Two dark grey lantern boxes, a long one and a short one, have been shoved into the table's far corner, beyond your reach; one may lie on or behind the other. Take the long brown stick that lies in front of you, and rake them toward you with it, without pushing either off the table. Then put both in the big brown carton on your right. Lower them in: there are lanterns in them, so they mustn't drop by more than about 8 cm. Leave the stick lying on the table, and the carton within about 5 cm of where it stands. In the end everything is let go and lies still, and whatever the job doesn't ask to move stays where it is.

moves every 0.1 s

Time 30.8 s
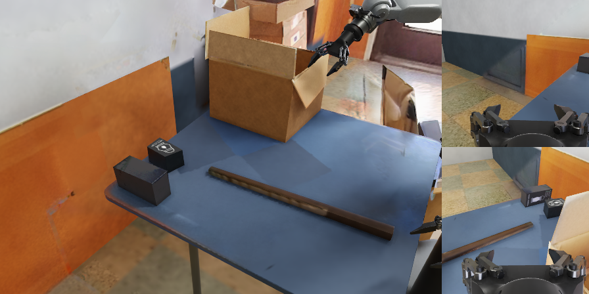C536 R584624537432559456445500584090e727582580 L610661376404529497496498600090e770638381

L499505510500503499488
L497509520499506498488
L496514529499508497492
L496516533499509496500e490502477
L496517533499509496500e488503476
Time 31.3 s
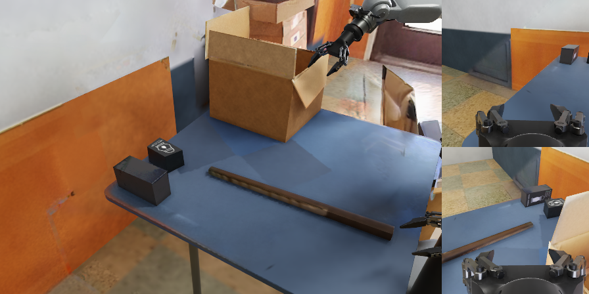C536 R584624537432559456445500584090e727582580 L609666388406533508508499600078e767639376

L496516533499510496500
L496517534499510496500
L495517533498509496500
L497511520499506498500
L497510521499506498500
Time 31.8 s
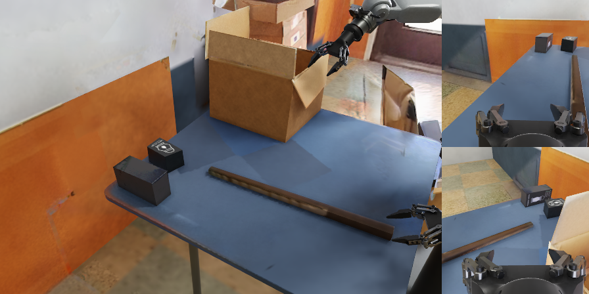C536 R584624537432559456445500584090e727582580 L607673403410539520522501597078e760642370

L497515527499508497500
L496516535499510496500
L497511520499506497500
L497510521499506498500
L497515527499508497500
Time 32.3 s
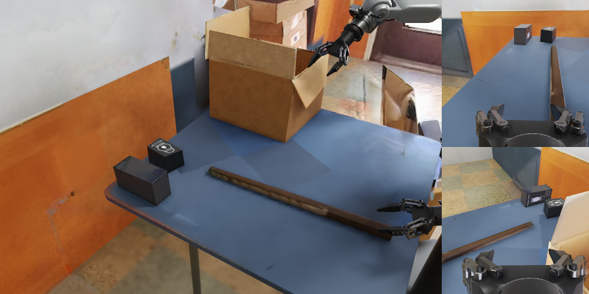C536 R584624537432559456445500584090e727582580 L605679416416543531535501594078e753645368

L496516531499509496500
L497511520499506498500
L498508516499504498500
L499509517499504498500
L497507517500505498500e486503494
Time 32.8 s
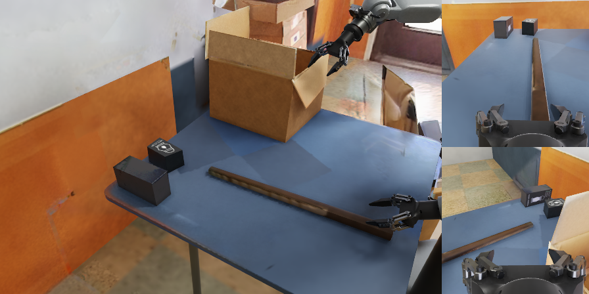C536 R584624537432559456445500584090e727582580 L604684427421547539544500590078e746648368

L498508513500504498500e487502493
L498506509499503499500
L500506508
L500505507500502499500
L500504507500502499500
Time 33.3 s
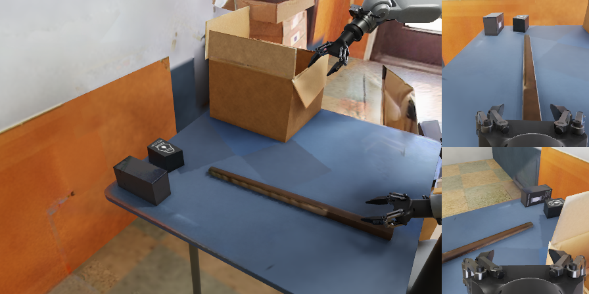C536 R584624537432559456445500584090e727582580 L603687431424549542549500587078e742649366

L499504507500502499500
L499504508500502499500
L499503504
L500502501
hold
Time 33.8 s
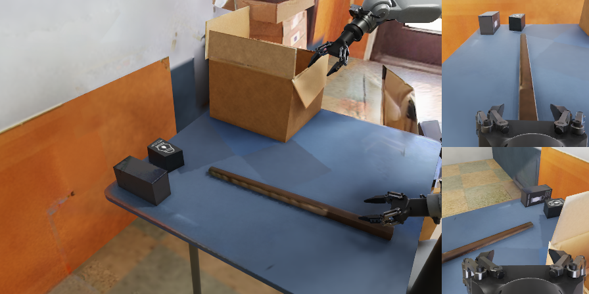C536 R584624537432559456445500584090e727582580 L603688433425549544550500586078e740650366

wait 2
L500511501
L499520502
L499525502
L498521501
L498517500
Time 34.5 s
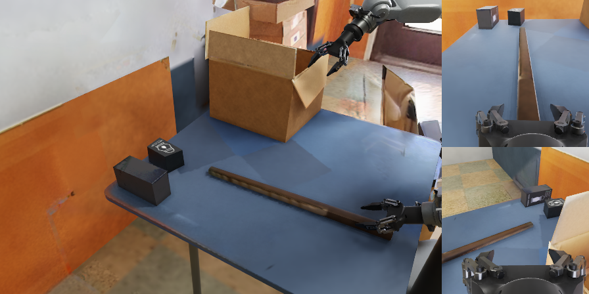C536 R584624537432559456445500584090e727582580 L602696434425549544550500586078e739651367

L499513501
L499510501
L499509501
L498508500
L499508500
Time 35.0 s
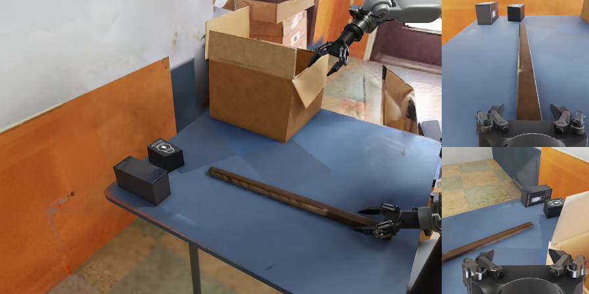C536 R584624537432559456445500584090e727582580 L602701434425549544550500586078e739651368

L499507500
L499506501
L499503500
hold
hold
hold
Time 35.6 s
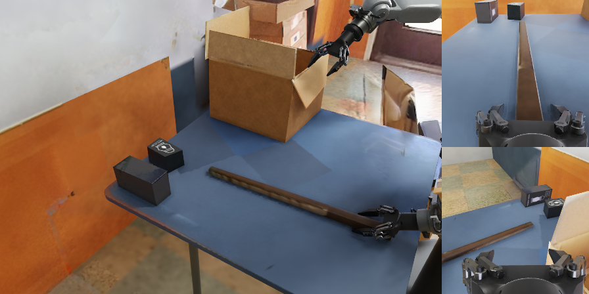C536 R584624537432559456445500584090e727582580 L602703434425550544550500586078e738651368

L499500500499500500460
L499500500499500500460
L500499500500500500460
L500500500500500500460
L500500500500500500462
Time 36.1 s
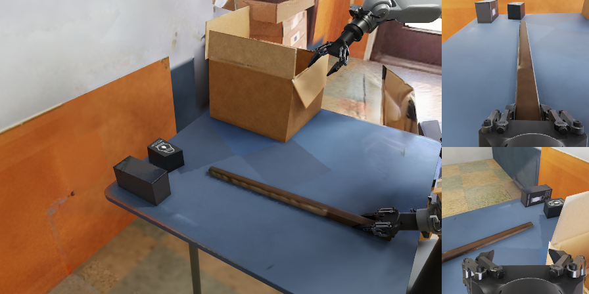C536 R584624537432559456445500584090e727582580 L602703434425550544550500586039e738651368

L500500501500500500462
L500500500500500500462
L500488500501500502490
L500476500502500503490
L494459493504501505490
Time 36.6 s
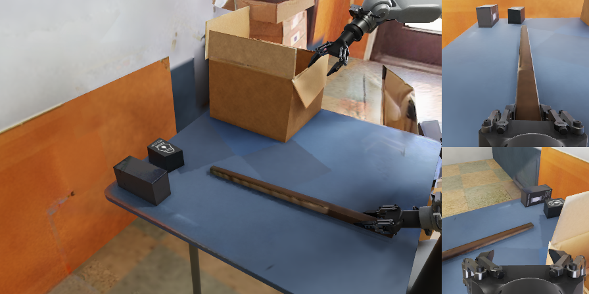C536 R584624537432559456445500584090e727582580 L602698434424547545551499586039e739651367

L489449485504501507490
L481450472503501507490
L477455466503502506490
L475465465501502505490
L478473468500502503490
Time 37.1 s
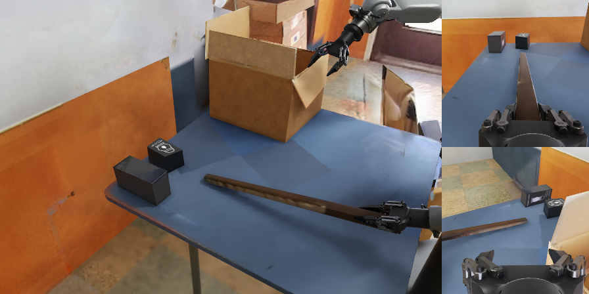C536 R584624537432559456445500584090e727582580 L593678420422539550554500584039e735648358

L481479472501502502490
L486486480
L486486481500501502490
L484483478501502502490
L479480470
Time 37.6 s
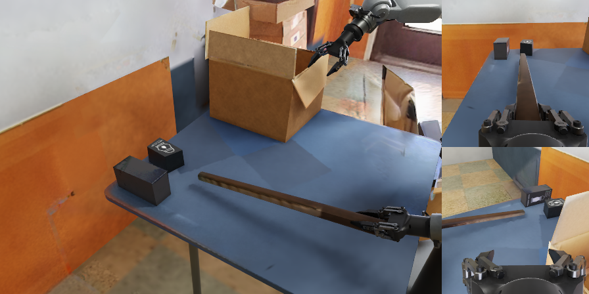C536 R584624537432559456445500584090e727582580 L586671409423537552556500583039e729646352

L485486479501501502490
L489489485e489493486
L490489485e490493486
L489488485500501502490
L492490489
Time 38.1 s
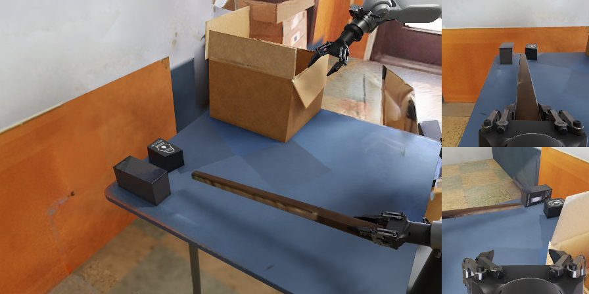C536 R584624537432559456445500584090e727582580 L581667401424536554558499582039e724644346

L493492490
L494492492
L494492494
L494493493
L495493493
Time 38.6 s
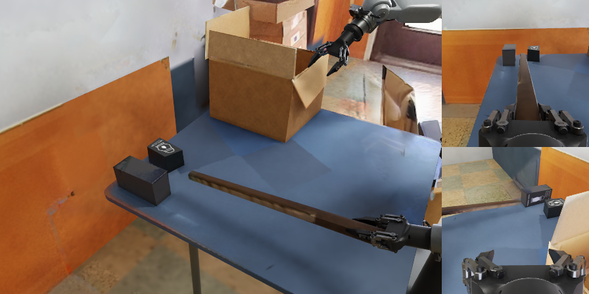C536 R584624537432559456445500584090e727582580 L579665398424536554558500582039e722643344

L495493493500501501490
L496494496e496495492
L497495498
L498497500
L499497500
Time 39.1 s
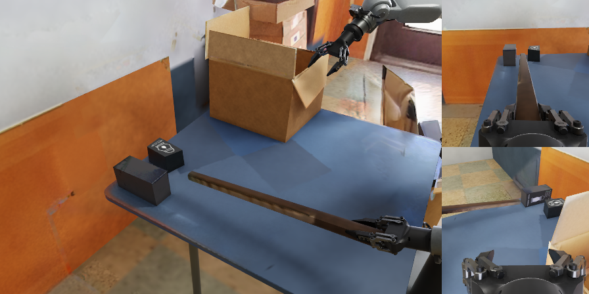C536 R584624537432559456445500584090e727582580 L578664396424536555559500581039e721642342

L498496500
L499496500
L499497500
hold
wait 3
R499500497502498501500 L491500507
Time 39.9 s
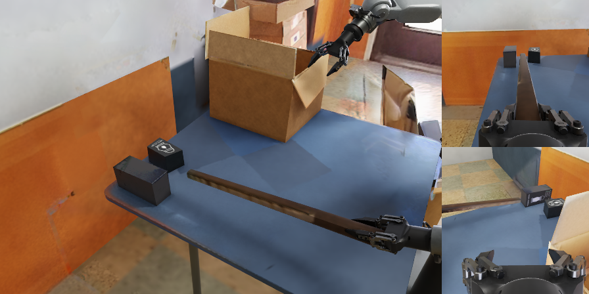C536 R584625537432559456445500584090e727581580 L577663397424535555559500581039e720642343

R499500495505496502500 L482501513
R499500492506494503500e496484503 L474503519
R499500490507493504500e496481503 L471504520
R500503491508493503500 L470503521
R500502494504496501500 L482504512
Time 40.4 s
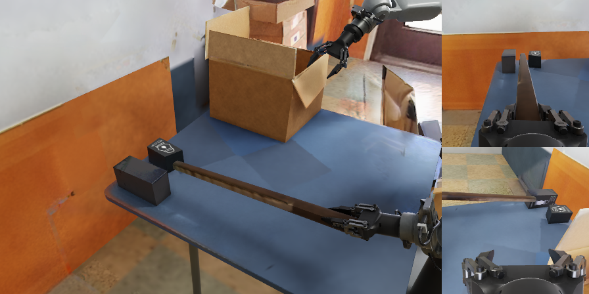C536 R584624534433560456438488577090e726577581 L565663406424534555559500581039e707645349

R500500493504496501500 L482505512
R499500492506495503500e496488502 L475506516
R499500490507493504500e495486502 L470503523
R501503494505495501500 L481503514e479498505
R500502493504496501500 L481505512e479497504
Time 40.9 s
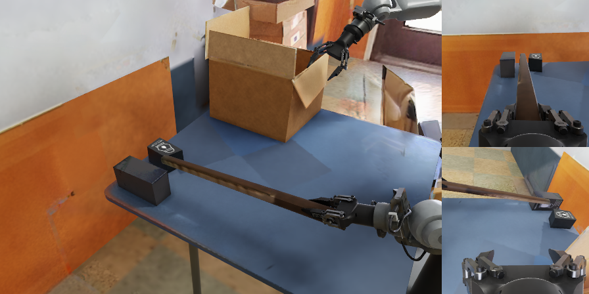C536 R583624531434561456433478571090e724573582 L554663414424534555559500581039e695646354

R499500492506495503500 L475506516
R499500490507493504500 L470504522
R499500493504495502500 L481503515
R499501493504495502500 L480505512499500498490
R498500492506494503500 L474506516498500497490
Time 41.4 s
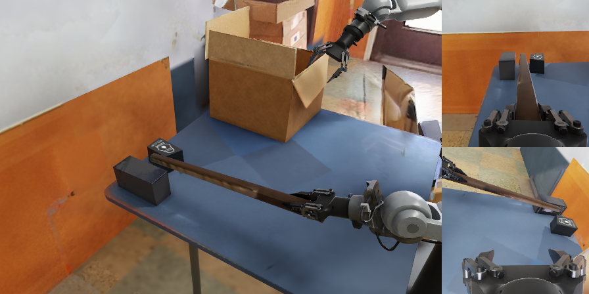C536 R582624528435562456428468562090e722572582 L542664422425536555559500581039e684645359

R499500491507494503500 L470503522
R500500492505496502500 L481504514
R499501492505495502500 L481507512498500498490e478490505
R498502492506494502500 L475507516498500497490e471486508
R497502491507493502500 L470503522498500498490
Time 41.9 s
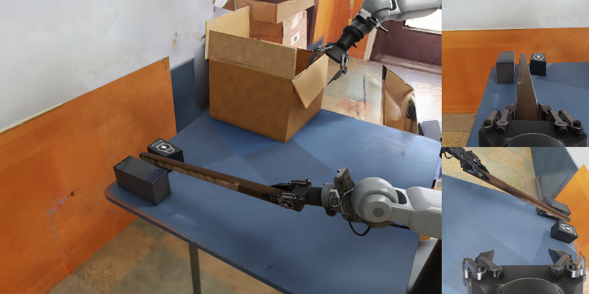C536 R581625525436564457425458551090e719572583 L529665431426539554559500581039e669640366

R498502493504496502500 L481504514
R497503494505496501500 L482506512498500498490
R496505495507495501500 L475507515498500497490e471481511
R496504494506495501500 L476503519e472480511
R495505495506495500500 L477505515498500498490
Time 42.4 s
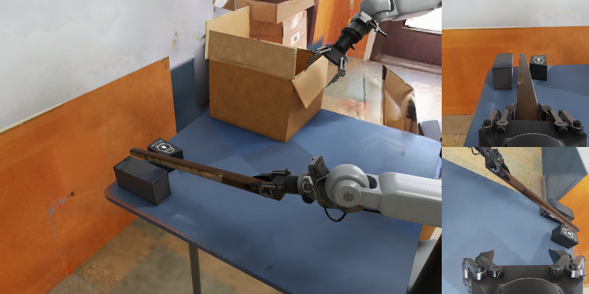C536 R580626523438567459422452541090e714571584 L518665439427541554559500580039e657632372

R493506496507495499500 L476509513497499497490
R491507496507496499500 L480505512498502498490
R491508496507496499500 L485503508499504499490
R492509496507496498500 L490506498499504499490e483478499
R491509497507496498500 L494506496499505499490e485479497
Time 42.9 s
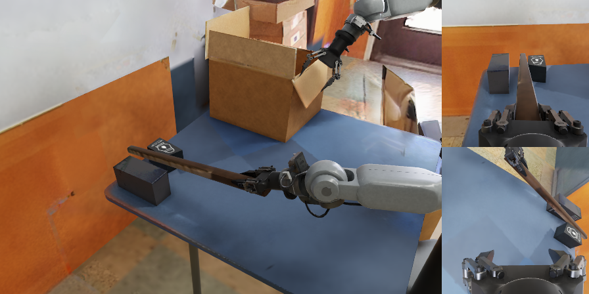C536 R576630522442573464419449529090e705571585 L510666444431543558564499577039e646623378

R490510497507496498500 L496505494498506499490
R489511498507497497500 L497505494499505499490
R489511499507497496500 L498504497499506499490
R488511498507497497500 L499504497499506499490
R487512499507498497500 L498503495499506500490
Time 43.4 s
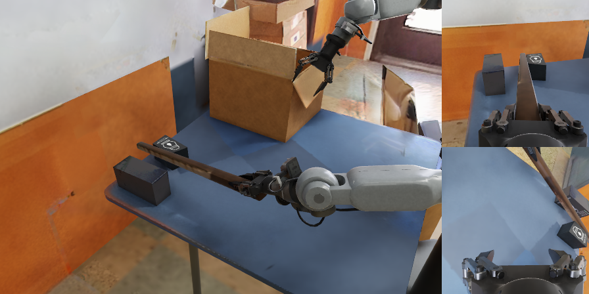C536 R570635523447580472415450518090e693571586 L509666442437543565572500570039e641615379

R488513499506498496500 L499504493499506500490
R488512499506498496500 L503505495499505499490
R488512500507498496500 L506505496499505498490
R488512499507497496500 L509505499499505499490e496492498
R487512498506498496500 L509503500499505499490
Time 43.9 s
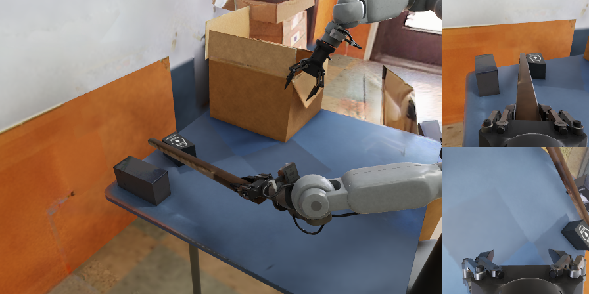C536 R565642524454586480411455509090e680573584 L511667441444544570578500563039e637609381

R487513499506498496500 L511504498499506500490
R487513499507498496500 L512502499500506500490
R488513500507498495500 L513503498499506499490
R488513498507498495500 L514504498499506499490
R486512499506498496500 L514502500500507500490
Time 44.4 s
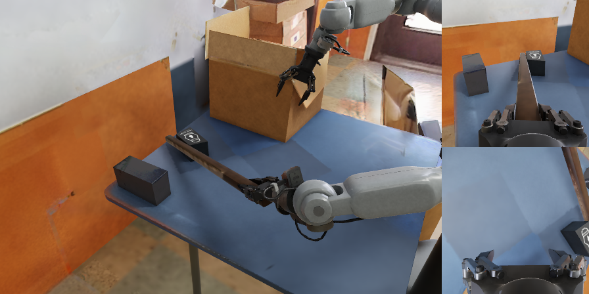C536 R559648525461592490408461502090e667575580 L517667440452544576584500554039e637608379

R487512498506498497500 L513502499500507500490
R487512500507498497500 L514503497499506499490
R488512499507498496500 L513502497499506499490
R487511499507498496500 L515503498500506499490
R486511499506498496500 L515503498499506499490
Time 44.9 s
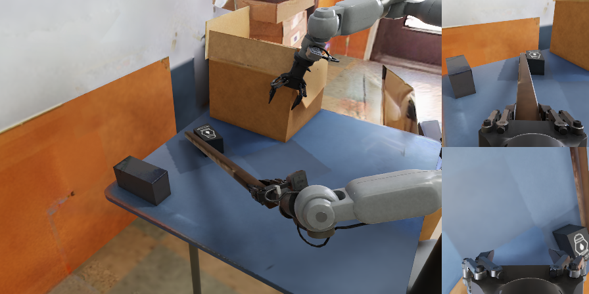C536 R553654526468595501406468495090e655576575 L523667439461544581590500544039e637608377

R487511498506498496500 L515503496499506500490
R487512499507498496500 L515503497500507500490
R487512499507498496500 L515503498500506499490
R487512499507498496500 L514503497499505499490
R487511499507498496500 L514502495499506500490
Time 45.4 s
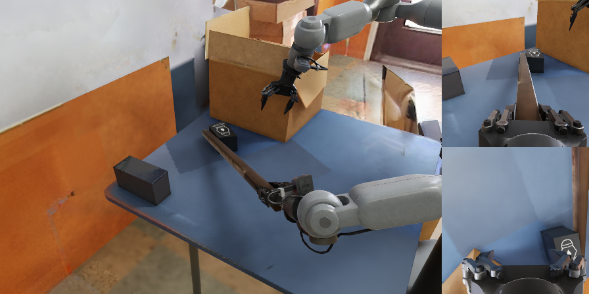C536 R547660527474596512404476488090e643576567 L530666437469544584594501534039e638608374

R487511499507498496500 L516504497500507499490
R487511499507498496500 L515504497500506499490
R487512499507498496500e477492479 L513503495500505499490e502499492
R487512499507498496500e477490478 L513502494500504499490
R485509501507498497500 L512503494499504499490e502500492
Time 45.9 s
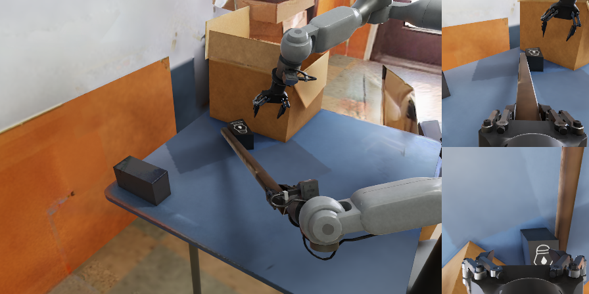C536 R541666528481596523403484483090e632575557 L537667435477544587597500525039e638607372

R486509500507498497500 L511503496499504499490
R487511501507498496500 L510503498499504499490
R488513500507498495500 L507502494500500500490
R489514500507498496500e479495470 L506501490500496500490
R489513499507498496500e481494470 L509502486500494499490
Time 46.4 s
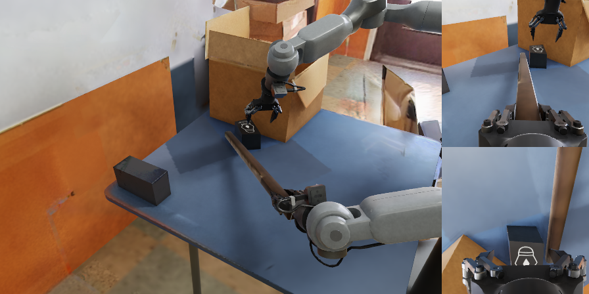C536 R536673529487593533402494479090e623575545 L540667431477545586597500526039e643610364

R488507501507498497500 L511499489501495500490
R490505499505499498500 L510498493501496500490
R495506499503499498500 L508499494501496500490
R497505500502499498500 L506499495501497500490
R498504501e495493489 L506500495501497500490
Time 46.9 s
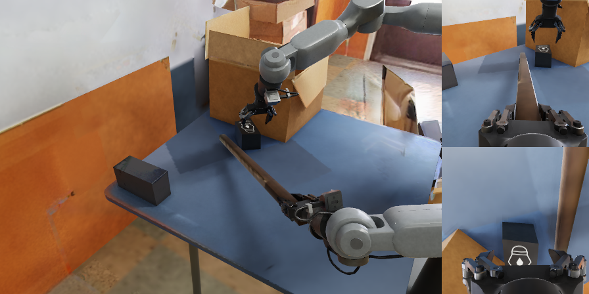C536 R532675529489592538403498477090e618575537 L544667426470544585594501533039e651614352

R498503500502500499500e495491489 L504500495
R496499502503499500500 L505501495500498499490
R496500499 L504500496500497499490
R497501500502500500500 L504500495500497500490
R498501500e497497492 L503501498
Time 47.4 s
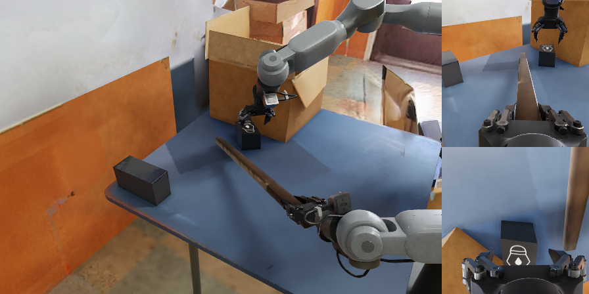C536 R531676530490591541403500477090e617573533 L545667423466544583593501537039e656616348

R500502499e498496495
hold
R498498500
hold
hold
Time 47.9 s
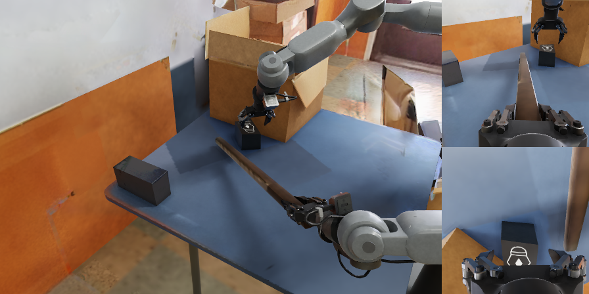C536 R531676530490590542403500477090e616573532 L546667423466544583593501537039e656616347

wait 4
R499504507
R498508514
R498515525
R498519533
R500515526
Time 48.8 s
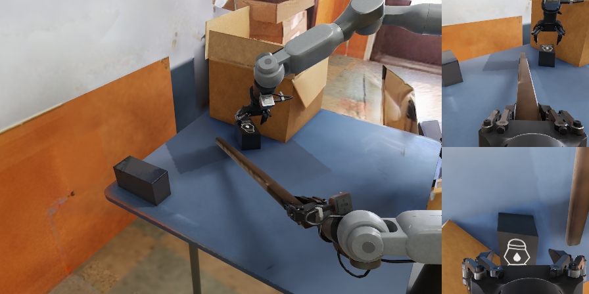C536 R529680538489590542403499476090e617575533 L546667423466544583593501537039e656616347

R501519521e499507497
R499524517e498510493
R500524520
R501515511
R501514506
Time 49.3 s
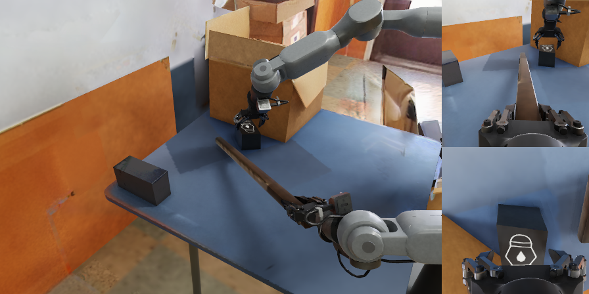C536 R528689546489590542403499477090e616580531 L546667423466544583593501537039e656616347

R500514505
R502516505
R501513504
R501511503
R501509502
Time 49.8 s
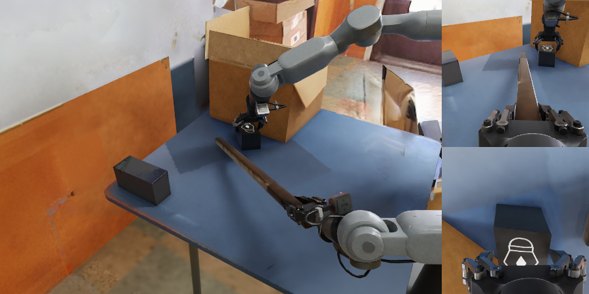C536 R527694548489590542403499477090e616584529 L546667423466544583593501537039e656616347

R501509502
R501509502
R501509502
R502507501
R502505500
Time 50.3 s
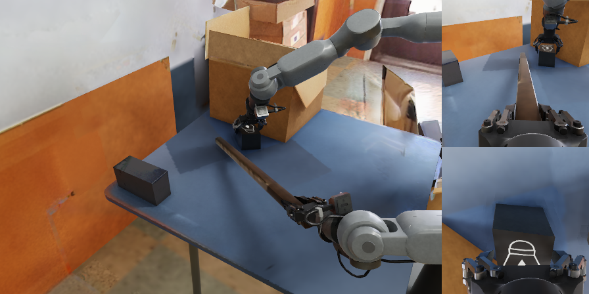C536 R527697549489590542403499477090e616586528 L546667423466544583593501537039e656616347

R501503500
R501502500
R501502499
R502502499
R502502499
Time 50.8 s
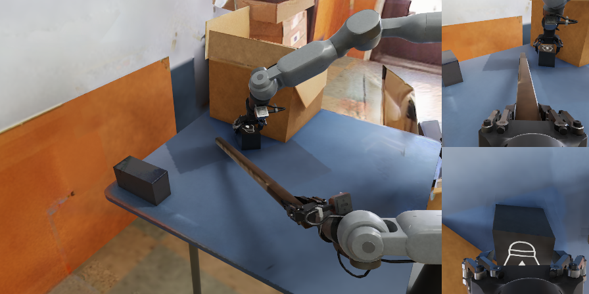C536 R527697549490590542403500477090e616586528 L546667423466544583593501537039e656616347

hold
hold
R500500501500501500460
R500500501500501500460
R500500500500500499460
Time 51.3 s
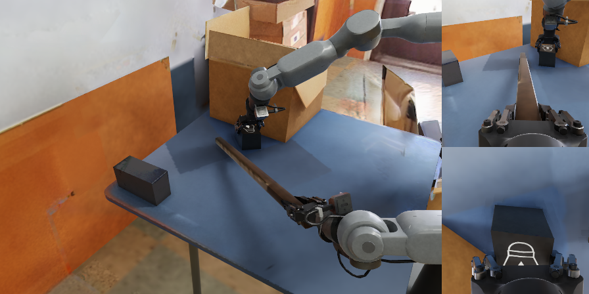C536 R527697549490590542403500477071e616586528 L546667423466544583593501537039e656616347

R501500499500500499460
R501501500500500500460
R501501500500500500460
R500500500
R500493497
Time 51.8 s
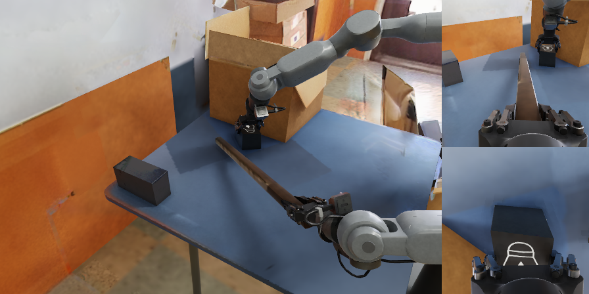C536 R527697549490590542403500477070e616585528 L546667423466544583593501537039e656616347

R500485494
R498470489
R495459489
R494454487
R495453487
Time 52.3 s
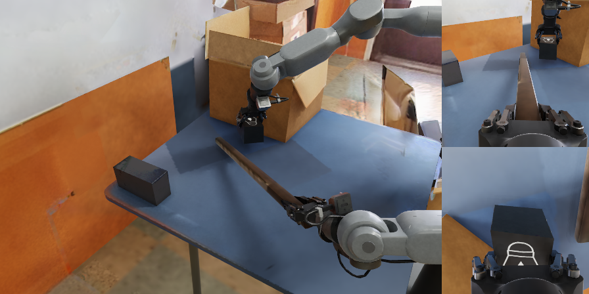C536 R528683543491591542403501477070e616577531 L546667423466544583593501537039e656616347

R495469493
R495486499
R498497503
R498497503
R498497503
R498497503
R498497502
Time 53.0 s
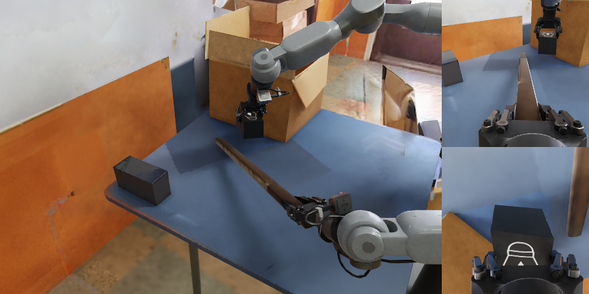C536 R527678541491590541403500477070e616573532 L546667423466544583593501537039e656616347

R498498501
hold
hold
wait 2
R502488499500499500490 L497498498501499500490
R503476498500498500490 L494496497502497501490
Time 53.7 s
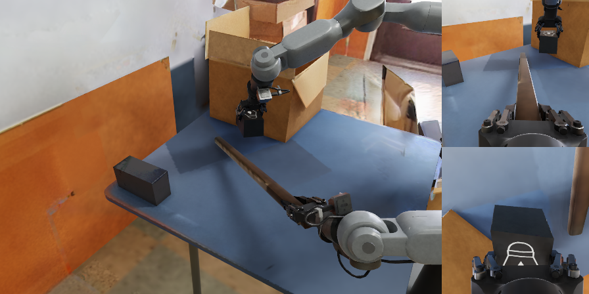C536 R528675541490590542403500476070e617571533 L545666423465543583592500538039e656616347

R504466497501497501490 L493494496502496501490
R504463497501497501490 L494494497502497501490
R505463496501496501490 L493493497503497502490
R503476498e505476504 L495495498502498501490
R504476498500498500490e505475502 L495497497502497501490
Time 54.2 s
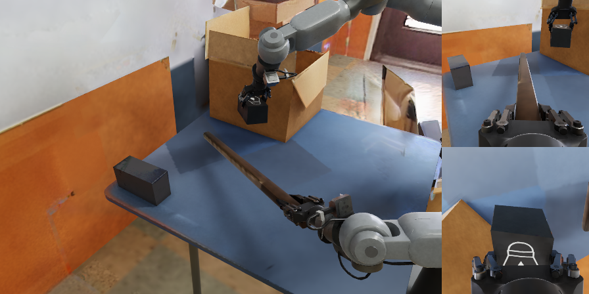C536 R530660540487590543404500471070e620560538 L541664422460539583590500544039e657617347

R504468499502497500490 L493495496502496501490
R503461495501496501490 L493493496502496502490
R503474497 L496494498
R504475498501497500490e507477501 L496495498502498501490
R506470498501497500490e508472499 L493494497502497501490
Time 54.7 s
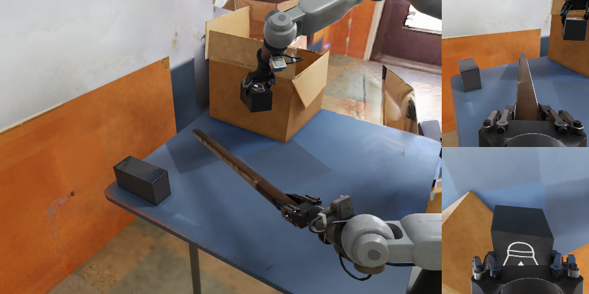C536 R532646539485589544406500467070e623550540 L538662420454536581587501549039e658618347

R503460496502496501490 L491494496502496501490
R501472496501497501490 L495495498502497501490
R502475495501497501490 L495496499502497501490
R506470496501496500490e510474497 L493496498501497501490
R505462496501496501490e513468496 L491494497501496501490
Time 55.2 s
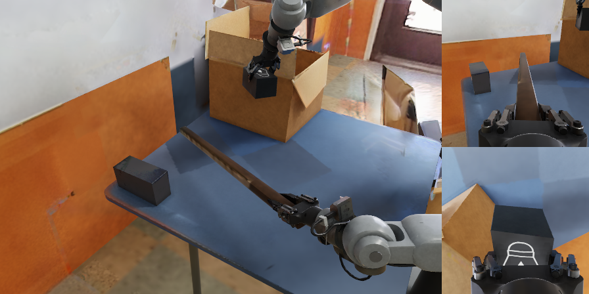C536 R534630538482588544408500462070e628539540 L534660418448533579584500555039e659619347

R501471498502497501490 L494495499501497501490
R502473496501497500490 L494496499502498501490
R506470496501497500490 L492496498502497501490
R504462495501497501490e514470493 L490496496501495501490
R503474496e511472489 L494497498500497501490
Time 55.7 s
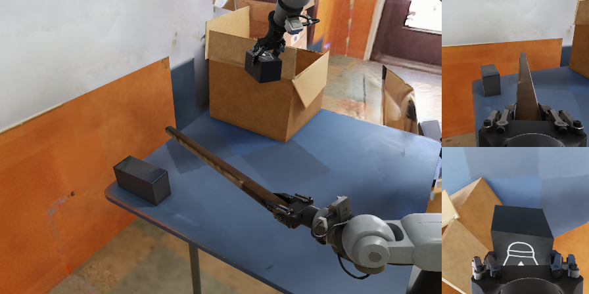C536 R536615536479587544409500458070e633528539 L530658417443531576580500560039e659620348

R502471499502497501490 L495497500501498501490
R505468500502496501490 L491497498501496501490
R506462500501496501490 L489497497501495501490
R504474500501497500490e514476490 L494498498
R505477506501497501490e517474490 L493498500500498500490
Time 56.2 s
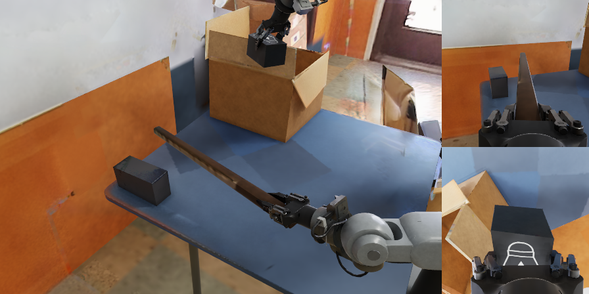C536 R538602536476586545412500453070e639519537 L526658416438529573576500565039e659620349

R508470515503497501490 L490498498500496500490
R509464516502497501490 L488497497500495500490
R506478510 L493497498
R508486517500498501490e519484499 L493497499500497501490
R511487526501497500490e524482502 L490497498500496501490
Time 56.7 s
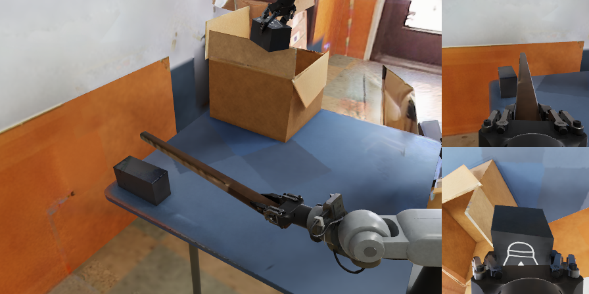C536 R541591544473585545414500448070e648511538 L522657414433529568571500570039e658621350

R513480534503498501490 L489498498500496500490
R507487520 L493499500
R508496522 L491498498500497500490
R510499529500498500490e518492506 L489498496500495501490
R512498537e522492508 L488497498500495501490
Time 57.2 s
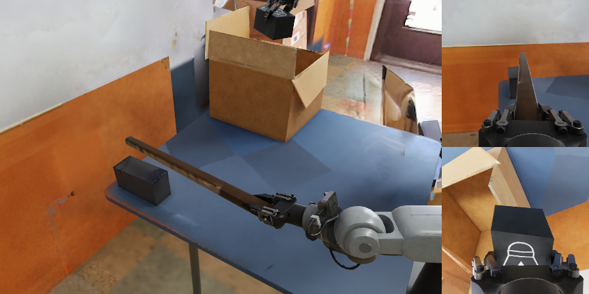C536 R546586558470584546416500446070e656508543 L517657413428529563566500575039e656621352

R510496526501500500490 L493498499
R507500524501499501490 L493499499499497500490
R508505528 L490498497499496500490
R511507536500499500490e515505517 L488497498500496500490
R507505523 L492496499
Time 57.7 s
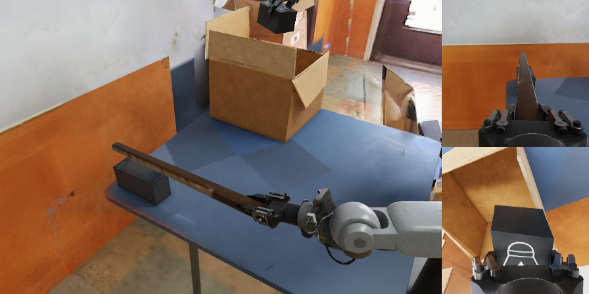C536 R550586573469583547417500444070e663508549 L512657412425530559561499579039e655621355

R506509522 L492498497499497501490
R504515526499498500490 L489498496499495501490
R506520533 L488498498500495500490
R505515521e505518522 L492497500
R502518517499499499490e501521522 L492497497500497500490
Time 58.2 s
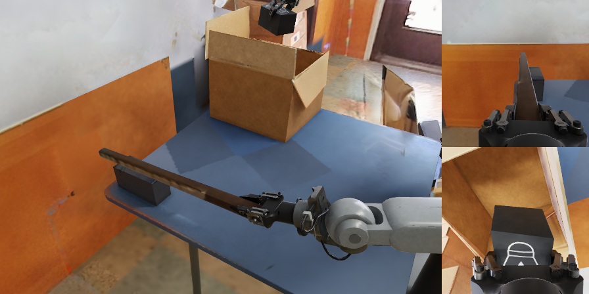C536 R552592585468582547418501443070e666514556 L508658411421530553556499583039e653621357

R498526516497498499490 L489498496499496501490
R499533521497499499490 L488497497499496501490
R500524515 L492497499
R499525510499499498490e496521514 L496497499
R495530509498498498490e492525515 L499498499
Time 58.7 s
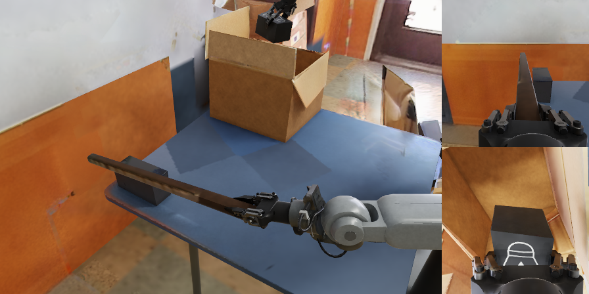C536 R550603593468584544420500441070e665522563 L505658410419531549552499586039e651620359

R496541510496499498490 L499497500
R498529507 L499497500
R497528506499500498490 L499497500
R493532506499499498490
R494539508498499498490e486519504
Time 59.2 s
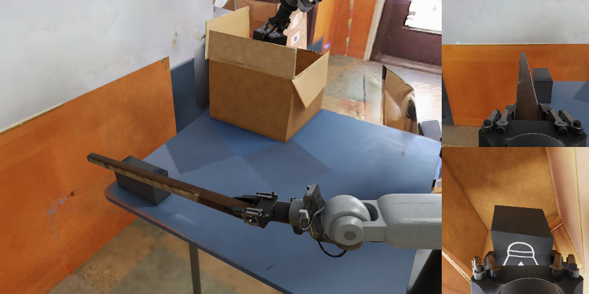C536 R547619597469586541420500440070e660529565 L504657410419530549552500585039e651620359

R498528505e491515504
R498529504498499498490
R494532505
R495539508498499498490
R498528505
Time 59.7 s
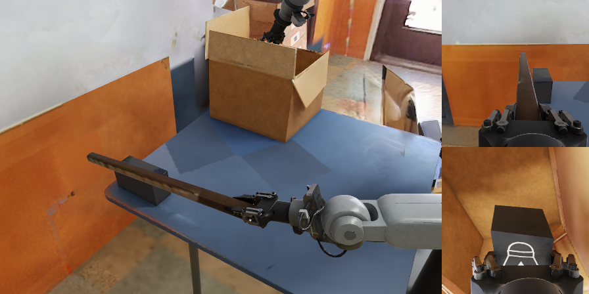C536 R545633599470588537421499438070e654536566 L504657410419530549552500585039e651620359

R499528505499500498490
R495532504499499498490
R496539506
R498527504
R498527503499499498490
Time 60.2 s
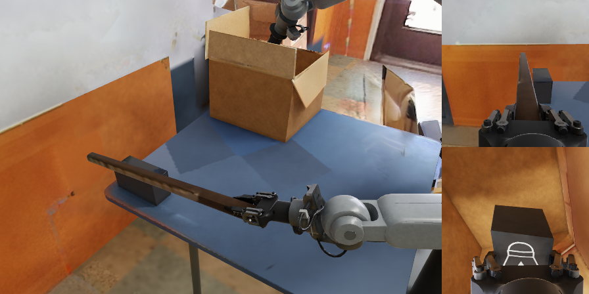C536 R543647602471589536422500437070e648541564 L504657410419530549552500585039e651620359

R495532502 Le499496496
R498539504499499498490 Le499496495
R500529502
R500528502
R497533500
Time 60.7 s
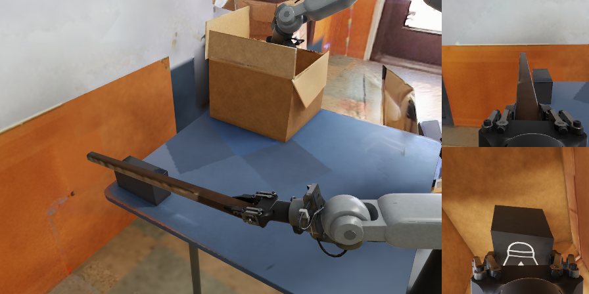C536 R541662603471590534423500436070e642548562 L504657410419530550552501585039e651619358

R499540501499499499490
R500528501
R501528502
R498533500
R501538500500499498490
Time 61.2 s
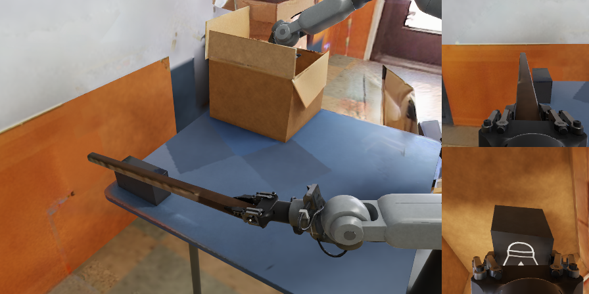C536 R540677604472590533423499436070e636556559 L505657410419530550552500585039e651619358

R501529500
R500524500
R499522499e495516497
R501521499
R501517500
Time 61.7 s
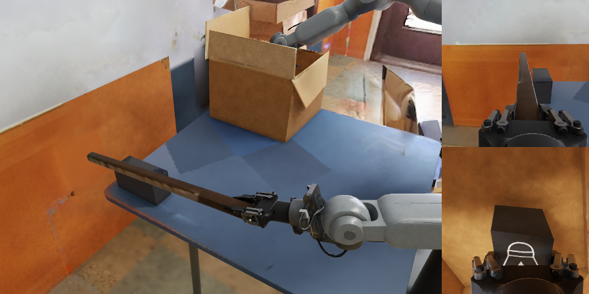C536 R540688604472590533424500435070e632564557 L504657410419530550552500585039e651619358

R501514500
R499511499499499500490
R499510499 Le499496496
R501509500 Le499496496
R501509499
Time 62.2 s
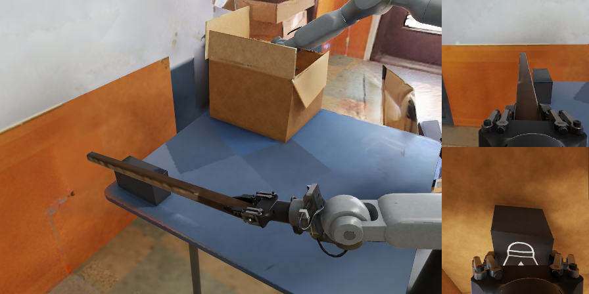C536 R540692605472591532424500435070e631568556 L504657410419530549552500585039e651618357

R500508498
R500507499
R500505498 L501502501
R500503499
R499502499
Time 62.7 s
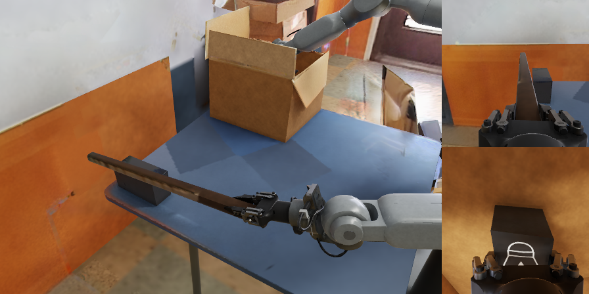C536 R540694605472591532424500435070e630569555 L505657410419530550552500585039e651618357

R499502498
R500502498
R500501498
R501501499
hold
hold
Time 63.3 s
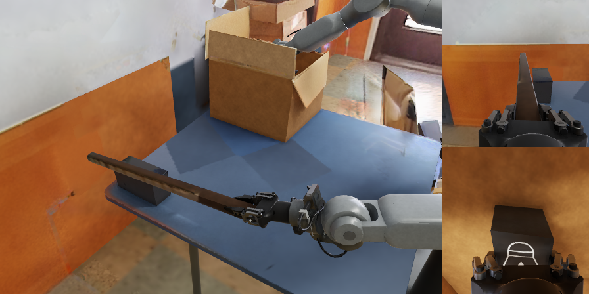C536 R540694604472591532424500434070e630569555 L505657410419530550552500585039e651618357

hold
hold
R500500500500500500520 L499502501499499498490
R500500500500500500520 L498505501499499497490
R500500500500500500518 L497509504498500496490
R500500500500500500506 L496514504496500494490
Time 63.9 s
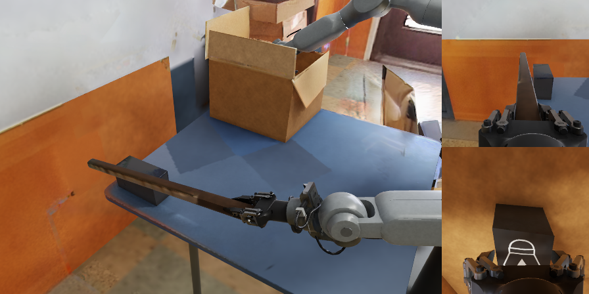C536 R540694604472591532424500434088e630569555 L504660411420535548551500586039e649617359

L496516502496500493490
L495514501496500493490
R500488499 L495513500496501494490
R501476499 L495511500497502496490
R500465500 L496508498498503497490
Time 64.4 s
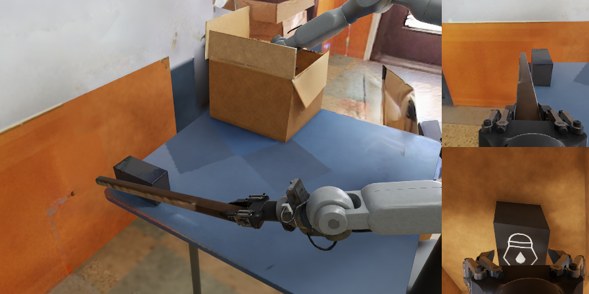C536 R540688604472591532425500434088e632565556 L502665412425545548554500584039e643612365

R501462500 L497505496499504498490
R501461498 L496503495499503499490
R501474499 L497503495
R501474498 L499503498499502500490
R505469499 L500502500500503500490
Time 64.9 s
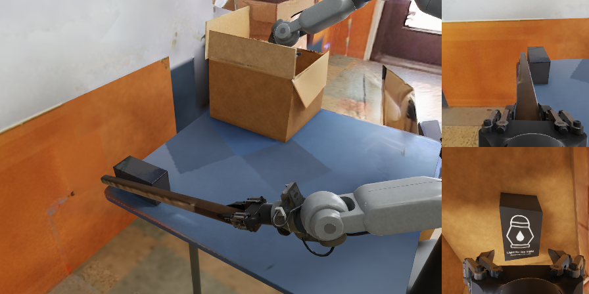C536 R541673603473591532425500434088e638555561 L500666412427546552558500581039e639608369

R502462498 L500502500500503499490
R501474498501501501500 L500502498
R502474497 L502502501499502499490
R506470496 L504502503
R505462496500500501500 L505502505500503500490
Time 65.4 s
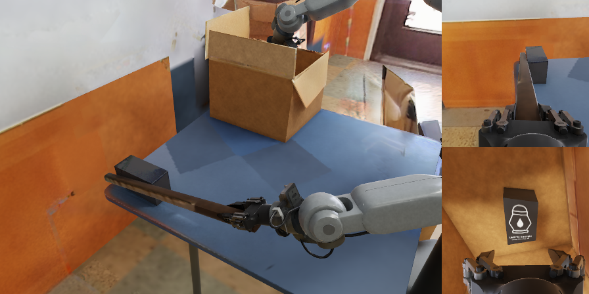C536 R543658602473590534424501435088e645547564 L501665411429546553560501580039e638606371

R503475497 L504502505
R504475496500501502500 L505503505
R508470496 L505502505500503499490
R506462494501501502500 L506502505500504499490e498496499
R503475496 L504502505
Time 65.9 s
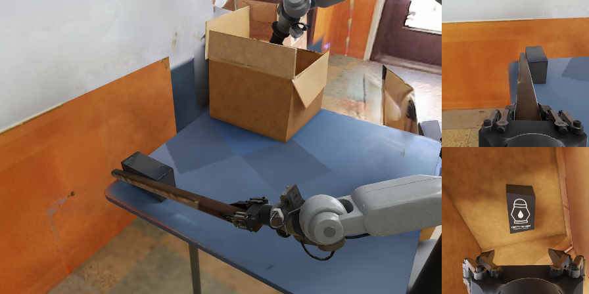C536 R545643600471589535423500436088e653541567 L502666413431546557564500577039e638605371

R505476495501501501500 L505502503499502500490
R510471496502502500500 L506502503500503500490
R508463492501501502500e520495509 L507502505500504499490
R504475494e515499508 L505502505500503499490
R504477494500501502500 L505501505500503499490
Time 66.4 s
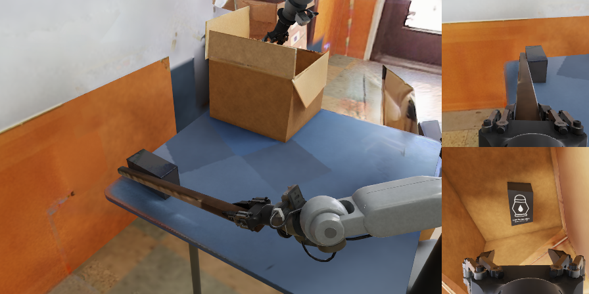C536 R549630597471588537422500438088e660538570 L504666413434546559566500575039e638605370

R509471494502502501500 L507502505500504499490
R509463491502502502500 L508502505500504500490
R505475493 L505502504
R505475493 L506502504500503499490
R509471491501501501500 L508501505500505499490
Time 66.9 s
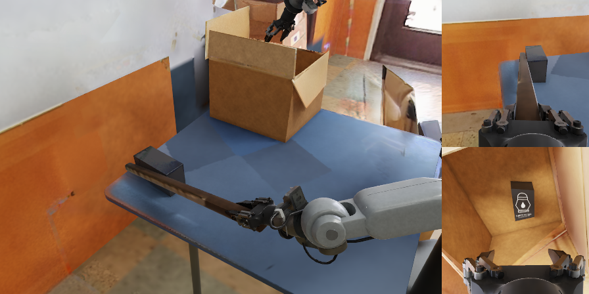C536 R553617594471587540420501440088e665535571 L507666414437546562570500571039e638605369

R507463488502502502500 L510502506500506499490
R504475492 L506502504500503500490
R502477488501501501500 L506502504500503500490
R504475482501501501500 L509502504500504499490
R503467476502501502500e504472484 L511502505500505499490
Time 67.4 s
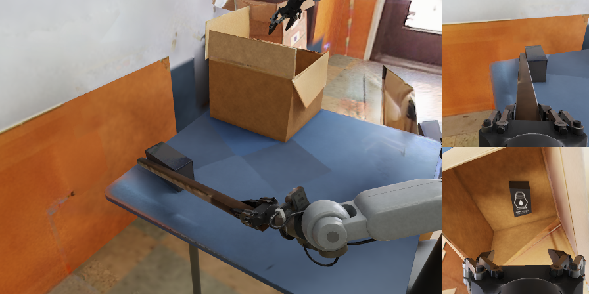C536 R556605587470586542418500442088e668529569 L510666416441546566575500567039e638605369

R502477484e503473484 L507502503500504499490
R499481483 L508502504500504499490
R498484475502502500500 L509502504499504500490e500499497
R497483469 L511502504500505500490
R495488467501501500500e489473472 L512503506500506499490
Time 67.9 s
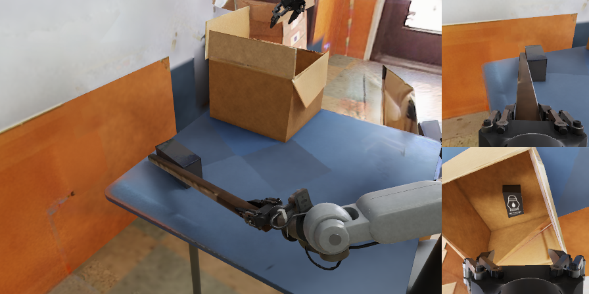C536 R555596574470585543417499444088e666519561 L514666416445546570579501561039e638604367

R493492466e486473468 L512502506500506499490
R493493471503501499500 L509501504500505499490
R492497470502501499500 L511502503500505499490
R491499467501502499500 L512502503500505499490
R492499472e486485472 L511502503500505500490
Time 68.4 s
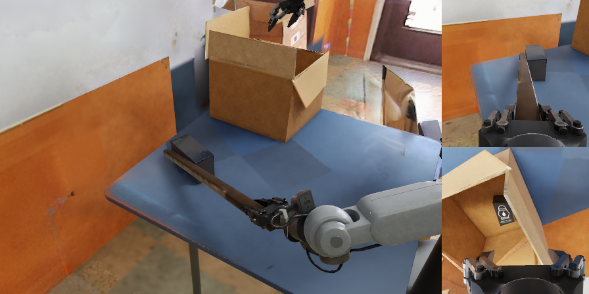C536 R551594558471585544415499447088e659511549 L518665418452546575584500554039e638604367

R491500471e486485469 L512503504500505500490
R491498471501501500500 L514503504500506499490
R492499475 L512503503500505499490
R492500475501501499500e486492473 L511503503499505499490
R491502470501502499500e484492467 L512502502500505499490
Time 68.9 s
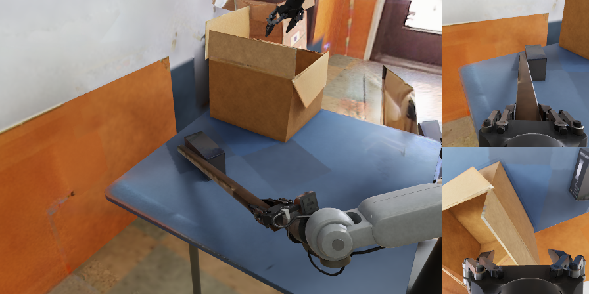C536 R547594544473586544414499449088e653506537 L523666419458546578588501547039e639604366

R492500476 L512502502500505499490
R492505475501501500500 L511502500500504499490
R491510471499503499500 L513503500499505499490
R493509476e486499474 L511503501499505499490
R492513479500501499500e486500473 L512502503500505499490
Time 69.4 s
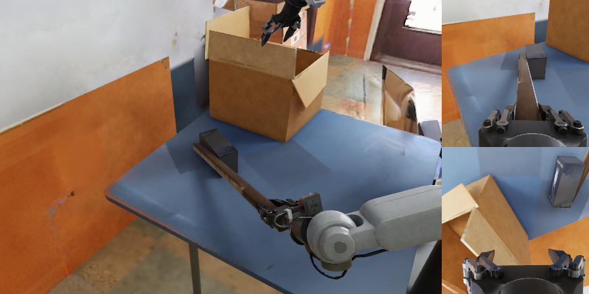C536 R543598531475586544413499451088e646506525 L528666419464546581592501540039e639603365

R491517478501503500500 L513502502500505499490
R493516482 L511502500500504499490
R494520483500501499500 L512503501500505499490
R492526483499503499500 L515503501500506499490
R495523487 L511503501500504499490
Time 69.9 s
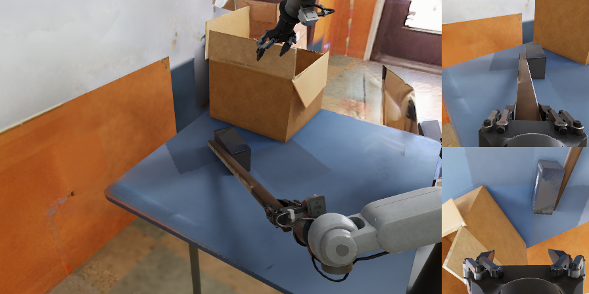C536 R540607523477587544411500455088e638510517 L533665419471546584595500533039e639603365

R495525491500502499500 L511502500500504499490
R494530491499503500500 L514502500500505499490
R497526493 L512503500500504499490
R498527496500502499500 L510503500500504499490
R496532496499503499500 L512503500500505499490
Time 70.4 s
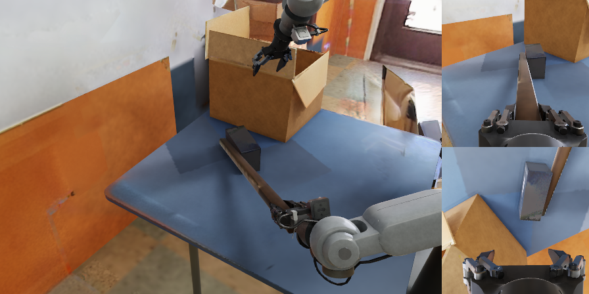C536 R537620519479587544409499459088e632515514 L538666419477546586597500526039e639603364

R498527496 L509502500499503499490e500499498
R498527498499503499500 L506502499499502499490
R495531497499504500500 L508501500500503499490
R499527498 L507501501
R499527497500502499500 L505505500501499500490
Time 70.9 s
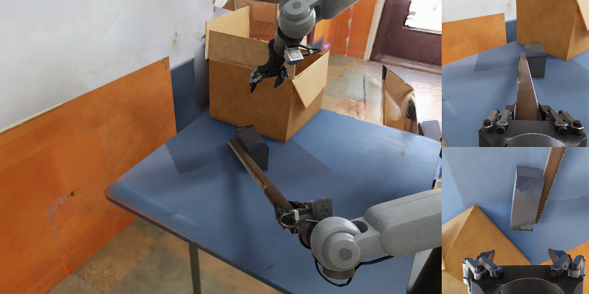C536 R536633518483588544407499464088e625523512 L541666418479546586597501523039e640603362

R496531496499503500500 L504508499501496500490
R498527497 L505507500501497499490
R499527498499502499500 L507513501502496499490
R496531497499503499500e487525501 L507522500502492500490
R499526498e489521502 L508521496501494499490
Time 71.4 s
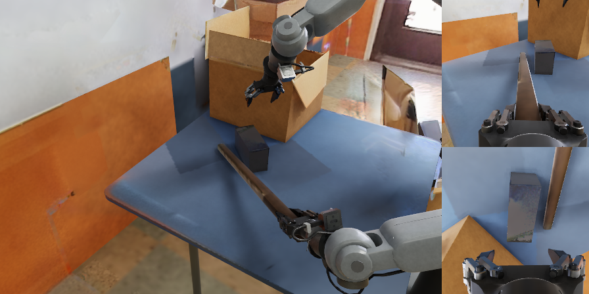C536 R534647516485589543405499468088e620532511 L542673416470544585595501533039e647609353

R500525498499502499500 L510522499500497499490
R497526499499503500500 L509528500499496499490
R499527499 L511534495498496498490
R499527498500502499500 L511536493497497497490
R497526497499502499500 L508533495497498498490
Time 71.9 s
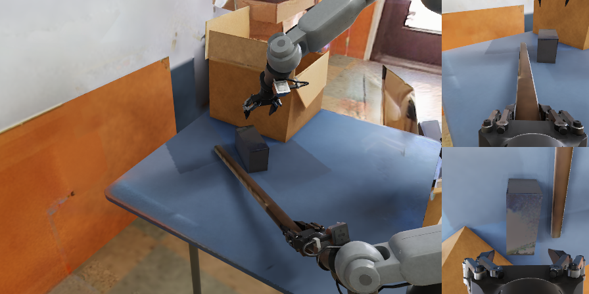C536 R533658516487590542404499471088e616541510 L546685416466546582593501538039e652614351

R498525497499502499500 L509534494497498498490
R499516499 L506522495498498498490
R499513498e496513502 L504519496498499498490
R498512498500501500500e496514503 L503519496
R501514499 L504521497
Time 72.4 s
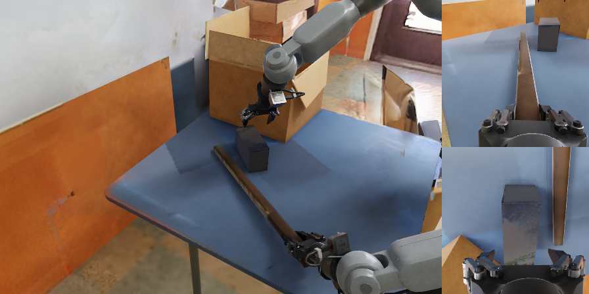C536 R532666514488590542404500473088e614548510 L547694415465548581592501539039e652617354

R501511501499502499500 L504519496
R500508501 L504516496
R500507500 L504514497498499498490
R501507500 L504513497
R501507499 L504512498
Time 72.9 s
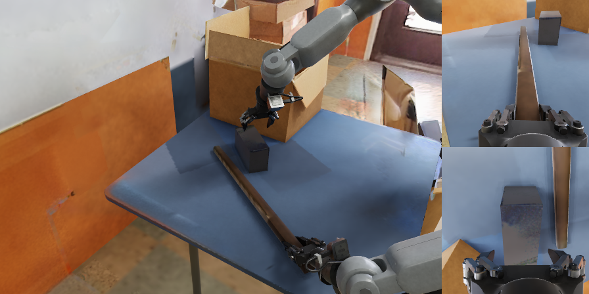C536 R532670515489591541403500475088e613551509 L547698414465549580592501540039e651618357

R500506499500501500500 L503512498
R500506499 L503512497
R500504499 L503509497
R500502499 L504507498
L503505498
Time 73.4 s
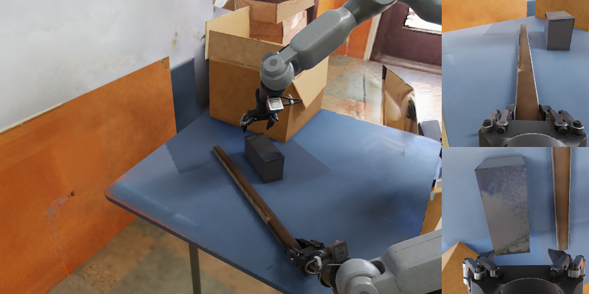C536 R532671515490591541403500476088e612552509 L548700414465549580592501540039e651619359

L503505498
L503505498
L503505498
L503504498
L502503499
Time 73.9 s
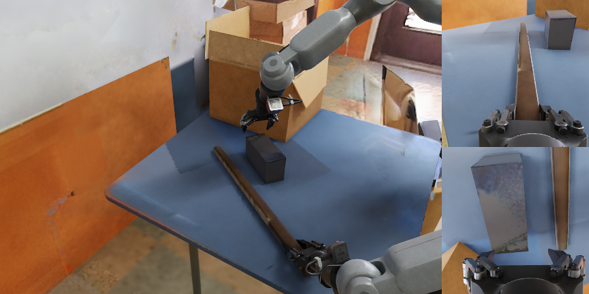C536 R531671514490591541403500475088e612552509 L548701414465550580592500540039e651619359

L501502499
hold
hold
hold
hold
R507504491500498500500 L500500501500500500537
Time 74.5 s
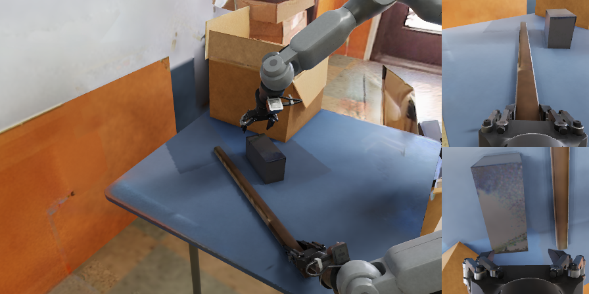C536 R532672514489590541403500475088e612552509 L548701413465550579592500540040e651619359

R515508482500496500500 L500500501500500500537
R521511475500494499500 L500500501500500500533
R522510473500494500500 L500500501500500500514
R522510472500494500500
R515507480500496499500
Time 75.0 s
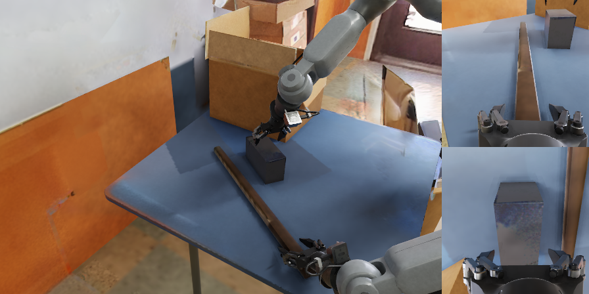C536 R541677503486590540405500468088e613550508 L548701414465550580592500540074e651619359

R504514497
R497522509
R498526513
R499515510
R498511507
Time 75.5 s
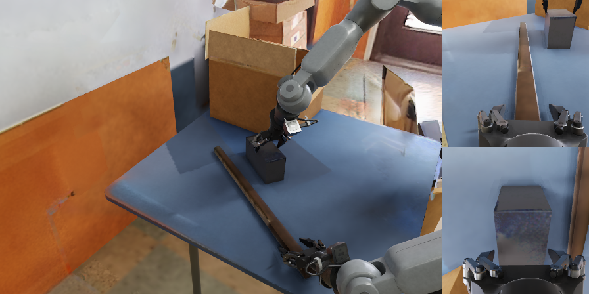C536 R541685504486591540406500467088e612555507 L548701414465550579592500540074e651619359

R497511507
R498513507
R499511507
R499508506e500507506
R499507506
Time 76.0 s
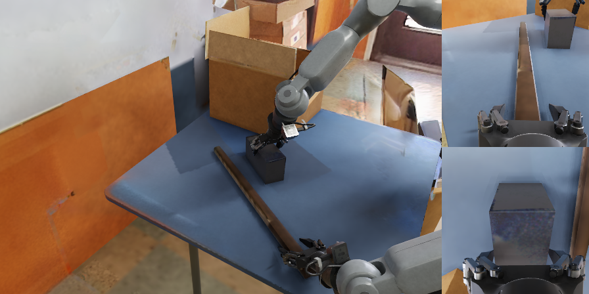C536 R540690507486590540406500467088e611559508 L548701414465550579592500540074e651619359

R500507505
R499507505
R498506504
R499504503
R499502502
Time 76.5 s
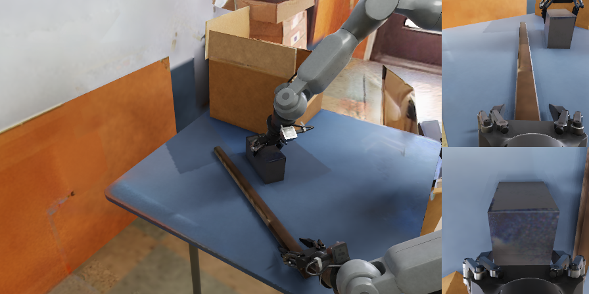C536 R540693508486590540406501467088e611561508 L548701414465550579592500540074e651619359

hold
hold
hold
R500500501500499501460
R500500501500499501460
R501500501500500500460
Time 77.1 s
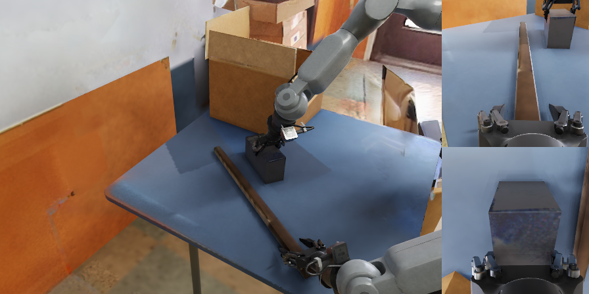C536 R540693508485590540406500466071e611561509 L548701414465550579592500540074e651619359

R500499500500500500460
R500499501500500500460
R500500501500500500460
R501493500 L501489497
R501486500 L502478495
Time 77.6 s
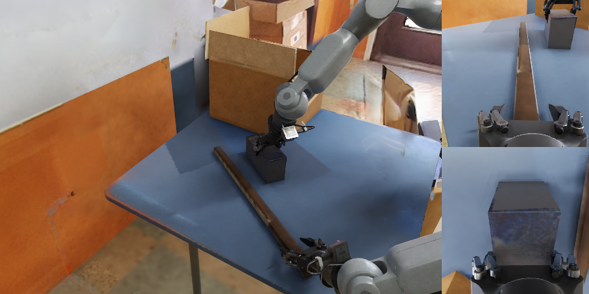C536 R541692508486591540406500466070e611560509 L549700413465550579591499540074e653618355

R501473500 L504460489
R500463501 L505447489
R500458500 L507442484
R500456500 L509443483
R498472500 L506466490
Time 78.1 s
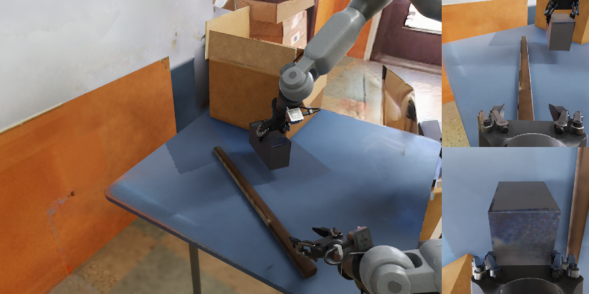C536 R542676508486591540406501466070e614548512 L552677403465551579591500541074e661611337

R496488501 L501485500e505500495
R499498501 L501498505
L500498502
hold
R498499500
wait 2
R499487501
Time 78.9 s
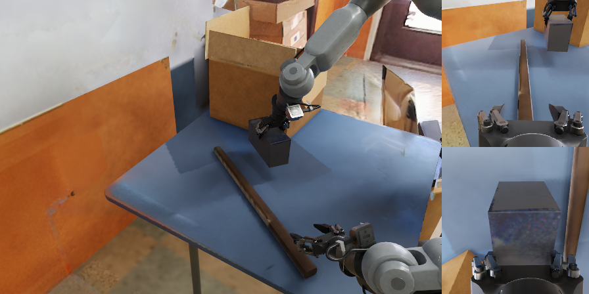C536 R542674508486590540406500466070e615545513 L553675404465550579592500540074e662611336

R499476503501499500490
R498457505501497501490
R498446506501496501490
R498439506502497501490
R497438507502497502490
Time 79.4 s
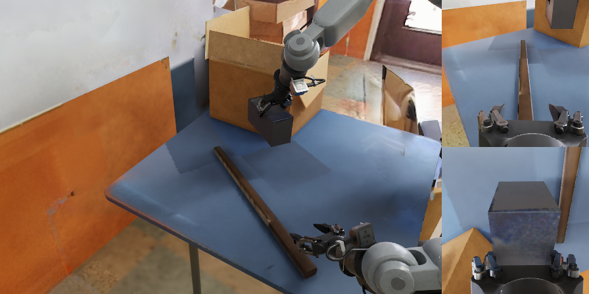C536 R542651511483589542408500462070e621532516 L552675404465550579592500540074e662611336

R498439506502496502490
R498438507502496501490
R498438506501496501490
R497438507501497502490
R498438507502497502490
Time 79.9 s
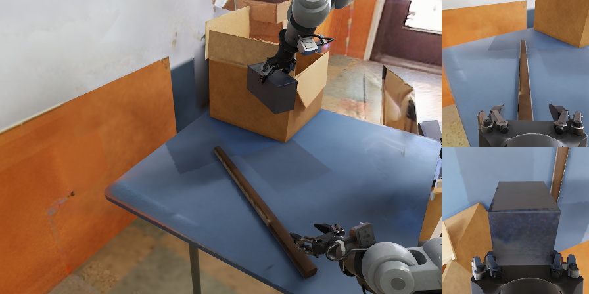C536 R541621515479588544410501456070e632517519 L552675404465550579592500540074e662611336

R498438507502497502490
R498438509502496502490
R499439512502496502490e525474497
R502443521502497502490e528475500
R505445530503497503490
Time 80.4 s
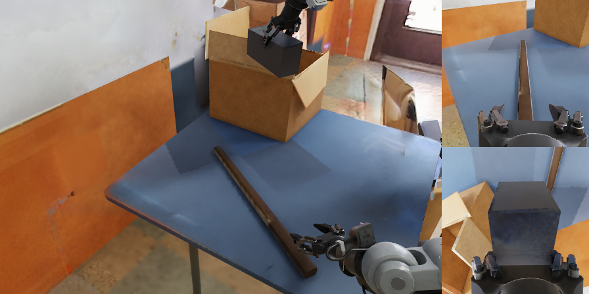C536 R542593522474585545414501450070e643506520 L553675404465550579592500540074e662611336

R508461533502498502490
R511476533
R512484533500499500490e522488508
R508489523e518488498
R508491525
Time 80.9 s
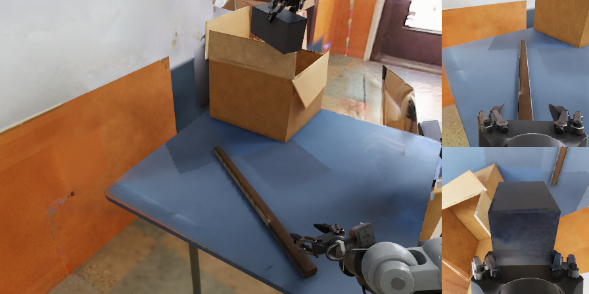C536 R546582536472585545415500448070e654500526 L553675404465550579592500540074e662611336

R510495528501499500490
R512496536501499500490
R509498524e514495506
R509500523e514495506
R511499529501499500490
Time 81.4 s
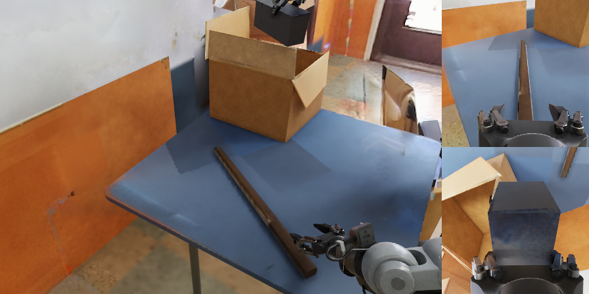C536 R550581550471584546416500446070e661499531 L553675404465550579592500540074e662611336

R513499536
R510501524
R509501523500499501490
R510501529
R514501536e517512532
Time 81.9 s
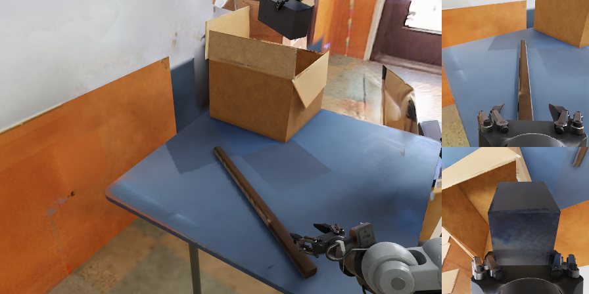C536 R555580566470583547416500445070e668500539 L553675404465550579592500540074e662611336

R510501524e511512527
R509502521
R510501527500498500490
R512500535
R509501523e511516525
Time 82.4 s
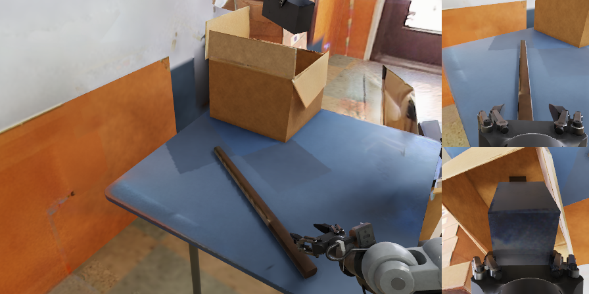C536 R561580580469582547417501445070e675505550 L553675404465550579592500540074e662611336

R508502523e511520528
R508504526
R511504534499499501490
R507502524e511518521
R506507522e508522523
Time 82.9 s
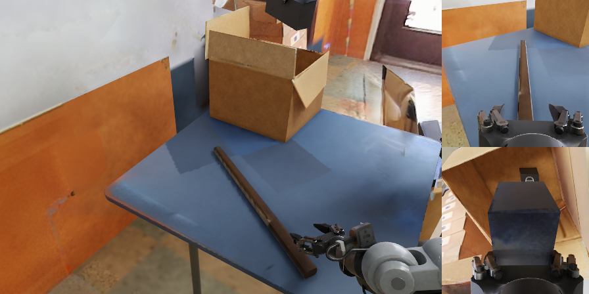C536 R565582594468582547417500444070e680514562 L553675404465550579592500540074e662611336

R505513525
R507517532499499499490
R505512522e505523519
R502516518498500500490e502528520
R498524517497498500490
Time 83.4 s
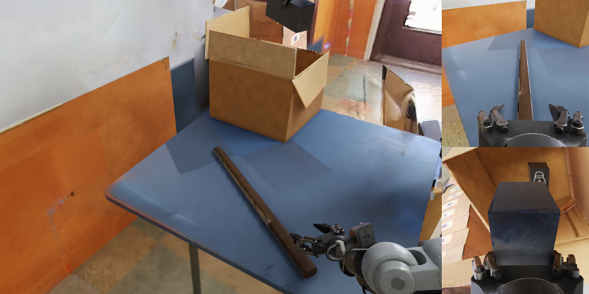C536 R567589606468583546418501442070e683525571 L553675404465550579592500540074e662611336

R500530522497498499490
R501521515e499525514
R498523510e497528514
R493529507498499500490
R494537509497499498490
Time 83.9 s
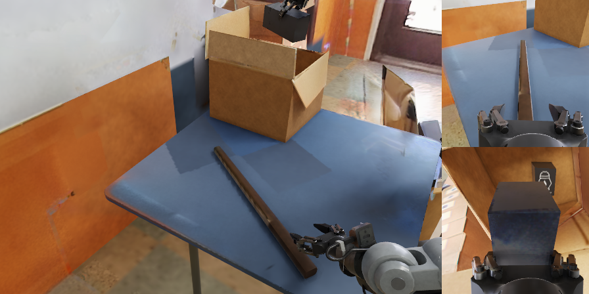C536 R565602613468584543419500441070e681536577 L553675404465550579592500540074e662611336

R497526508498499498490
R497527506498499498490e494525509
R494531506e492529509
R493541505497499498490
R496529503497499498490
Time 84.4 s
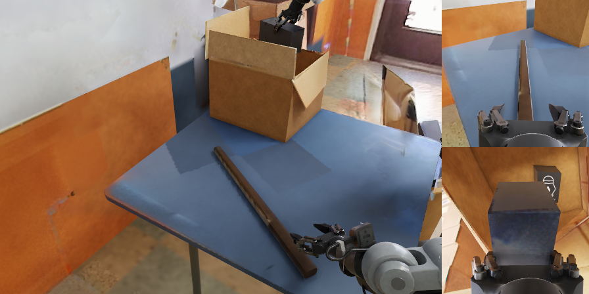C536 R563617617470586540420500439070e677546580 L553675404465550579592500540074e662611336

R497526505
R494530506499499499490e490515502
R495539506498499498490e488514501
R497529504498499498490
R498528505
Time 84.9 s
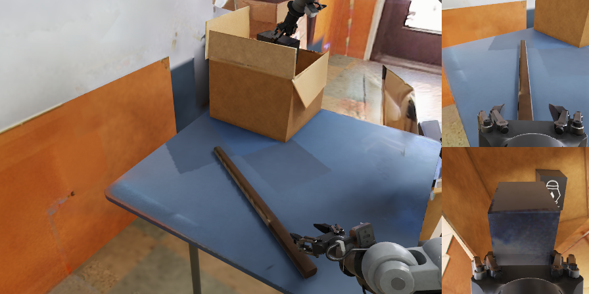C536 R560631619470588537421499438070e673550580 L553675404465550579592500540074e662611336

R495531505499499498490
R497538506498499497490
R499526506
R499526505
R495530503500499499490
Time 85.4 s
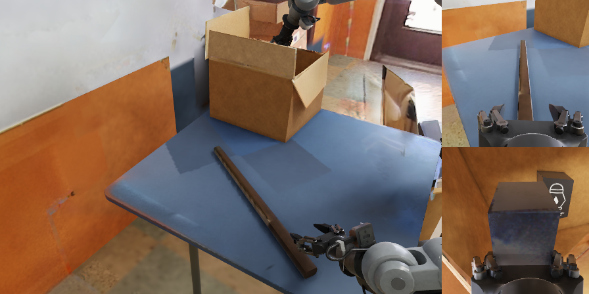C536 R558645622471589535422499437070e666551578 L553675404465550579592500540074e662611336

R498537504
R500527504
R500527502500499498490
R496531501
R499537503500499498490
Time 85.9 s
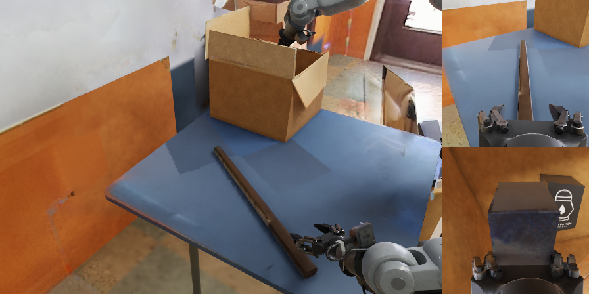C536 R556661623471590533423499436070e659553575 L553675404465550579592500540074e662611336

R501527503
R501527502
R497532500500499500490
R500538500
R502528502
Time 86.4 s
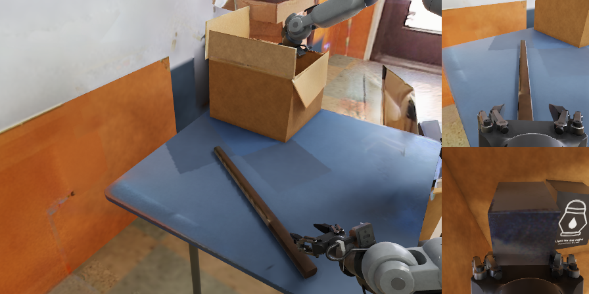C536 R556676624472590533424500435070e651558571 L553675404465550579592500540074e662611336

R501523501500499498490
R498520500
R500520500
R500517500
R499513500
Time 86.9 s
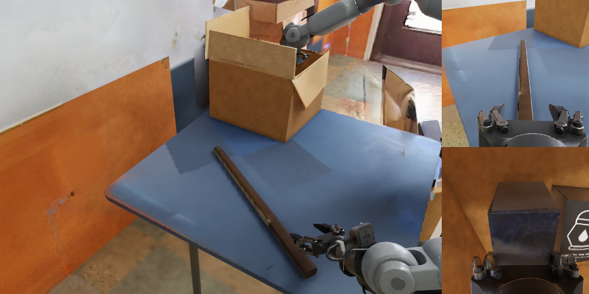C536 R556684624472591532424500435070e646562569 L553675404465550579592500540074e662611336

R499510500
R499509499
R499508499
R499508499
R499507500
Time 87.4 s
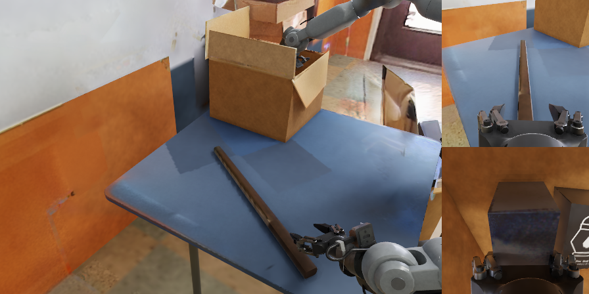C536 R555688624473591532424500435070e644565567 L553675404465550579592500540074e662611336

R499507499
R499504499
R499502499
hold
hold
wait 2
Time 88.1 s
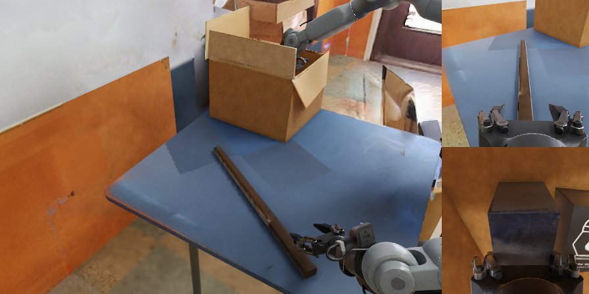C536 R555690624473590533424500435070e643566567 L553675404465550579592500540074e662611336

hold
hold
hold
R500500500500499500520
R500500500500499500520
R501500500500500500517
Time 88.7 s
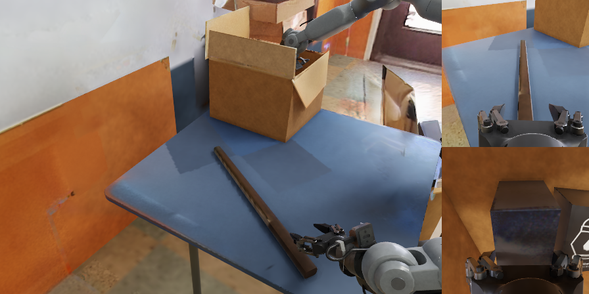C536 R555689624472590532425500434086e643566567 L553675404465550579592500540074e662611336

R502500500500500500506
R502501500
R502501500
hold
R502490500
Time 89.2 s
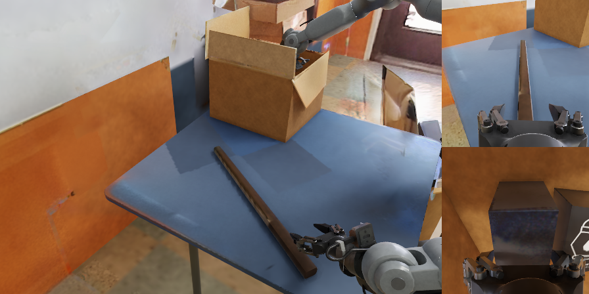C536 R555689624472590532425500434088e644565567 L553675404465550579592500540074e662611336

R501479500
R499461498
R500450496
R498443495
R497441494
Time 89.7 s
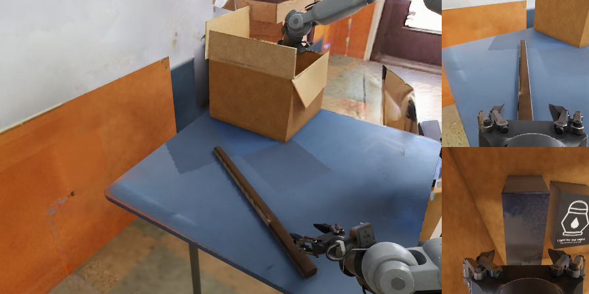C536 R557669624474591533425502434088e654556573 L553675404465550579592500540074e662611336

R498441492499501503500
R500442490500502503500
R503444484501502504500
R503443481502503505500
R505446476502504506500
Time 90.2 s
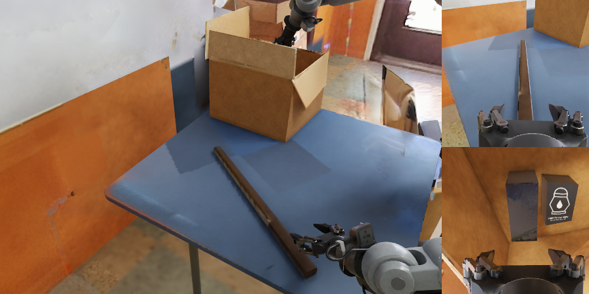C536 R561641619473588539421503439088e669551579 L553675404465550579592500540074e662611336

R506446474502504506500
R505453475502503505500
R504457478502502505500
R502476487501501503500e509505503
R499490494e503506502
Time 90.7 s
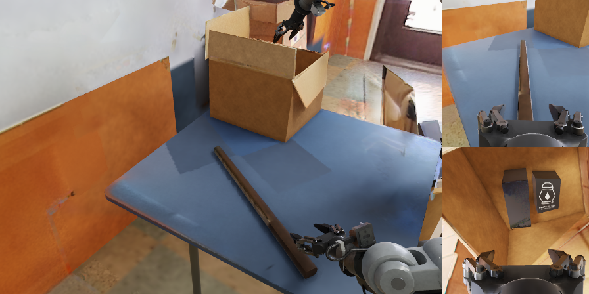C536 R564623611470585544418500443088e678553582 L553675404465550579592500540074e662611336

hold
hold
hold
hold
hold
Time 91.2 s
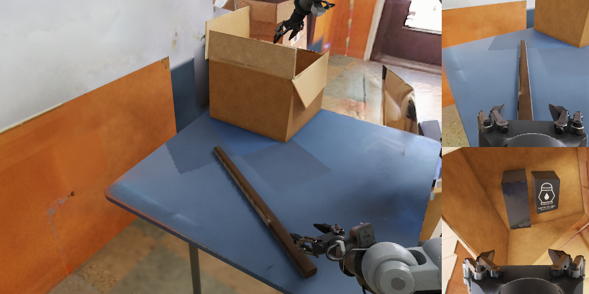C536 R564623611470585543418500443088e679554582 L553675404465550579592500540074e662611336

hold
hold
hold
hold
hold
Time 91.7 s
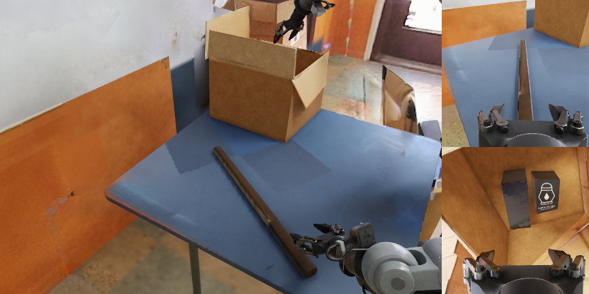C536 R564623611470585543418500443088e679554582 L553675404465550579592500540074e662611336

hold
hold
hold
hold
hold
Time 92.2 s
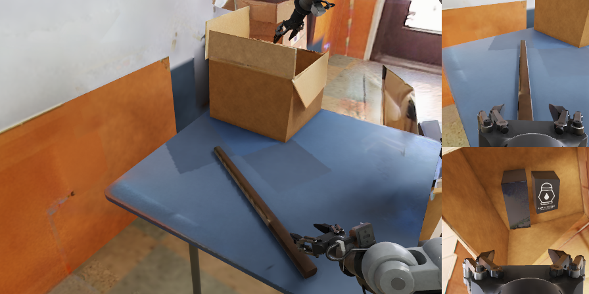C536 R564623611470585543418500443088e679554582 L553675404465550579592500540074e662611336

done
